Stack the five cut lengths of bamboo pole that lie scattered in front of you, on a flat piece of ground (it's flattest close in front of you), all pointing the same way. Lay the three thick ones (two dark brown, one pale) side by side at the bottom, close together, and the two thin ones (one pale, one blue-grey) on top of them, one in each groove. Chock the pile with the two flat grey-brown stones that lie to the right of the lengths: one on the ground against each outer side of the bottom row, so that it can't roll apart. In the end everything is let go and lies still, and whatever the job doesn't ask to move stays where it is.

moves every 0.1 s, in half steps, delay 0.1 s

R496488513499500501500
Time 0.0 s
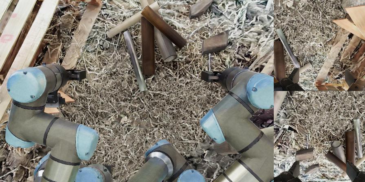C572 R569696332501587549400499504088 L439697334502588547400501502087

R486460548493498504500
R468432598489496508500
R448424634486494508500
R435438641487496507500
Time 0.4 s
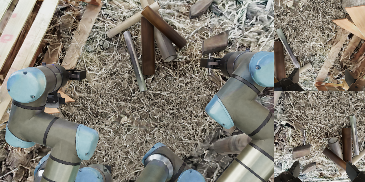C572 R566688343497589545400496502088 L439697334502588547400501502087

R445462606490496504500
R470484552
R492496511
hold
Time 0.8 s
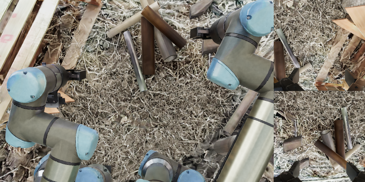C572 R558681360494591540400493500088 L439697334502588547400501502087

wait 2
R501500507500502500500
R511500525497504500500
R525504554497508500500
R541510583496512501500
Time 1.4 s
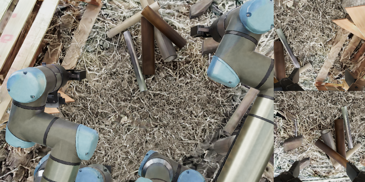C572 R559681362495592539400493502088 L439697334502588547400501502087

R552520612494516503500
R561532634493520501500
R567550654492522500500
R568570670492524500500
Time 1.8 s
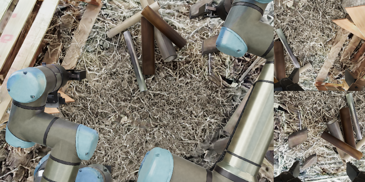C572 R568685383498593536401493513088 L439697334502588547400501502087

R568592681490526501500
R564614688490528501500
R558636688492530500500
R551656684493528499500
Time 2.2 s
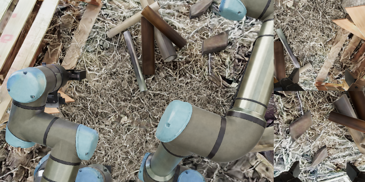C572 R581702416503595531405493530088 L439697334502588547400501502087

R544672671493528499500
R534684656493528499500
R524688637496526499500
R516686617496524499500
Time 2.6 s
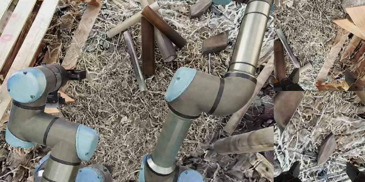C572 R588733447509596526412496547088 L439697334502588547400501502087

R510676598497522497500
R504658578497520497500
R500634557497514497500
R499602541499510499500
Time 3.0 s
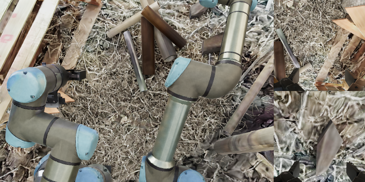C572 R590764464514596522419498558088 L439697334502588547400501502087

R499566524499506499500
R499530510
R499510501
R499504499
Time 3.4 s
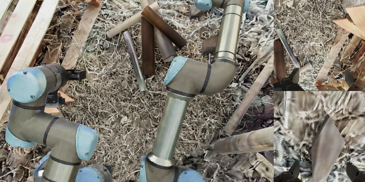C572 R590774468516596521421499561088 L439697334502588547400501502087

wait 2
R501508504
R503518508
R503526511
R503530511
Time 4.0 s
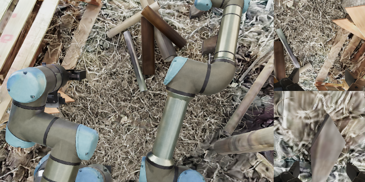C572 R590775469516596521421499561088 L439697334502588547400501502087

R503530511501502499500
R503532511
R503532508
R504534507
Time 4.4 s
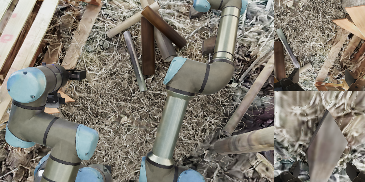C572 R591781471517596522422499562088 L439697334502588547400501502087

R504528507
R506526506
R504518504
R504516501
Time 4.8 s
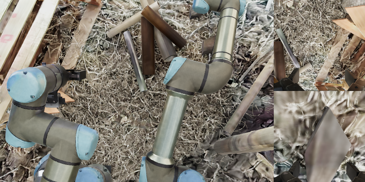C572 R591785472517596522422499562088 L439697334502588547400501502087

R504512501
R503512500
R503512500
R501510501
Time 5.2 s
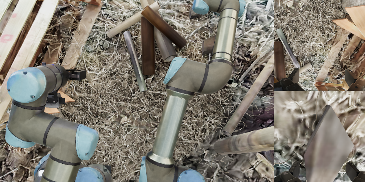C572 R591786473517596522422499562088 L439697334502588547400501502087

R501512501
R503510500
R503508500500500500460
R503504500500500500460
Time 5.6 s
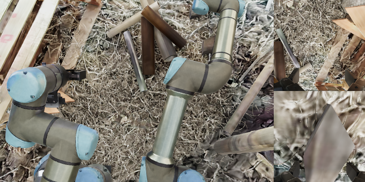C572 R592788473517596522422499562087 L439697334502588547400501502087

R503500500500500500460
R501500499500500500460
R501502499500500500460
R501502499500500500460
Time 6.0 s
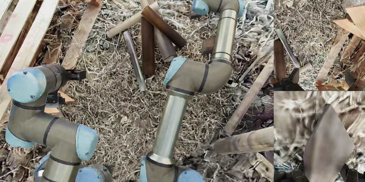C572 R592788473517596522422499562064 L439697334502588547400501502087

R501500499499500501460
hold
R501484499
R501468501
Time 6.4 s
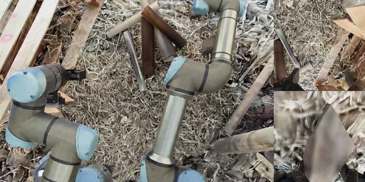C572 R592788473516596522422499562064 L439697334502588547400501502087

R501440496501496499490
R501418493
R499414456501482499490
R499414431500472500490
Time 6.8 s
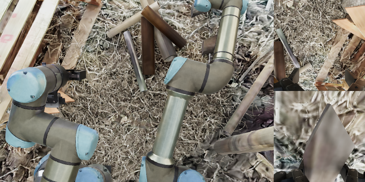C572 R592779471516596522420500560064 L439697334502588547400501502087

R499418402500462500490
R499414402503462500490
R497418395503460500490
R497416398503460500490
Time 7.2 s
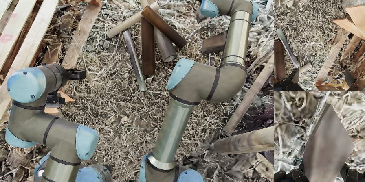C572 R591767456511596524410500544064 L439697334502588547400501502087

R499422402501462499490
R500426409501464499490
R499438425500468500490
R499444436501474501490
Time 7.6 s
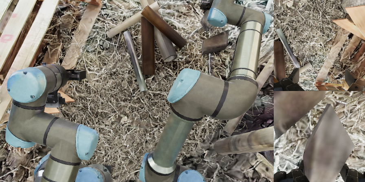C572 R591753436505596527402500518064 L439697334502588547400501502087

R499466465501486501490
R500482486
R500494503
R499494501
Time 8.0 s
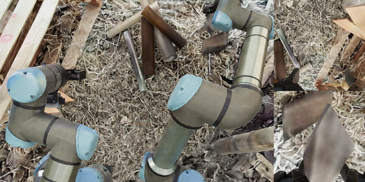C572 R591748430502596527400499509064 L439697334502588547400501502087

R499496501
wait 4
R493496496500498500490
R475492483499492499490
R446488463497484500490
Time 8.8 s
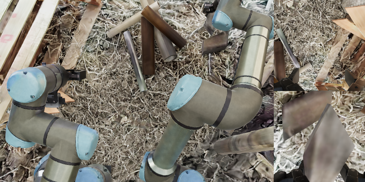C572 R590747430501596527400499508064 L439697334502588547400501502087

R417486439497474500490
R391482417497468500490
R370482395497460500490
R356484373496454501490
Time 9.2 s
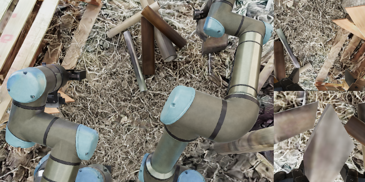C572 R574744418497597526400499492064 L439697334502588547400501502087

R344490350496450501490
R339500328496446501490
R336512308496442501490
R342524291494438503490
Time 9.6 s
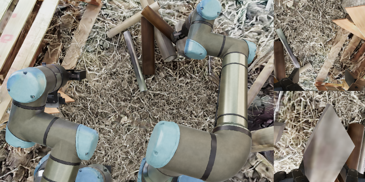C572 R546743390489597521408498461064 L439697334502588547400501502087

R347538277496438504490
R361552268499438504490
R374568264499438504490
R390580265499438504490
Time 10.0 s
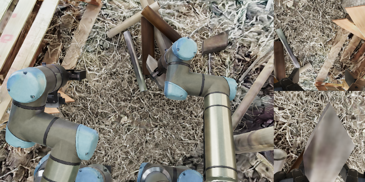C572 R518750349480597513430495428064 L439697334502588547400501502087

R404588274497442506490
R419596281499444507490
R435600299500448506490
R449600316501452507490
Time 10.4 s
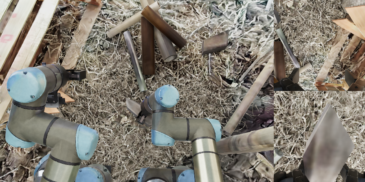C572 R502764312474596504457492410064 L439697334502588547400501502087

R462594340501458507490
R472584364500464506490
R480572393499470504490
R486556421500478503490
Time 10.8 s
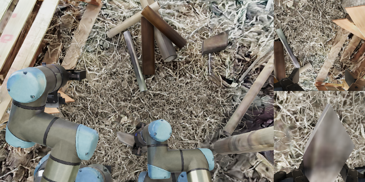C572 R494782279470595497487492401064 L439697334502588547400501502087

R493536451500486503490
R497516477
R500504494
hold
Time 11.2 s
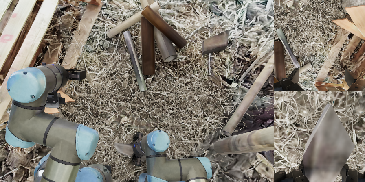C572 R493788271469595494495492400064 L439697334502588547400501502087

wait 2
R499506499503500503490
R499508499507500507490
R500512500510500507490
R500510500510500507490
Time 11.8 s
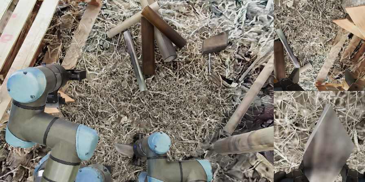C572 R493789271466594497495495400064 L439697334502588547400501502087

R500512500508500506490
R500510500508502506490
R500512500
R499510499
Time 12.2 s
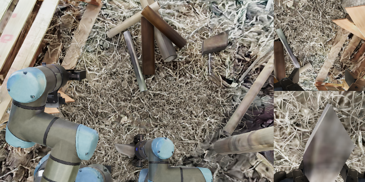C572 R493791271463593502495500400064 L439697334502588547400501502087

R499510499
R499510499
R500508500
R501508499
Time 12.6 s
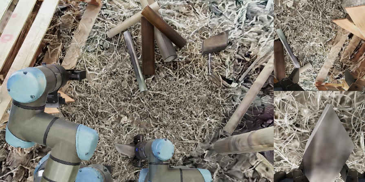C572 R492792271463593503495501400064 L439697334502588547400501502087

R500508497
R500508497
R499508499
R500506500
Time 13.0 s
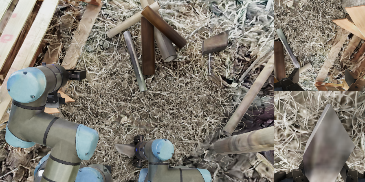C572 R492793271463593503495501400064 L439697334502588547400501502087

R500508500
R500506500
R500508497
R500504497
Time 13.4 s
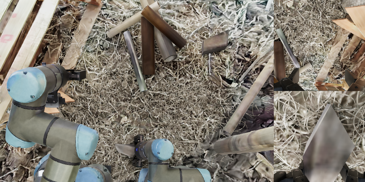C572 R492794271463593503495501400064 L439697334502588547400501502087

R500504497
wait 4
R500502500
R500504500500498497490
R500506500
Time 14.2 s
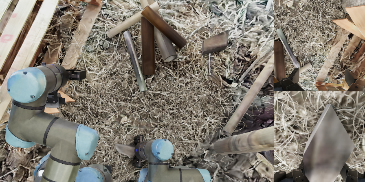C572 R492795271463593503495501400064 L439697334502588547400501502087

R501506499499498496490
R501506501499500496490
R500504500
R499502501500500497514
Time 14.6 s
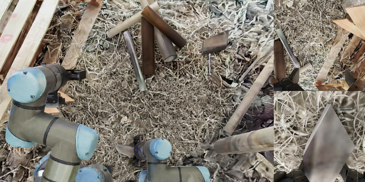C572 R493796271465594502496500400064 L439697334502588547400501502087

R500498503501500499508
R500498503501498499508
hold
hold
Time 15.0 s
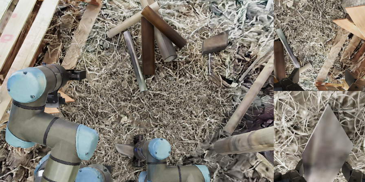C572 R492796271466594502496501400072 L439697334502588547400501502087

hold
hold
R500484500
R501468499
R500444503500502500500
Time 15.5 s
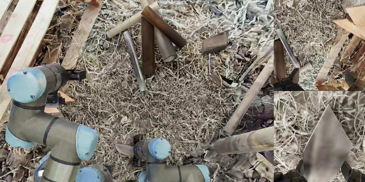C572 R493795271466594502496501400071 L439697334502588547400501502087

R499434507
R494436525500510500505
R494448540500516500505
R494472531500514500505
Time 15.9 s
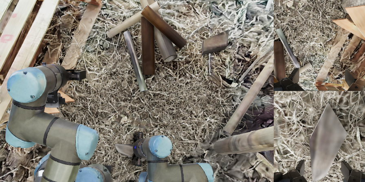C572 R492783274466594503493501400074 L439697334502588547400501502087

R499488513
hold
hold
hold
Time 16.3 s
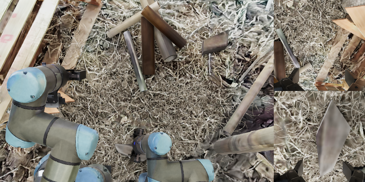C572 R492781277466594505488501401077 L439697334502588547400501502087

hold
R500496506
R500476528499502501500
R500450562500506503500
R503424599501510504500
R507406632501514504500
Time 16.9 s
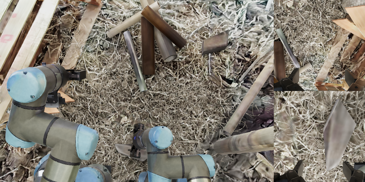C572 R492777281466594505487500401077 L439697334502588547400501502087

R514396661500516506500
R524394691500518506500
R535400716501520507500
R550412736501522507500
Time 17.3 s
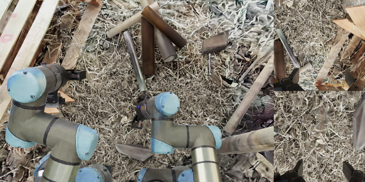C572 R495756314463593510476501403077 L439697334502588547400501502087

R564426747503522508500
R578446753501522507500
R592466750501520507500
R601488739501520507500
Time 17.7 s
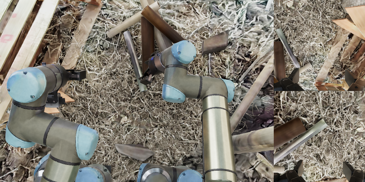C572 R507744359461591516463501407077 L439697334502588547400501502087

R606506719503518508500
R603520697503518506500
R599530667501516504500
R585532633501514504500
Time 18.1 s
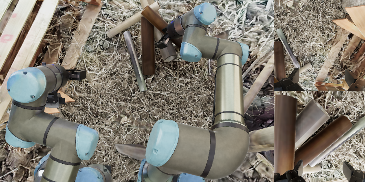C572 R526744399459589522453500412077 L439697334502588547400501502087

R567528598501510504500
R540518559500506503500
R517510525
R503504506
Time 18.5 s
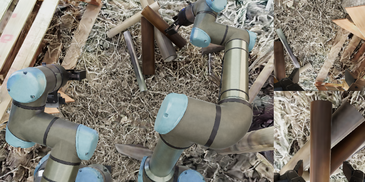C572 R537749415459588525448500415077 L439697334502588547400501502087

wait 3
R497508503
R494518506
R487526507499498499500
R487528507
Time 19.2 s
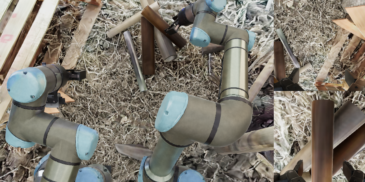C572 R537751416459588525447500415077 L439697334502588547400501502087

R486528508
R489528508
R486530506
R486530506
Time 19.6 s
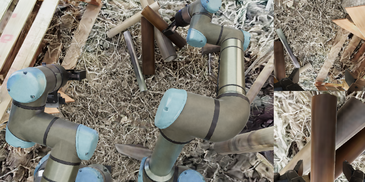C572 R534756418459588524448500415077 L439697334502588547400501502087

R489526506
R492522506
R493518504
R492514503
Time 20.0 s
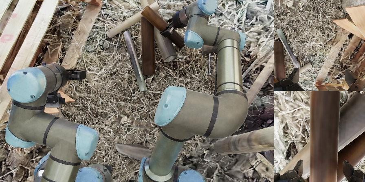C572 R533759419459588524448500415077 L439697334502588547400501502087

R496508501500500497460
R499504499500500497460
R499502499499500499460
R499500499500500500460
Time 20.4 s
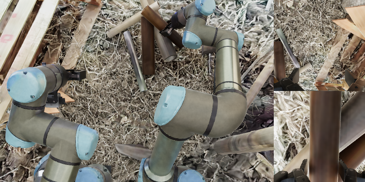C572 R532761419460589524448500415057 L439697334502588547400501502087

R500498500500500500460
R500498500500500500460
R500496500500500500460
hold
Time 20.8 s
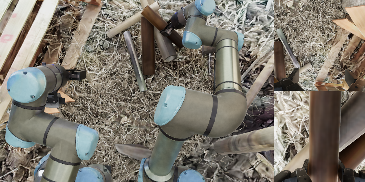C572 R532761419460589524448500415054 L439697334502588547400501502087

R500482500
R500466500
R501442496
R501430493500496500490
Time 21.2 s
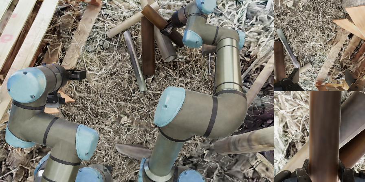C572 R532758419460589524448500415054 L439697334502588547400501502087

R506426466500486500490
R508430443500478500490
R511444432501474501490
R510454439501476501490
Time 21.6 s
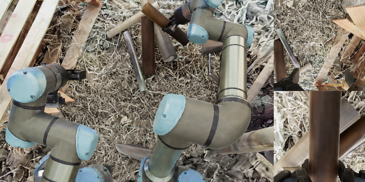C572 R533745412458589520456499410053 L439697334502588547400501502087

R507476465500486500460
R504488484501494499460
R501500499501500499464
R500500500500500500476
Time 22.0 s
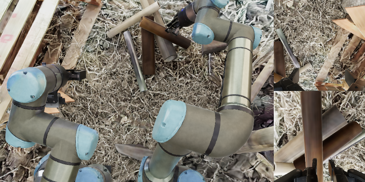C572 R534741406456588517464499407025 L439697334502588547400501502087

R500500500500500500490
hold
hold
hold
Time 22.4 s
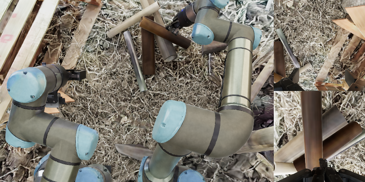C572 R534741406456588517464500407000 L439697334502588547400501502087

hold
R503508503499500496540
R504514507497498492540
R507518510496498490540
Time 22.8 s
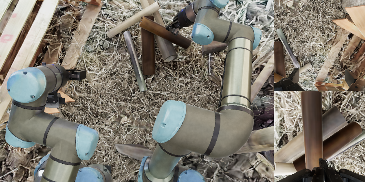C572 R534742406458589516464500407007 L439697334502588547400501502087

R506514508496498493540
R504514507496500493540
R504512507497500492540
R504514507497500492528
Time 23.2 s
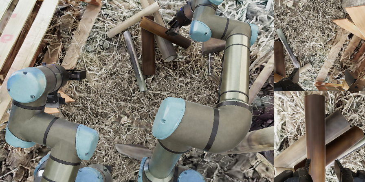C572 R535744408462592514465500406054 L439697334502588547400501502087

R504512507499498493517
R503512506497498494505
R503510506
R503510506499500496500
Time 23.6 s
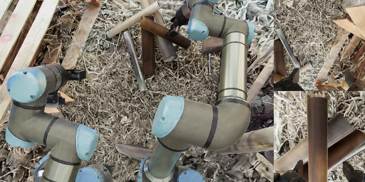C572 R536746408466593513466500406077 L439697334502588547400501502087

R503510506499500496500
R501506504
R503506503497500497500
R501506501
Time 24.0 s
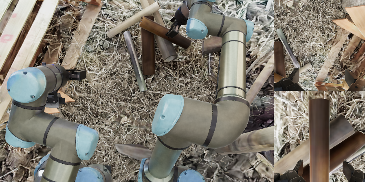C572 R536747409468594512466500406077 L439697334502588547400501502087

R503508503499500496500
R500506503
R501506504499498496500
R501506504
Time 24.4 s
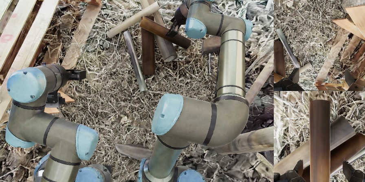C572 R537748410470595511466500406077 L439697334502588547400501502087

R503508503
R501508501499500499500
R501508501499500496500
R501506504
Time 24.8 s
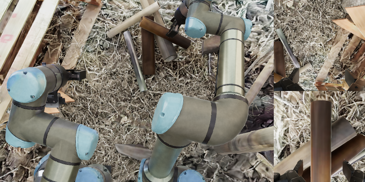C572 R537749410471595510467500406077 L439697334502588547400501502087

R501506504
R501506504499500499500
R501506501
R501504501
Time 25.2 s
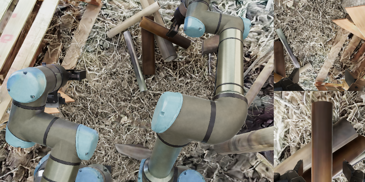C572 R537750411473596510467500406077 L439697334502588547400501502087

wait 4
R497510500
R493520501
R492530503
R492532503
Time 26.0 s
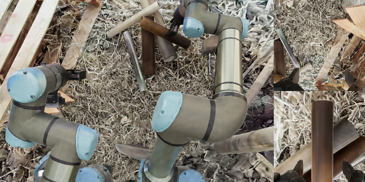C572 R537752411473596509467500406077 L439697334502588547400501502087

R492532503
R490532501
R490532501
R490532501
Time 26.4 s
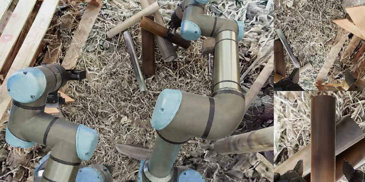C572 R535758412473596509467500406077 L439697334502588547400501502087

R492528503
R493524501
R496520501
R496516501
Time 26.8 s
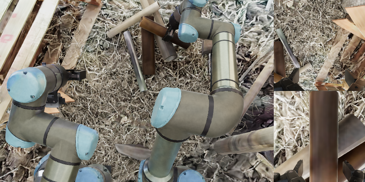C572 R534762412473596509467500406077 L439697334502588547400501502087

R497510500500500500460
R499504499500500500460
R499500499500500500460
R500498500500500500460
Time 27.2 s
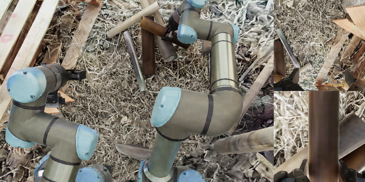C572 R533764412473596509467500406057 L439697334502588547400501502087

R500496500500500500460
R500496500500500500460
R500496500500498500460
hold
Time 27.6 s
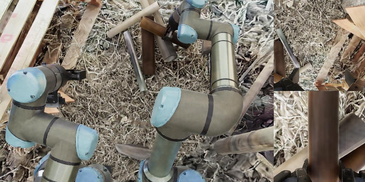C572 R533764412473596509467499406054 L439697334502588547400501502087

R500482500
R500468500
R499442496
R499430493501498499490
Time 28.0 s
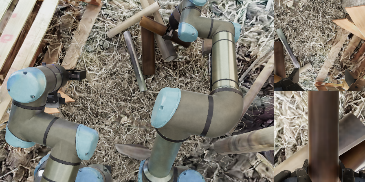C572 R533761412473596509467499405054 L439697334502588547400501502087

R493434476501490499490
R487446462500484500490
R489470469500488500490
R494488486
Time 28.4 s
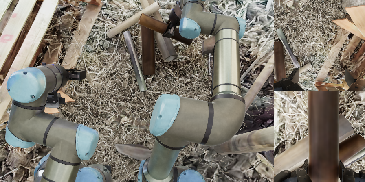C572 R532750408473596508472500404054 L439697334502588547400501502087

hold
hold
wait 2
R493500493
R475506475499498499490
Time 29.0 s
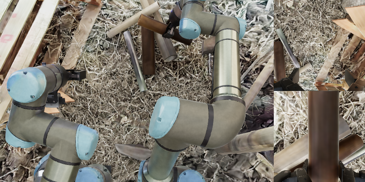C572 R532749407473596507474500403054 L439697334502588547400501502087

R449514446496496496490
R424522412496492493490
R408530383496492490490
R398538353494490489490
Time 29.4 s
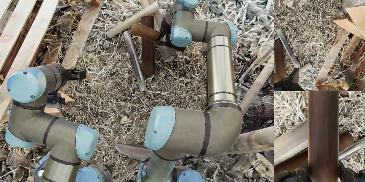C572 R522752395476597504477499403054 L439697334502588547400501502087

R397546332494490486490
R402554309494488486490
R414564295497488486490
R429568285499488484490
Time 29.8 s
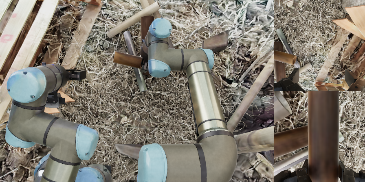C572 R503761363484599500483497401054 L439697334502588547400501502087

R446574282500488483490
R466576285500488483490
R484576298500490486490
R498572315501490487490
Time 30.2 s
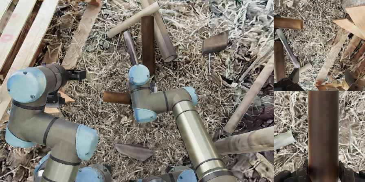C572 R494774324494600499491498400054 L439697334502588547400501502087

R510566340503492489490
R515556368501492490490
R516544402501496493490
R511528441
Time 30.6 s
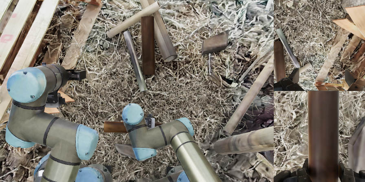C572 R496786295501600500496500400054 L439697334502588547400501502087

R506512475
R501502496
hold
hold
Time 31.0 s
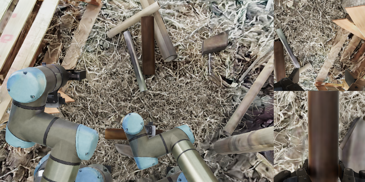C572 R497788290502600500496500400054 L439697334502588547400501502087

hold
R500504500
R501508499
R503512500
R503512500
R503512500
R501512499500500503490
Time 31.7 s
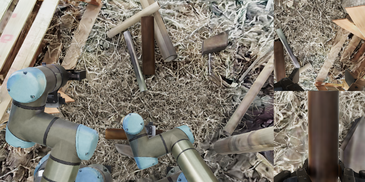C572 R497790290502600500496500400054 L439697334502588547400501502087

R503512500
R503512500
R501512499
R501512499
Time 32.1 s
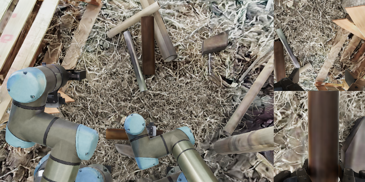C572 R497792290501600500496500400054 L439697334502588547400501502087

R500512500
R500510500
R501508499
R501508499
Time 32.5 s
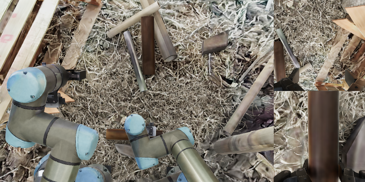C572 R497794290501600500496500400054 L439697334502588547400501502087

R501508499
R500508500
R500506500
R500506500
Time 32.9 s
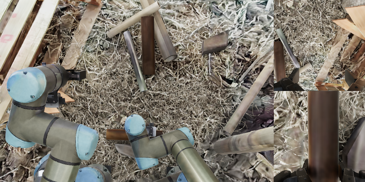C572 R497795290501600500496500400054 L439697334502588547400501502087

R501506499
R500506497
R501504499
R500504500
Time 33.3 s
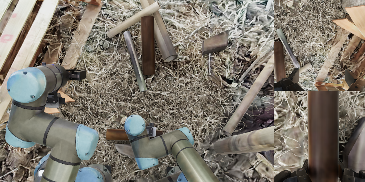C572 R497796290501600500496500400054 L439697334502588547400501502087

R500506500
R500506500
R500506497
R501504499
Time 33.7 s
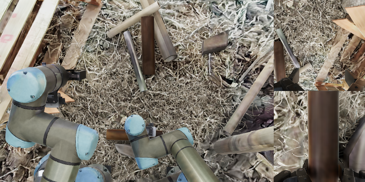C572 R497796290501600500496500400054 L439697334502588547400501502087

R501504499
R500504500
R500506500
R500506500
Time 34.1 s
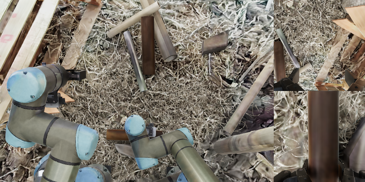C572 R497797290501600500496500400054 L439697334502588547400501502087

R500502497500500500514
R500500497500500500508
R500500497500500500508
hold
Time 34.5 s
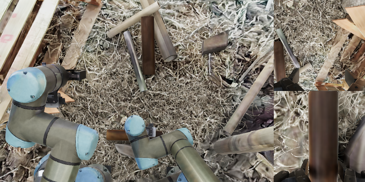C572 R497797290501600500496500400061 L439697334502588547400501502087

hold
hold
hold
R500486500
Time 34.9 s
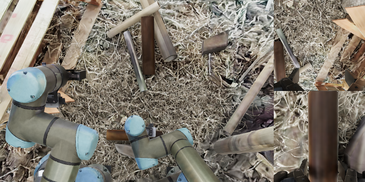C572 R497797290501600500496500400061 L439697334502588547400501502087

R500470500
R500448503
R500438506
R501434516500506500526
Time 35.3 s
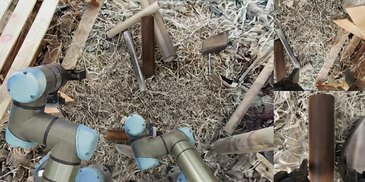C572 R497791290501600500496500400061 L439697334502588547400501502087

R503438525500512500526
R503462520500510500525
R501484510501504501514
hold
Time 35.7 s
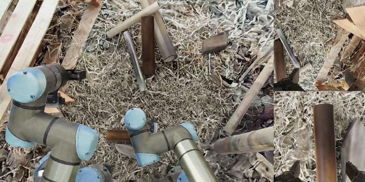C572 R498782293501600499491499400087 L439697334502588547400501502087

hold
hold
hold
R499498507501502499500
R499494524504510499500
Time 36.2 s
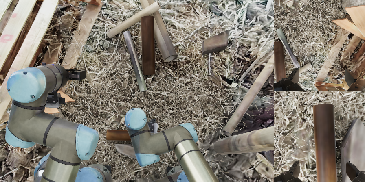C572 R498782293501600500491500400087 L439697334502588547400501502087

R499488552507522499500
R499482581511534500500
R500480605516544501500
R503478624518552501500
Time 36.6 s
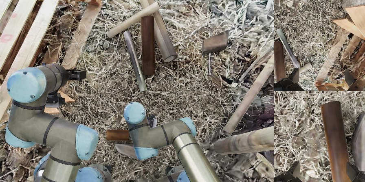C572 R498780303502600505476505403087 L439697334502588547400501502087

R507476640523558503500
R510476654524564504500
R516478660525568506500
R521482665525570508500
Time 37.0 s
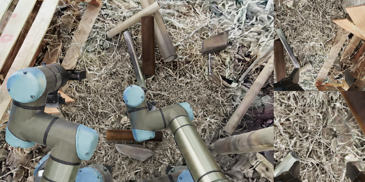C572 R499776329504598518442517420087 L439697334502588547400501502087

R527486665527570510500
R531490661527568513500
R534492653528566514500
R537496641527562516500
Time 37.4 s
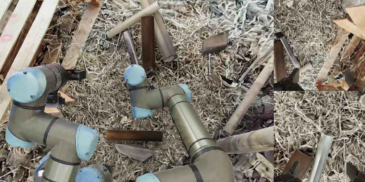C572 R504773359509594532413523456087 L439697334502588547400501502087

R535498626525556514500
R534500607521548513500
R530502586518540510500
R525504565514530508500
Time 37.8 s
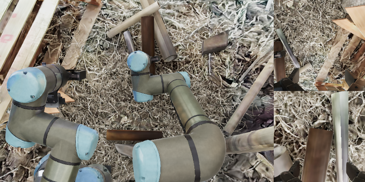C572 R509772379513590542403519489087 L439697334502588547400501502087

R516504538508518506500
R507502518503508503500
R501500504
hold
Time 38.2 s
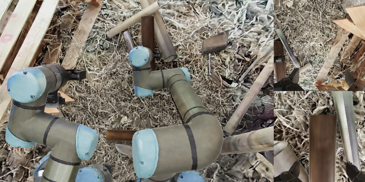C572 R512773388515588546401516503087 L439697334502588547400501502087

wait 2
R501510504
R503518508
R503524514
R503524514
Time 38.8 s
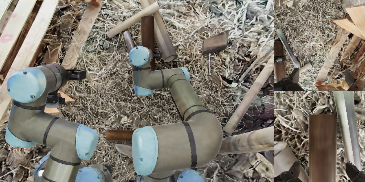C572 R513775389516588545401516504087 L439697334502588547400501502087

R504526516497500500500
R504528516
R504528516
R504528516
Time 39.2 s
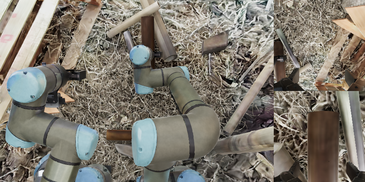C572 R513779392516588544401516504087 L439697334502588547400501502087

R506526514
R506526514
R504524513
R503522511
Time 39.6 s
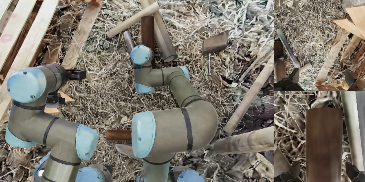C572 R514784394516588544401516504087 L439697334502588547400501502087

R503516508
R501512507
R501506504500500500460
R500502503500500500460
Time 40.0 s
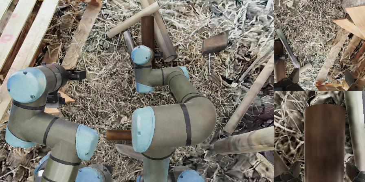C572 R515787395516588544401516504087 L439697334502588547400501502087

R500500500501500501460
R500500500500500500460
R501498501500500500460
R500498500500500500460
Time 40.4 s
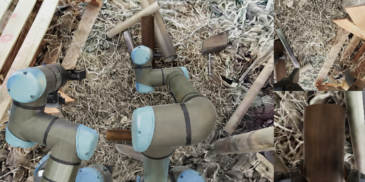C572 R515787396515588545401515504069 L439697334502588547400501502087

R500498500500500500460
hold
R500484500
R501470501
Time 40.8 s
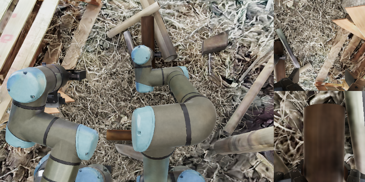C572 R515787395516588544401516504069 L439697334502588547400501502087

R500450500
R500442500
R497430489503492500490
R497428477503486500490
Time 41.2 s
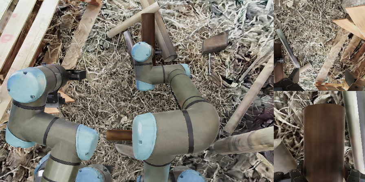C572 R515779395515588544401516503069 L439697334502588547400501502087

R496434467500482500490
R497446466500482500490
R497468477500488500490
R499486490
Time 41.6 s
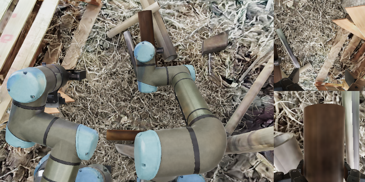C572 R514768390511588546401516494069 L439697334502588547400501502087

hold
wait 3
R499500496500498500490
R497504486497492497490
R494508469493484493490
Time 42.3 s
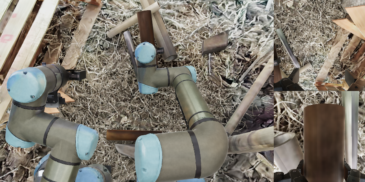C572 R514767389510588546402516491069 L439697334502588547400501502087

R493512451487474490490
R489516432484466487490
R489520418483460486490
R487522405482454484490
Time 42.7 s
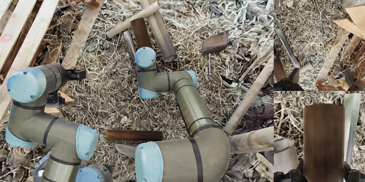C572 R513769379509591541406521474069 L439697334502588547400501502087

R487526397479448484490
R487528388479444484490
R489532381477442486490
R489532376479440487490
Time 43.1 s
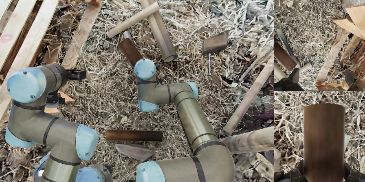C572 R510774360506595531422524442069 L439697334502588547400501502087

R489534376477438489490
R489534376479438490490
R491534378479442493490
R493532383480444494490
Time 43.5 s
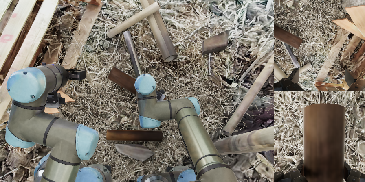C572 R509780337503598519452518414069 L439697334502588547400501502087

R494532390482448496490
R494528401483452497490
R497526415487460499490
R497522429489466500490
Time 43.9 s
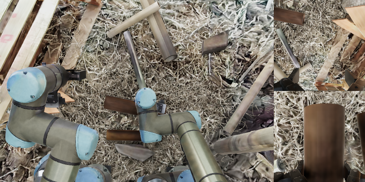C572 R508786320502600509479509403069 L439697334502588547400501502087

R499516448492474500490
R499510467494484500490
R500504486497494500490
R499502496
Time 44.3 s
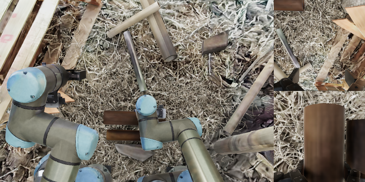C572 R507789309501600503497503400069 L439697334502588547400501502087

hold
hold
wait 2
R500504500499500499490
R501508499499500496490
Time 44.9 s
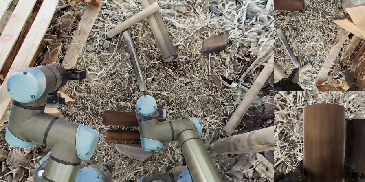C572 R507789309501600503497503400069 L439697334502588547400501502087

R501510499497500494490
R503510500497500494490
R501510501
R503510500497500497490
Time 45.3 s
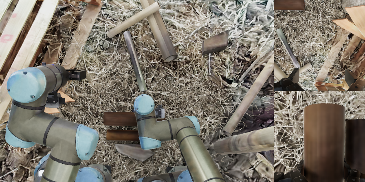C572 R508791309504600501497501400069 L439697334502588547400501502087

R500508500
R501508499
R500506500
R501508499
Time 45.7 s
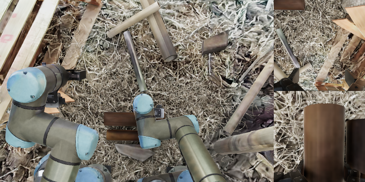C572 R508792309505600500498500400069 L439697334502588547400501502087

R500508500
R501508499
R501504499
R501504499
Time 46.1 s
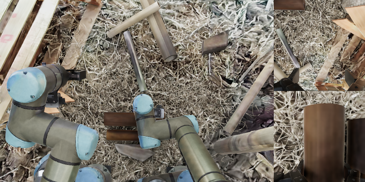C572 R508793309505600500498500400069 L439697334502588547400501502087

R500504500
R500506500
R501506499
R501506499
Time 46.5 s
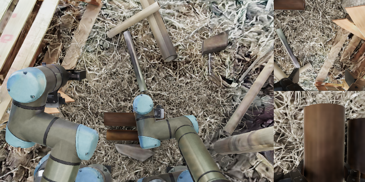C572 R508794309505600500497500400069 L439697334502588547400501502087

R501504499
R501504499
R501504499
R500506500
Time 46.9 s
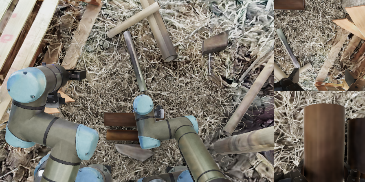C572 R508794309505600500497500400069 L439697334502588547400501502087

R500506500
R501504499
R501504499
R501502499499500499514
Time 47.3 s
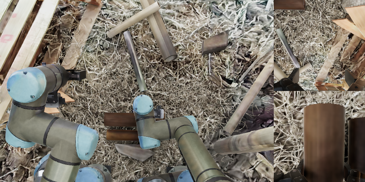C572 R508795309505600500497500400069 L439697334502588547400501502087

R500500500500500500508
R500500500500500500508
hold
hold
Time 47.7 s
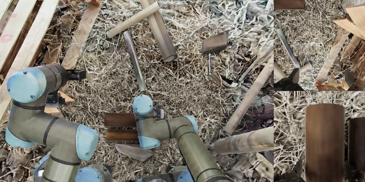C572 R508795309505600500497500400078 L439697334502588547400501502087

hold
hold
R501486499
R501474499
R500452503
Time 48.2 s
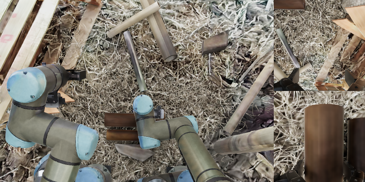C572 R508794309505600500498500400077 L439697334502588547400501502087

R499444504
R497432517500492500495
R497428525500486500495
R496434535500482500491
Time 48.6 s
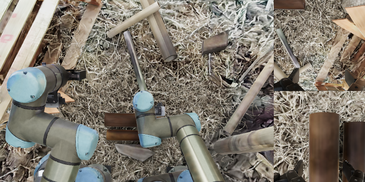C572 R508784310505600500500500400074 L439697334502588547400501502087

R496444535500482500495
R497470525500488500500
R499488510
hold
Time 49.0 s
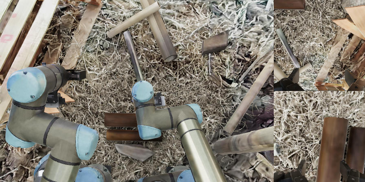C572 R507775315505600500510499400067 L439697334502588547400501502087

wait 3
R500496508
R500488528503498497500
R499476561503496494500
R497466593506494492500
R496458623506494489500
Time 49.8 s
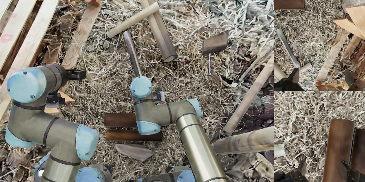C572 R507773322507600502511501401067 L439697334502588547400501502087

R493456646508492486500
R489456667508492483500
R485460682508490483500
R480464695510490482500
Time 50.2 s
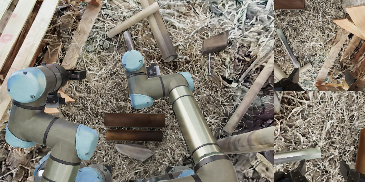C572 R505764350516598507516505401067 L439697334502588547400501502087

R476474699510490482500
R470484699511490480500
R466494695510490482500
R465504685510490482500
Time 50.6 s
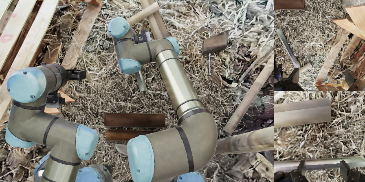C572 R501759386527595516523509403067 L439697334502588547400501502087

R465514674510492482500
R465522657510492482500
R465526640508492483500
R469528619508492486500
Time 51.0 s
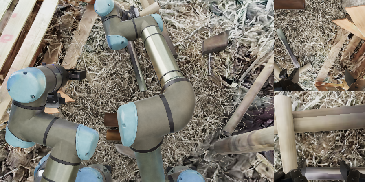C572 R494761418537590524529513405067 L439697334502588547400501502087

R472530599507494487500
R477528576506496489500
R482522555503498492500
R490516533
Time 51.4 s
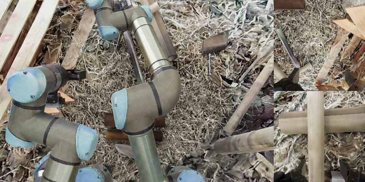C572 R489766435543586529534515407067 L439697334502588547400501502087

R496508513
R500504503
hold
hold
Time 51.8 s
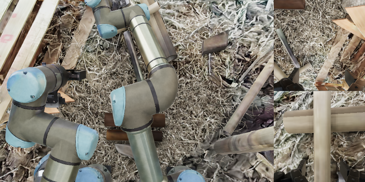C572 R489767438544585529534515407067 L439697334502588547400501502087

hold
R503508503
R507516504
R511522508501498499500
R514526508
R514526508
R516526507
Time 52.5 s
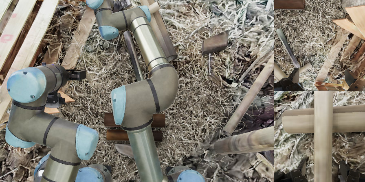C572 R490771440544585530535515408067 L439697334502588547400501502087

R513526507
R513526507
R510524507
R510520507
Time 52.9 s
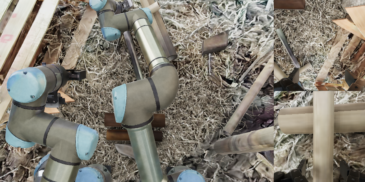C572 R492774441544585530535515408067 L439697334502588547400501502087

R507516504
R506512503
R504508501500500500460
R501504501500500500460
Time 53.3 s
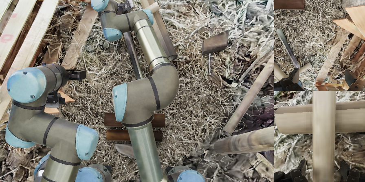C572 R494777442544585530535515408067 L439697334502588547400501502087

R501502501500500500460
R500502500499500501460
R500500500499500501460
R500500500500500500460
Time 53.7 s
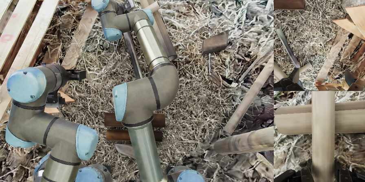C572 R494777442544585530535515407042 L439697334502588547400501502087

R500500500500500500460
R500498500
R499484499
R500468500
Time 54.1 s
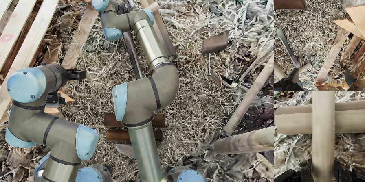C572 R494777442544585530535515407042 L439697334502588547400501502087

R503440497
R507424496503504500490
R525420475501514499490
R541426459501524499490
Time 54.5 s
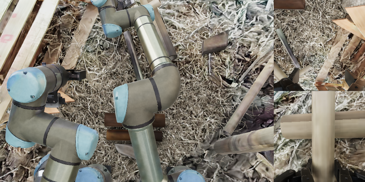C572 R495768441544585529534514407042 L439697334502588547400501502087

R548438449500526500490
R542450455501524501490
R525470472501514501490
R511482489503506500490
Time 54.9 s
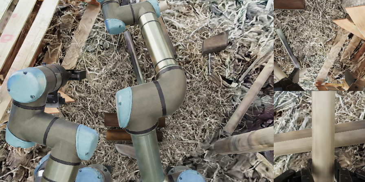C572 R501759433548585523521514403042 L439697334502588547400501502087

R503494500
R501494501
R500494500
R500492500
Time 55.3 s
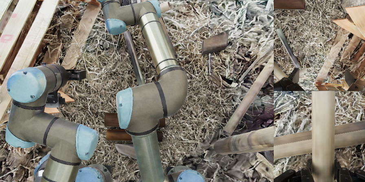C572 R503758432548585522518515403042 L439697334502588547400501502087

R500494500
hold
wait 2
R513496496499502501490
R547490479496504504490
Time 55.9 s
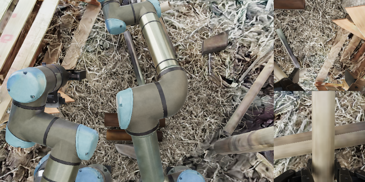C572 R503757432548585522518515403042 L439697334502588547400501502087

R596482452492508508490
R640476422489512511490
R667474392489516514490
R677480360487520516490
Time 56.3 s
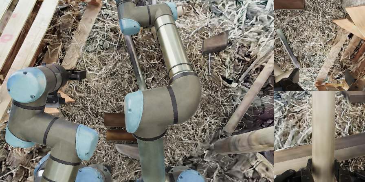C572 R517754424545588517513512402042 L439697334502588547400501502087

R670488336489520520490
R653498319489520520490
R627508313490518521490
R599518319493518518490
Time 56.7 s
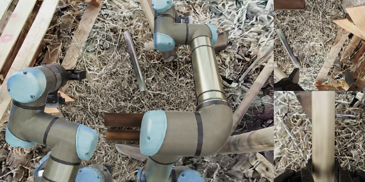C572 R551752391535594503498504400042 L439697334502588547400501502087

R571522342496516518490
R547522377497512514490
R525516424499508510490
R510508467
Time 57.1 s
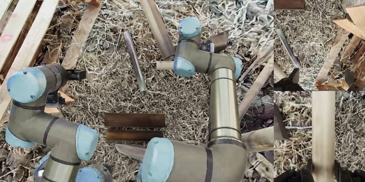C572 R563755366526597498489501401042 L439697334502588547400501502087

R503504492
hold
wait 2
R500532503
R501596504500500503490
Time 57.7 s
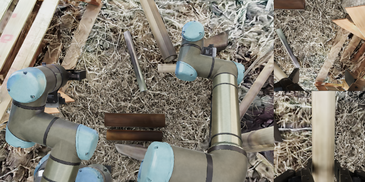C572 R565756362524597498488501401042 L439697334502588547400501502087

R501652501500500506490
R500642494499500507490
R499576496
R500522497
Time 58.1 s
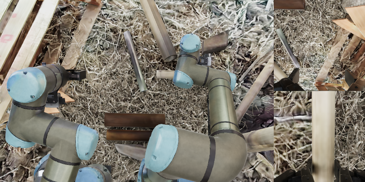C572 R565778362521598498488500401042 L439697334502588547400501502087

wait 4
R500504500
R500506500
R500506500
R500506500
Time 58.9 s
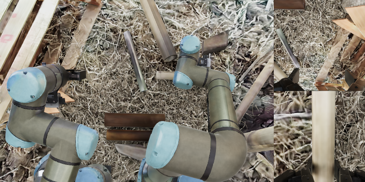C572 R565780362521598497488500401042 L439697334502588547400501502087

R500506500
R500508500
R500506500
R500508500
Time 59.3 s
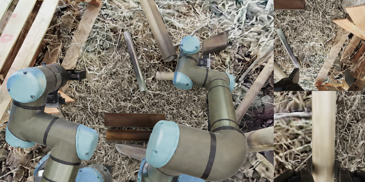C572 R565781362521598497488500401042 L439697334502588547400501502087

R500506500
R499506499
R499504499
R500506500
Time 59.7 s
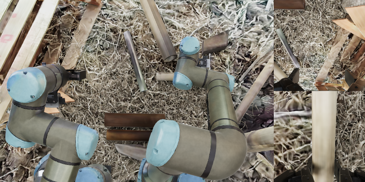C572 R565782362521598497488500401042 L439697334502588547400501502087

R500504500
R500504500
R500504500
R499504501
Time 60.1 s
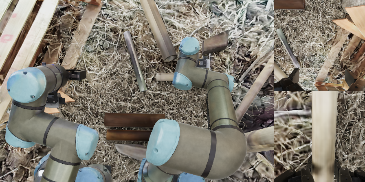C572 R565782362521598497488500401042 L439697334502588547400501502087

R499506501
R500500500
hold
R499498499
hold
R500498500500500500514
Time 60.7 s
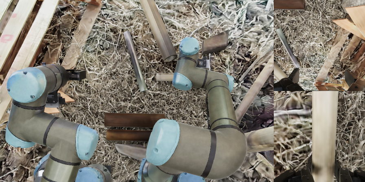C572 R565783362521598497488500401042 L439697334502588547400501502087

R501496501500500500508
R501496501500500500508
hold
hold
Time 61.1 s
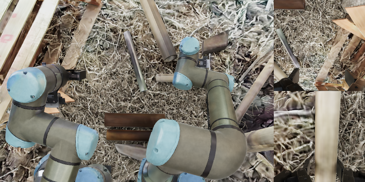C572 R565782362521598497488499401051 L439697334502588547400501502087

hold
hold
R500484500
R500468500
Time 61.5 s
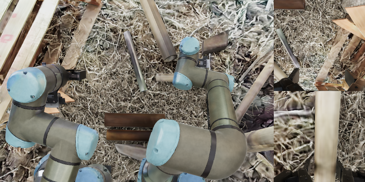C572 R565782362521598497488499401050 L439697334502588547400501502087

R497444503500502500507
R496434507500504500507
R486436523500510500537
R480448534500514500531
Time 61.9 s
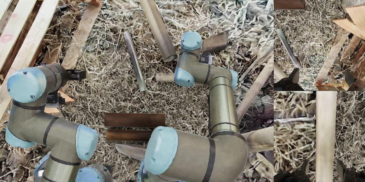C572 R564772363520598497486500401057 L439697334502588547400501502087

R483472528500512500530
R494492511500506500518
R499504499500500500506
hold
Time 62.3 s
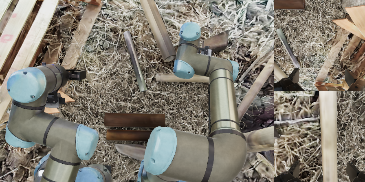C572 R562767367520598496480500402088 L439697334502588547400501502087

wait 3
R497500506500502500500
R493496521501508501500
R486494545503518506500
R479490569506526508500
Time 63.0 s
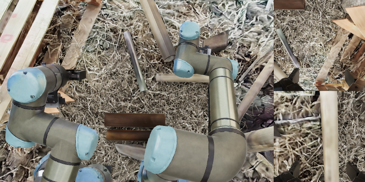C572 R561767368520598496479500402088 L439697334502588547400501502087

R470490589507534513500
R463488602507540513500
R456490612507546516500
R449492619504550516500
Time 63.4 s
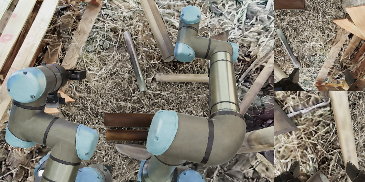C572 R556764385511599497456502410088 L439697334502588547400501502087

R445494620504552518500
R439496620501554518500
R436500612499552518500
R435502605497552517500
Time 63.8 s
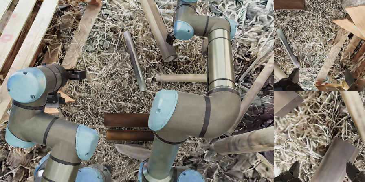C572 R547763404501600497432499426088 L439697334502588547400501502087

R438504593496548516500
R442506583496546516500
R446508571494540514500
R455508554494534511500
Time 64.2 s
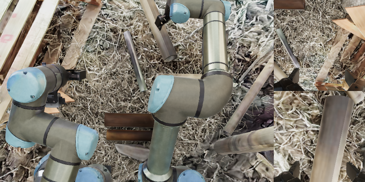C572 R534763424488599497412488454088 L439697334502588547400501502087

R466506540494524508500
R479506524496514504500
R490504510499506501500
R496504501
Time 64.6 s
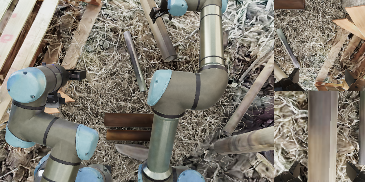C572 R529764431483598496407483467088 L439697334502588547400501502087

hold
hold
hold
R500508500
R497516500
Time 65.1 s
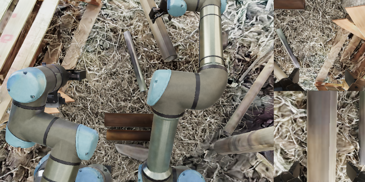C572 R528764431483598496407483468088 L439697334502588547400501502087

R496526499
R496532499
R494536497
R494536497
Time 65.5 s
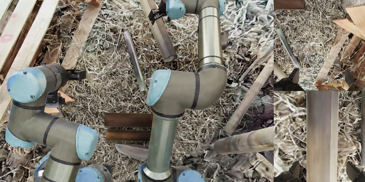C572 R528768431483599497407483468088 L439697334502588547400501502087

R493536499
R496536499
R494536497
R494534497
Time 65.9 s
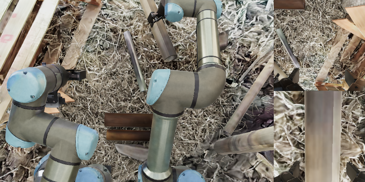C572 R527773431483599497407483468088 L439697334502588547400501502087

R494532497
R496528499
R496524499
R497520500
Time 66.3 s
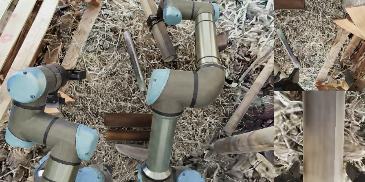C572 R526778431483599497407483468088 L439697334502588547400501502087

R499516499
R499512499
R499510499
R499510499
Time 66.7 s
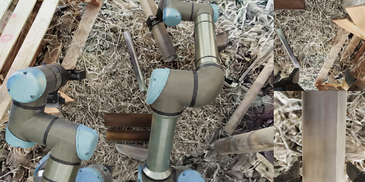C572 R526780431483599497407483468088 L439697334502588547400501502087

R499512499
R499510499
R499506499500500500460
R499504499500500500460
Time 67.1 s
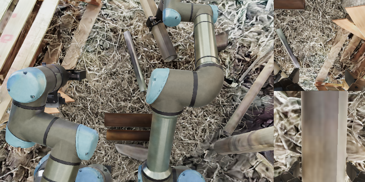C572 R526781431483599497407483468087 L439697334502588547400501502087

R500502497500500500460
R499500499500500503460
R499498499499500501460
R499498499499500501460
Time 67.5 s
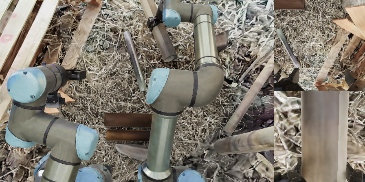C572 R526781430483598497407483468075 L439697334502588547400501502087

hold
hold
R500484500
R500470500
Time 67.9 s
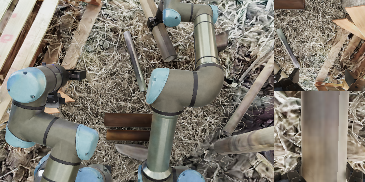C572 R525781430483598496407482468075 L439697334502588547400501502087

R501446499
R503432497503498500490
R507424470503488500490
R510426445501478499490
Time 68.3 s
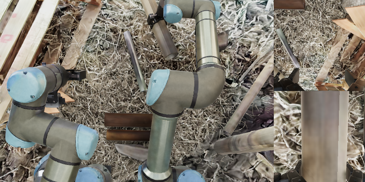C572 R525774430483598496407482468075 L439697334502588547400501502087

R513428419500468500490
R514430412500464500490
R516436411500466500490
R514440418500468500490
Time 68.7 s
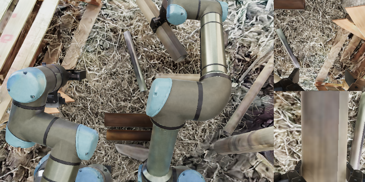C572 R527762417483598493414482452075 L439697334502588547400501502087

R514450432500474500490
R511456441500476500490
R507474467500488500490
R503488486
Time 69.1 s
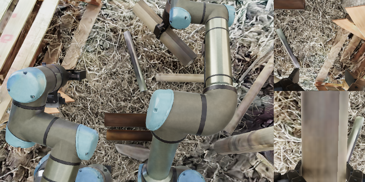C572 R530753404485598490424482437075 L439697334502588547400501502087

hold
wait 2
R496502496501498499490
R480512480503490497490
R458526458504480496490
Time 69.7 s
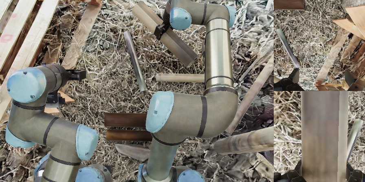C572 R529752402485598490426483435075 L439697334502588547400501502087

R435540432506470497490
R421552410507462496490
R415562387508456494490
R414568369510450493490
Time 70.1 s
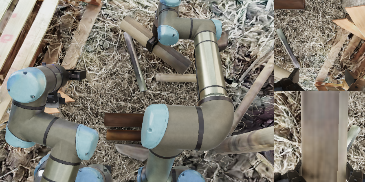C572 R518760389490599491440487421075 L439697334502588547400501502087

R419574352510448493490
R426576342508448492490
R439574337508450492490
R452568342507454493490
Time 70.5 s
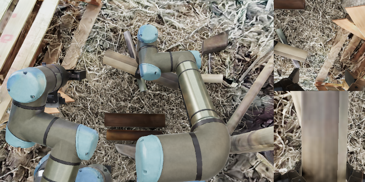C572 R503774362497600495467494406075 L439697334502588547400501502087

R465560354508458494490
R476552374506464494490
R486538404504472496490
R493522439503482497490
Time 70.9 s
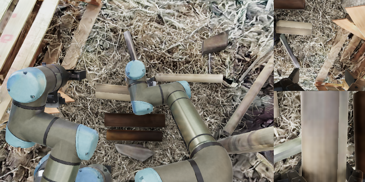C572 R497785336501600499492499400075 L439697334502588547400501502087

R499508473501492499490
R500502494
hold
hold
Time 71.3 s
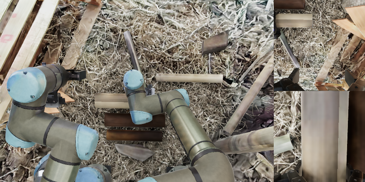C572 R497787330502600500498500400075 L439697334502588547400501502087

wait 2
R500502500
R499506499
R499508499
R499510499
R500506500
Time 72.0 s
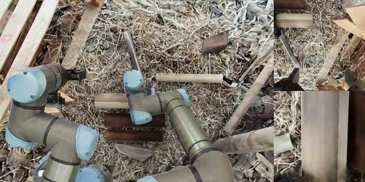C572 R496788330502600500498500400075 L439697334502588547400501502087

R500506500
R500506497
R500508497
R500506497
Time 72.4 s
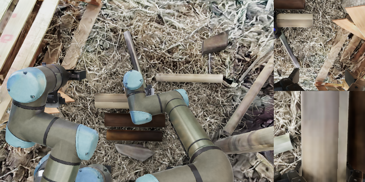C572 R496789330502600500498500400075 L439697334502588547400501502087

R500506500
R500506500
R501506499
R501506499
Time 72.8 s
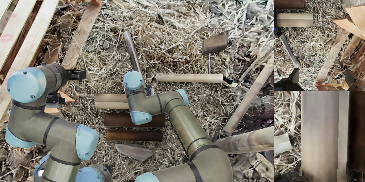C572 R496790331502600500498500400075 L439697334502588547400501502087

R501504499
R500504500
R501504499
R501506499
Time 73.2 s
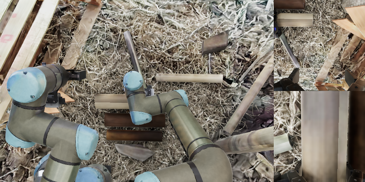C572 R496790330502600500498500400075 L439697334502588547400501502087

R501506499
R500504500
R500502500501500501514
R500500500501500501508
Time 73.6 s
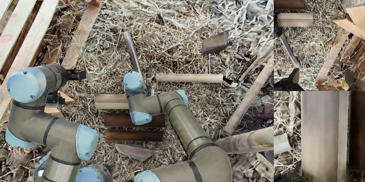C572 R496791330502600500498500400075 L439697334502588547400501502087

R501500499500500500508
hold
hold
hold
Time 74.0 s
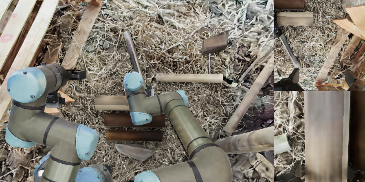C572 R496791330502600500498500400083 L439697334502588547400501502087

hold
R500486500
R500474500
R500454500
R501444501
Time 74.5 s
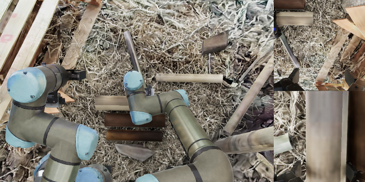C572 R496789330502600500498500400083 L439697334502588547400501502087

R510432510501492501500
R521430516501486501500
R528438520500480500505
R528446520500482500505
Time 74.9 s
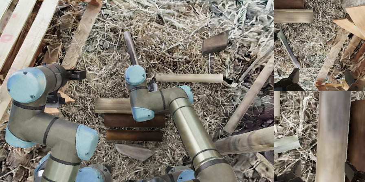C572 R498778332502600500502500400083 L439697334502588547400501502087

R518470513500488500505
R508488506
hold
hold
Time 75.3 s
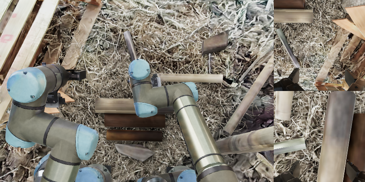C572 R502771334502600500510500401087 L439697334502588547400501502087

R504498510
R520492540497496500500
R544482583497492500500
R575474623496488499500
R605470653496486499500
R637470671494482497500
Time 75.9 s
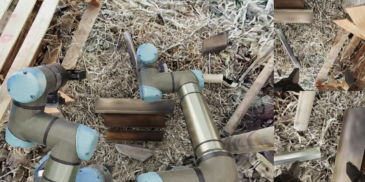C572 R511767351503600499516498401087 L439697334502588547400501502087

R668476677493480499500
R697482671492480500500
R718490655490480501500
R726496633490480501500
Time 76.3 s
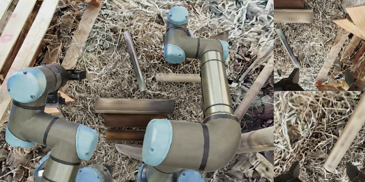C572 R538763379504600495526494404087 L439697334502588547400501502087

R726504607493482501500
R711508581494484503500
R684512554494486503500
R644510534494488503500
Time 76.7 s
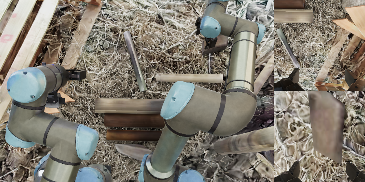C572 R579762400503600491537490408087 L439697334502588547400501502087

R591510517496494501500
R538506507
R508504500
hold
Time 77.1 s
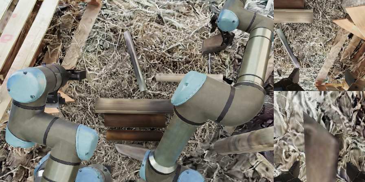C572 R598764405503599488542488410087 L439697334502588547400501502087

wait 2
R500512500499498499500
R501520499497498497500
R501530499494498497500
R500532497493500496500
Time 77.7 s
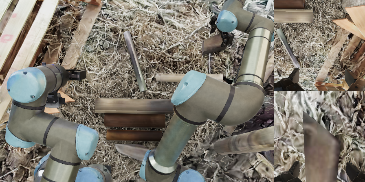C572 R598766405504599487543487410087 L439697334502588547400501502087

R500532497494500497500
R500530497
R500528497
R500526497
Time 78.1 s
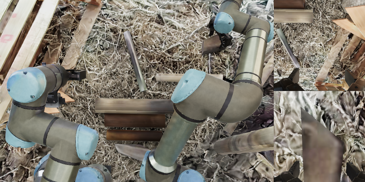C572 R598771404506599485542484411087 L439697334502588547400501502087

R500520497
R500516497
R501510499
R501508499
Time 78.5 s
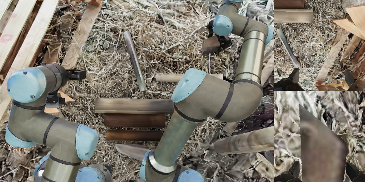C572 R598774404506599485542484411087 L439697334502588547400501502087

R501508499
R501508499
R501508499
R500508500
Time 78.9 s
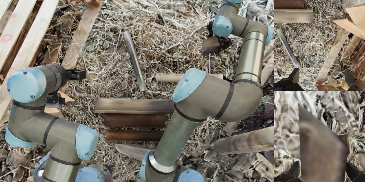C572 R599775404506599485542484411087 L439697334502588547400501502087

R500506500499500499460
R500504500499500499460
R500500500500500500460
R500500500500500500460
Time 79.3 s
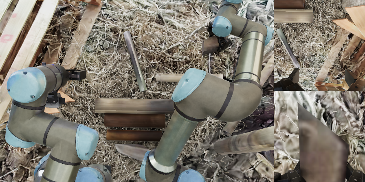C572 R599776403506599484542483411075 L439697334502588547400501502087

R499498501500500500460
R500498500500500500460
hold
hold
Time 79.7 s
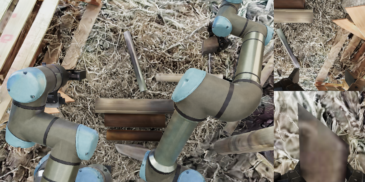C572 R599776403506599484542483411075 L439697334502588547400501502087

R500482500
R500468500
R497444500
R494430500
R470424490501510499490
R445424482501518499490
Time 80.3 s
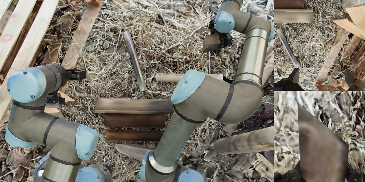C572 R598769403506598484542483411075 L439697334502588547400501502087

R421428472500526500490
R412428469500528500490
R408430465500530500490
R408430465501530499490
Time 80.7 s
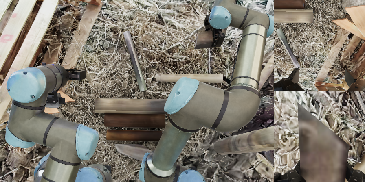C572 R584755398503598483527482405075 L439697334502588547400501502087

R408430465503530500490
R407430466503530500490
R408430465500530500490
R407430463500530500490
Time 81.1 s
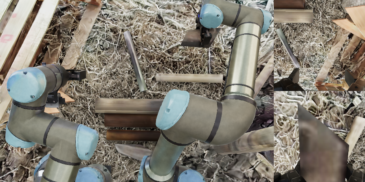C572 R567742392500599483509483402075 L439697334502588547400501502087

R408428465500528500490
R407428466503528500490
R415434469500528500490
R421438472500526500490
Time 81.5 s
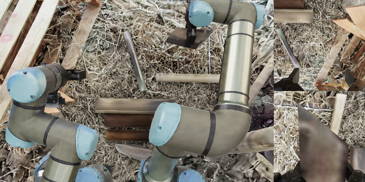C572 R551730385497599483491483402075 L439697334502588547400501502087

R434448476500522500490
R442456479501518499490
R467474487501510499490
R486486494
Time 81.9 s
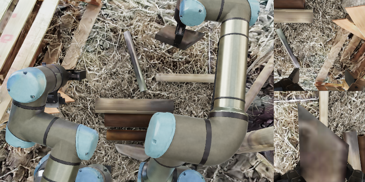C572 R539722381495598483477483404075 L439697334502588547400501502087

R500496500
R500496500
R500496500
R500496500
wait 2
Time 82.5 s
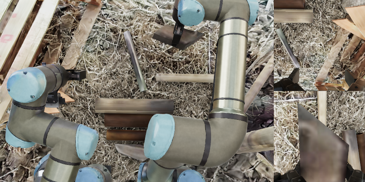C572 R538721381495599484477483404075 L439697334502588547400501502087

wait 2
R496504501500502500490
R484520504503506500490
R465542510504512499490
R443566511506518497490
R425584513507522496490
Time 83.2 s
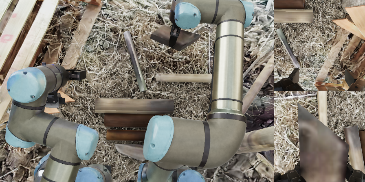C572 R534725382495599486472485405075 L439697334502588547400501502087

R411602507508526494490
R398612500510530496490
R388622487511534497490
R384626475513536499490
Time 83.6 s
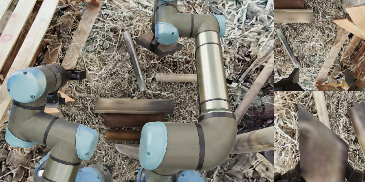C572 R518743383496600493456492411075 L439697334502588547400501502087

R384624460513536501490
R387616449511536503490
R392606438511534506490
R402598431511532506490
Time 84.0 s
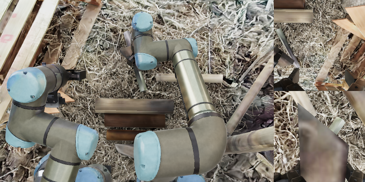C572 R497765375495600502437498423075 L439697334502588547400501502087

R415588427510530507490
R428572431508526506490
R443558438506522506490
R460542452504516504490
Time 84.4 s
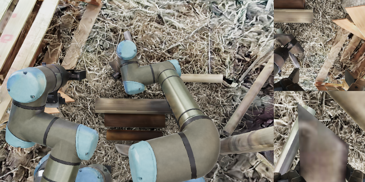C572 R482780363492599509424500435075 L439697334502588547400501502087

R477526469501510504490
R489512486
R497504494
R499502499
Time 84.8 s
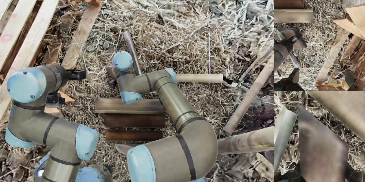C572 R478785358491599511420499440075 L439697334502588547400501502087

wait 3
R499508493
R500512486
R500516477
R500516477499498499490
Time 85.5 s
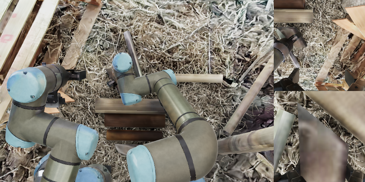C572 R477786356491599511420499440075 L439697334502588547400501502087

R499510484
R500508486
R500508483
R501508482
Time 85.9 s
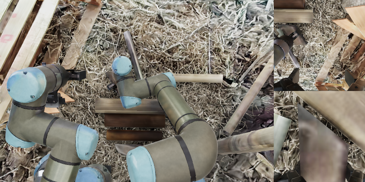C572 R477788353491599510421499439075 L439697334502588547400501502087

R501504484
R500502486
R500502483
R499502487
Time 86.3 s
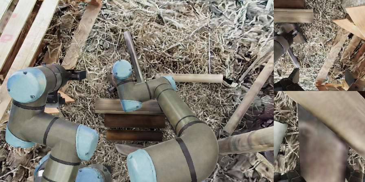C572 R477789350491599510421499439075 L439697334502588547400501502087

R500502489
R499502490
R501502487
R500502489
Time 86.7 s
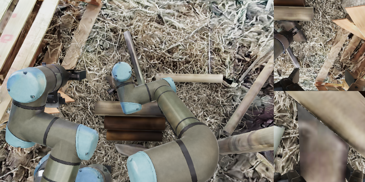C572 R477789348491599510421499439075 L439697334502588547400501502087

R501502490
R500502492
R500502492
R499502493
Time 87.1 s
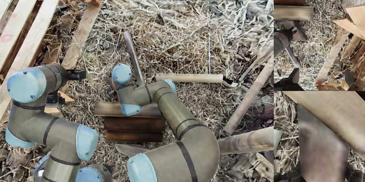C572 R477790346491599510421499439075 L439697334502588547400501502087

R500502492
R500502494
R501502493
R500502494
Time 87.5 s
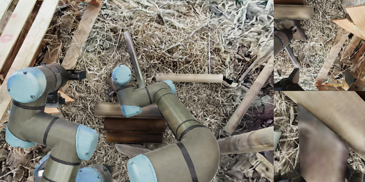C572 R477790345491599511421499439075 L439697334502588547400501502087

R500502492
R500502494
R501502493
R501502493
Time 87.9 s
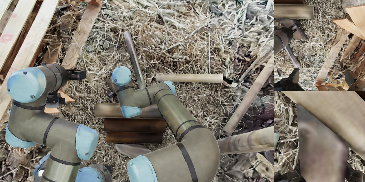C572 R477790344491599511421499439075 L439697334502588547400501502087

R500502492
R500502492
R501502493
R500502494
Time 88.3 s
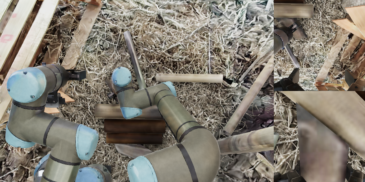C572 R477790343491599511421499439075 L439697334502588547400501502087

hold
hold
hold
hold
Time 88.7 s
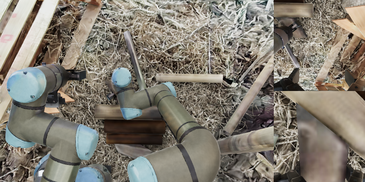C572 R477791343491599510421499439075 L439697334502588547400501502087

R501502501503502500490
R500504503507502501490
R500506503508504503490
R499504501507502501490
R500504500
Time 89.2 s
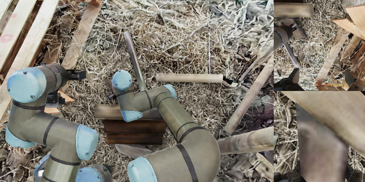C572 R477791343490598515420501440075 L439697334502588547400501502087

R499506499
R500508500
R500508500
R501508499
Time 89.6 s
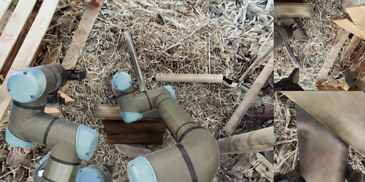C572 R477792343490598516420502441075 L439697334502588547400501502087

R501506499
R501506499
R501506499
R501506499
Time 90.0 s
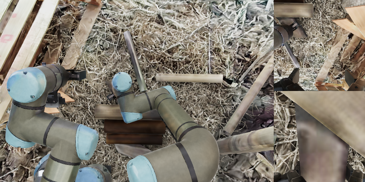C572 R477792344490598516420502441075 L439697334502588547400501502087

R501506499
R501508499
R501508499
R500506497500500500514
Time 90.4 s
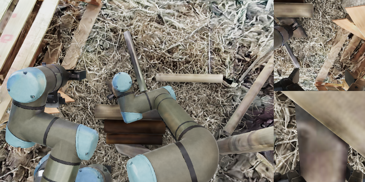C572 R477793344490598516420502441075 L439697334502588547400501502087

R500504497500500500508
R500502497500500500508
hold
hold
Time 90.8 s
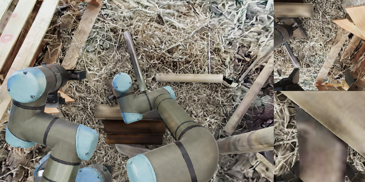C572 R477793344490598516420502441083 L439697334502588547400501502087

hold
hold
R501488499
R500474500
R500452503
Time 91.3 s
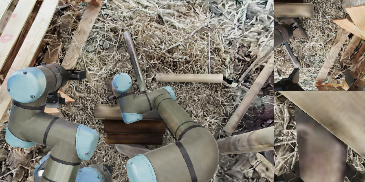C572 R477792343490598516420502441082 L439697334502588547400501502087

R499442504
R506430514500508500490
R511428525500514500490
R517434534500520500480
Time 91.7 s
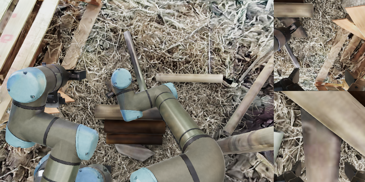C572 R477784343490598516419501441082 L439697334502588547400501502087

R517444534500520500489
R510466521500512500490
R504484510
hold
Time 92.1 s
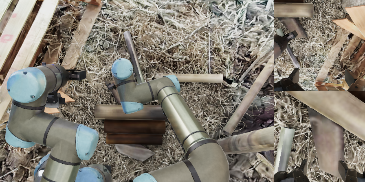C572 R480774349492598516413501451062 L439697334502588547400501502087

hold
R517504548499508499500
R562522644493528499500
R612548725486544497500
R616554704486542497500
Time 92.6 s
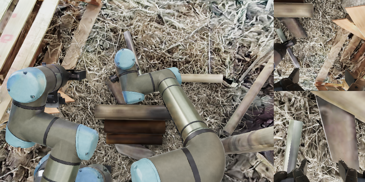C572 R486776364495599514408501460062 L439697334502588547400501502087

R568534605492520497500
R521512527497506500500
hold
hold
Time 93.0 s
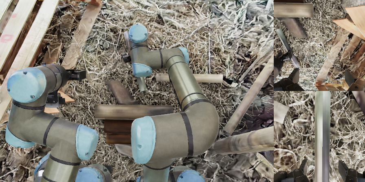C572 R498781384497599510404500472062 L439697334502588547400501502087

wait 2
R500510500
R499518501
R500528503
R500530503
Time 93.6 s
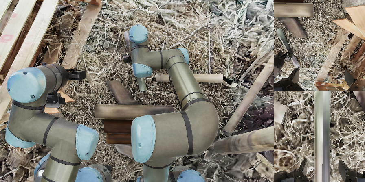C572 R498783384497599510404500473062 L439697334502588547400501502087

R499532501
R499530501
R499526501
R499522501
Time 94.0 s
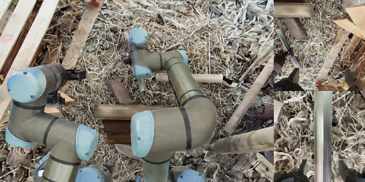C572 R498788384497599510404500473062 L439697334502588547400501502087

R499518501
R499514501
R499510501
R499508501
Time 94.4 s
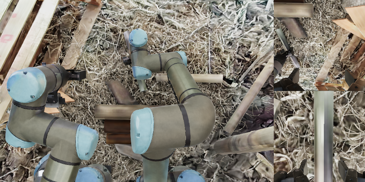C572 R498791385497599510404500473062 L439697334502588547400501502087

R499508501
R500508500
R500506500
R499506499
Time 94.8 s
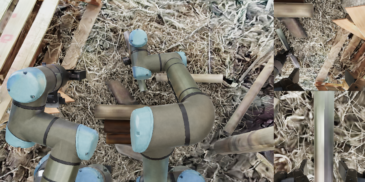C572 R498792385497599510404500473062 L439697334502588547400501502087

R499504501501500499460
R499502501503500500460
R499502499500500500460
R499500499499500501460
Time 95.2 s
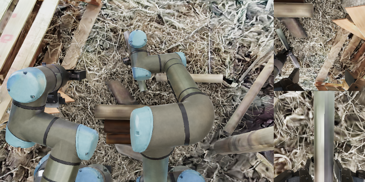C572 R497793385497599511404500473042 L439697334502588547400501502087

R500498500500500500463
R501498501503500500463
R500498500500498500463
hold
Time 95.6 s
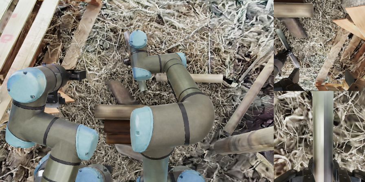C572 R497793385497599511404500473037 L439697334502588547400501502087

R499480501
R500468500
R501440501
R501426501
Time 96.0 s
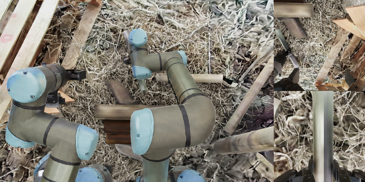C572 R497789385497599510404500472037 L439697334502588547400501502087

R501402499
R500390494
R500398469503488500490
R500414443501478499490
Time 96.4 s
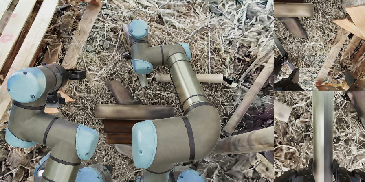C572 R498772384497599510404500472037 L439697334502588547400501502087

R501440428500472500490
R500450435500474500490
R500476460500484500490
R500488483500494500490
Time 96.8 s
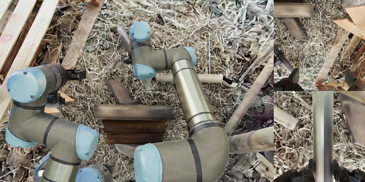C572 R498761373495599510410500457037 L439697334502588547400501502087

hold
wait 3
R499500490500496500490
R493500459503484497490
R484500414506466494490
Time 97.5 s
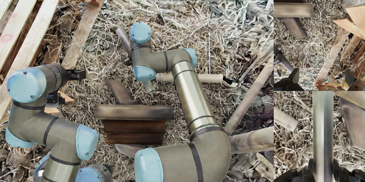C572 R498760370495599510411500455037 L439697334502588547400501502087

R479504366510450490490
R480512333513438487490
R487524309514430486490
R497538299514426483490
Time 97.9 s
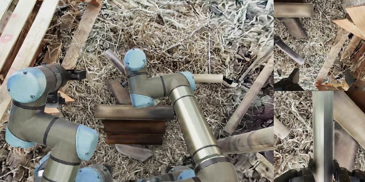C572 R494762346498599515430509429037 L439697334502588547400501502087

R508552299514426483490
R518564309514428483490
R524568329513432484490
R524566357511442486490
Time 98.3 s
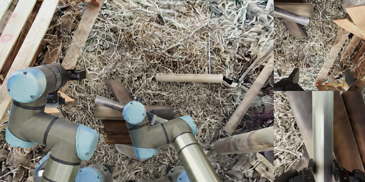C572 R496771310499597523470521407037 L439697334502588547400501502087

R523556393508456489490
R516538434506474492490
R508516472501488496490
R501504493
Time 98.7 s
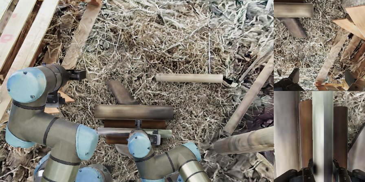C572 R500780292499596527496527404037 L439697334502588547400501502087

hold
hold
hold
R499504501497500500490
R497508500492500500490
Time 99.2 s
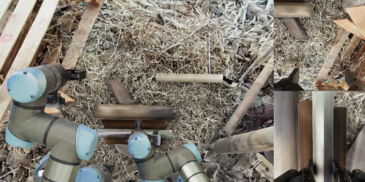C572 R500781291499596527497527404037 L439697334502588547400501502087

R497510500489500500490
R499508501492500500490
R500506500
R500506500
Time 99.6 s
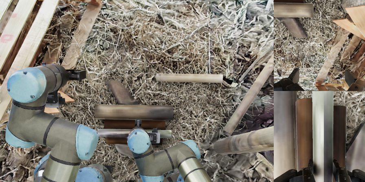C572 R499782291499598522497522402037 L439697334502588547400501502087

R500506500
R500508500497500500490
R501506499
R500506500
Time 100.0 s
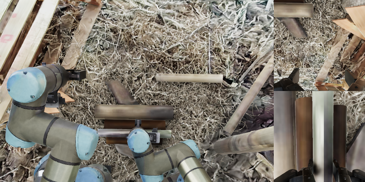C572 R499783291499598522497522402037 L439697334502588547400501502087

R500504500
R500506500
R500506497
R501508499
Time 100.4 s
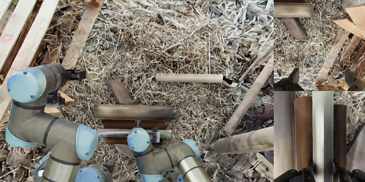C572 R499784291499598521497521402037 L439697334502588547400501502087

R501506499
R501506499
R499504499
R499506499
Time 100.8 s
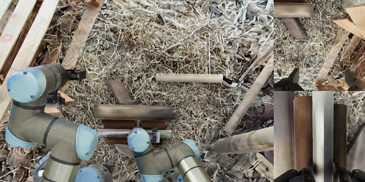C572 R499785291499598521497521402037 L439697334502588547400501502087

R500504500
R501504499
R501502499500500500514
R501502499500500500508
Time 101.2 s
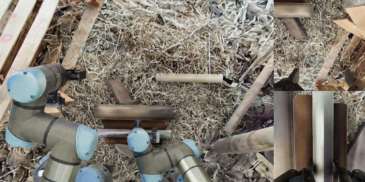C572 R499785291499598521497521402037 L439697334502588547400501502087

R500500500500500500508
hold
hold
hold
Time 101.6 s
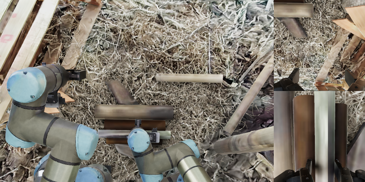C572 R499785291499598521497521402045 L439697334502588547400501502087

hold
R500486497
R500472494
R500450492
R500440489
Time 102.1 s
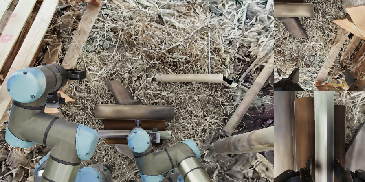C572 R499782291499598521497521402045 L439697334502588547400501502087

R507434499500506500522
R514440508500512500522
R514464511500510500521
R507486504500504500509
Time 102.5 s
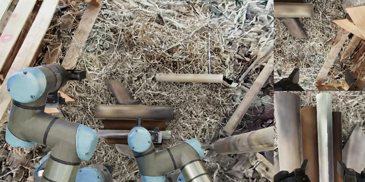C572 R501771291500598521493520402063 L439697334502588547400501502087

hold
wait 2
R504496513501502499500
R517488545499502493500
R538476595496504487500
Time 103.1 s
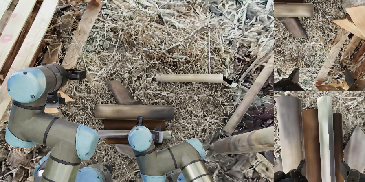C572 R502770292501598521492521402067 L439697334502588547400501502087

R565470641492506483500
R595472674489508480500
R625484692486508477500
R651498697482508476500
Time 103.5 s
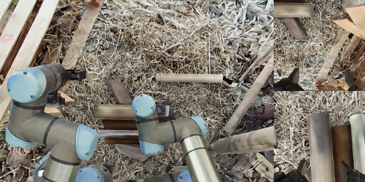C572 R515765318512598515490516402067 L439697334502588547400501502087

R673514689479506479500
R681528664479506482500
R671538631482506487500
R643538595484504490500
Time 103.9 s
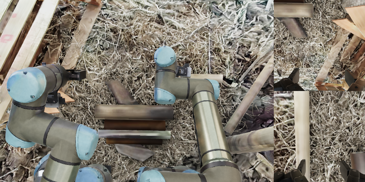C572 R541767348524597504488507401067 L439697334502588547400501502087

R593526557490502496500
R542512523
R511504506
hold
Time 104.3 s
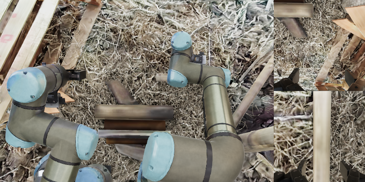C572 R561772361528596496486500401067 L439697334502588547400501502087

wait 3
R503510500499500499500
R506520500
R507528499499500496500
R507530499
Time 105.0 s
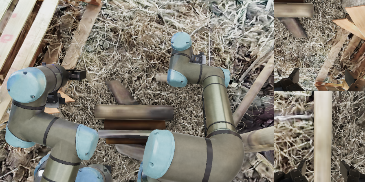C572 R562774361529596496486500401067 L439697334502588547400501502087

R508532497
R508532497
R508528497
R507524499
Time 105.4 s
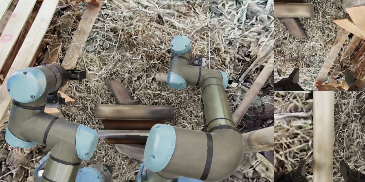C572 R563779361530595496486500401067 L439697334502588547400501502087

R506520497
R504516499
R503508497499500499460
R501504499499500499460
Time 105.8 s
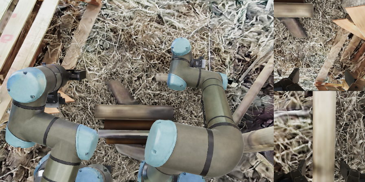C572 R564783361530595496486500401067 L439697334502588547400501502087

R500500497500500500460
R499500499500500500460
R500498500500500500460
R500498500500500500460
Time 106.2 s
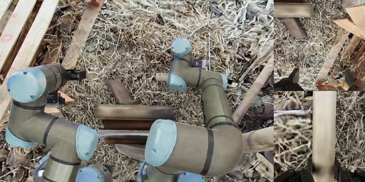C572 R564783361530595495486500401042 L439697334502588547400501502087

R499498501500500500460
hold
R500484500
R500472500
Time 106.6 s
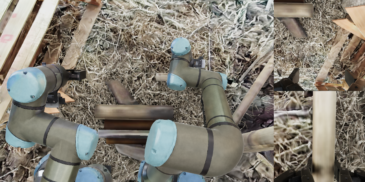C572 R564782361530595495486499401042 L439697334502588547400501502087

R500452500
R500444500
R500428500
R501418501
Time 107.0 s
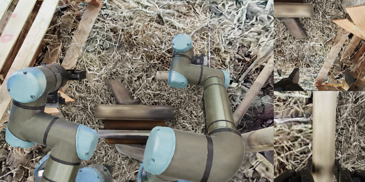C572 R564774361530595495486499401042 L439697334502588547400501502087

R496414499503498500490
R492416494503496500490
R477436483500492500490
R469450477500488500490
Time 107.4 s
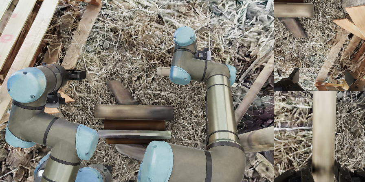C572 R563760360531595496488500401042 L439697334502588547400501502087

R476476484500492500490
R490490493
hold
hold
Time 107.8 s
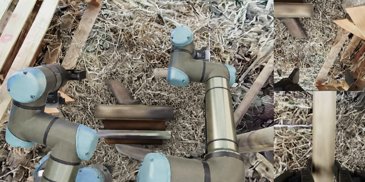C572 R560755357531595498492500400042 L439697334502588547400501502087

hold
R465508487503498503490
R376530449508496511490
R271558390516492524490
R320546408514494520490
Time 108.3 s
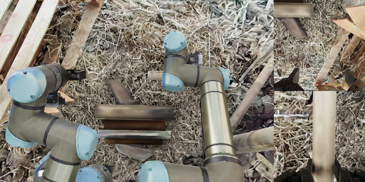C572 R546758352527596501493503400042 L439697334502588547400501502087

R309556369513492524490
R305566328510492530490
R332556343506492525490
R385544366503496523490
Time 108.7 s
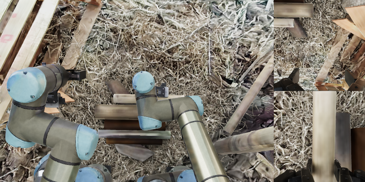C572 R509770325509599509497510401042 L439697334502588547400501502087

R429532404501496516490
R439528417501496513490
R486504483
hold
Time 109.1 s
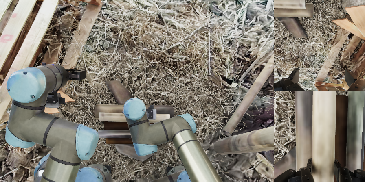C572 R496775308500599510499510401042 L439697334502588547400501502087

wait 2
R500502500
R500508500500500497490
R501510499
R501512499
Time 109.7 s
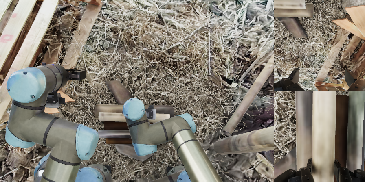C572 R496776309501599511499511401042 L439697334502588547400501502087

R501510499
R500512500499500499490
R501512499
R500510500
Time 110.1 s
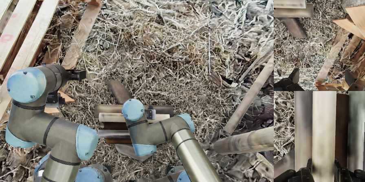C572 R496778309502599510499510401042 L439697334502588547400501502087

R500506500
R500506500
R500508497
R500508497
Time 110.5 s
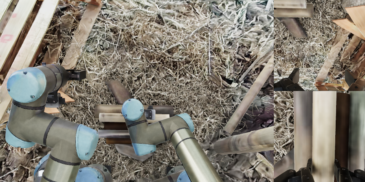C572 R496779309502599510499510401042 L439697334502588547400501502087

R501506499
R500504500
R501506499
R501508499
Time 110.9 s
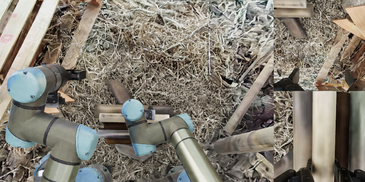C572 R496780309502599510499510401042 L439697334502588547400501502087

R501506499
R500504500
R500504500
R500504500
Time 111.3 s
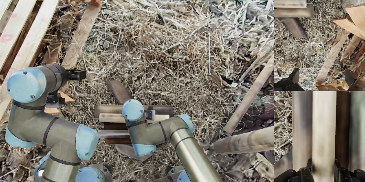C572 R496781309502599510499510401042 L439697334502588547400501502087

R500504497
R500504497
R500504497
R500504500
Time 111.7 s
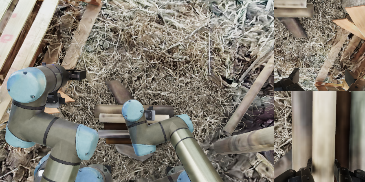C572 R496781309502599510499510401042 L439697334502588547400501502087

R500506500
R500506500
R501504499500500500514
R501500499500500500508
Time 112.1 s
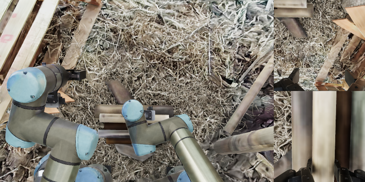C572 R496782309502599510499510401042 L439697334502588547400501502087

R501500499500500500508
hold
hold
hold
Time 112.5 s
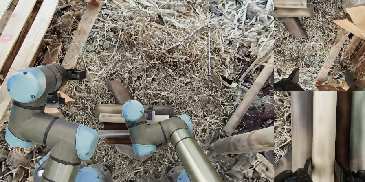C572 R496782309502599510499510401049 L439697334502588547400501502087

hold
R500486497
R499470496
R499446496
R499434496
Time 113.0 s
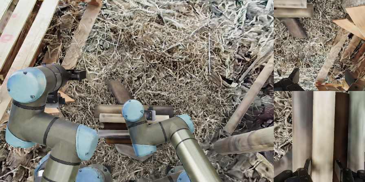C572 R496780308502599510499510401049 L439697334502588547400501502087

R500416506500500500507
R500406514500500500507
R500392525500500500516
R500388528500500500510
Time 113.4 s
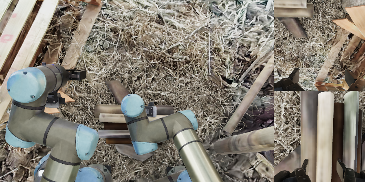C572 R496764309502599510499510401056 L439697334502588547400501502087

R499384530500500500518
R500386528500500500509
R501394527500500500516
R501400527500500500508
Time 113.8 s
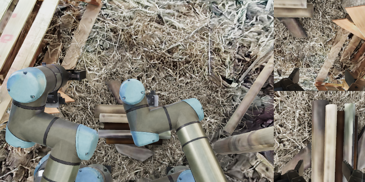C572 R496743314502599510499510400075 L439697334502588547400501502087

R499418521500500500512
R499430518500500500505
R499462510500500500505
R500484506
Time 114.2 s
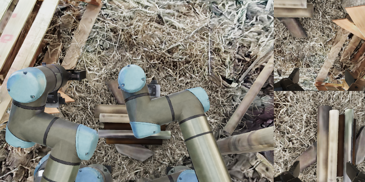C572 R496728318502599510499510401087 L439697334502588547400501502087

hold
hold
hold
hold
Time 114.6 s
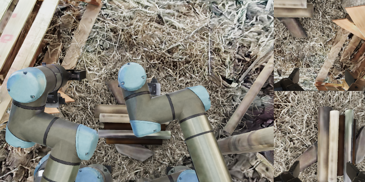C572 R496727318502599510499510401087 L439697334502588547400501502087

hold
hold
hold
hold
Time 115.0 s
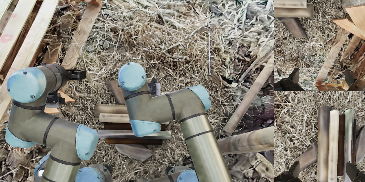C572 R496727318502599510499510400087 L439697334502588547400501502087

hold
hold
hold
hold
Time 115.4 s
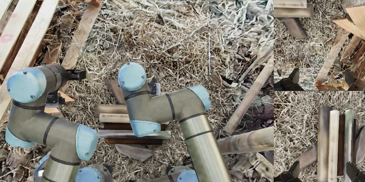C572 R496727318502599510499510400087 L439697334502588547400501502087

done
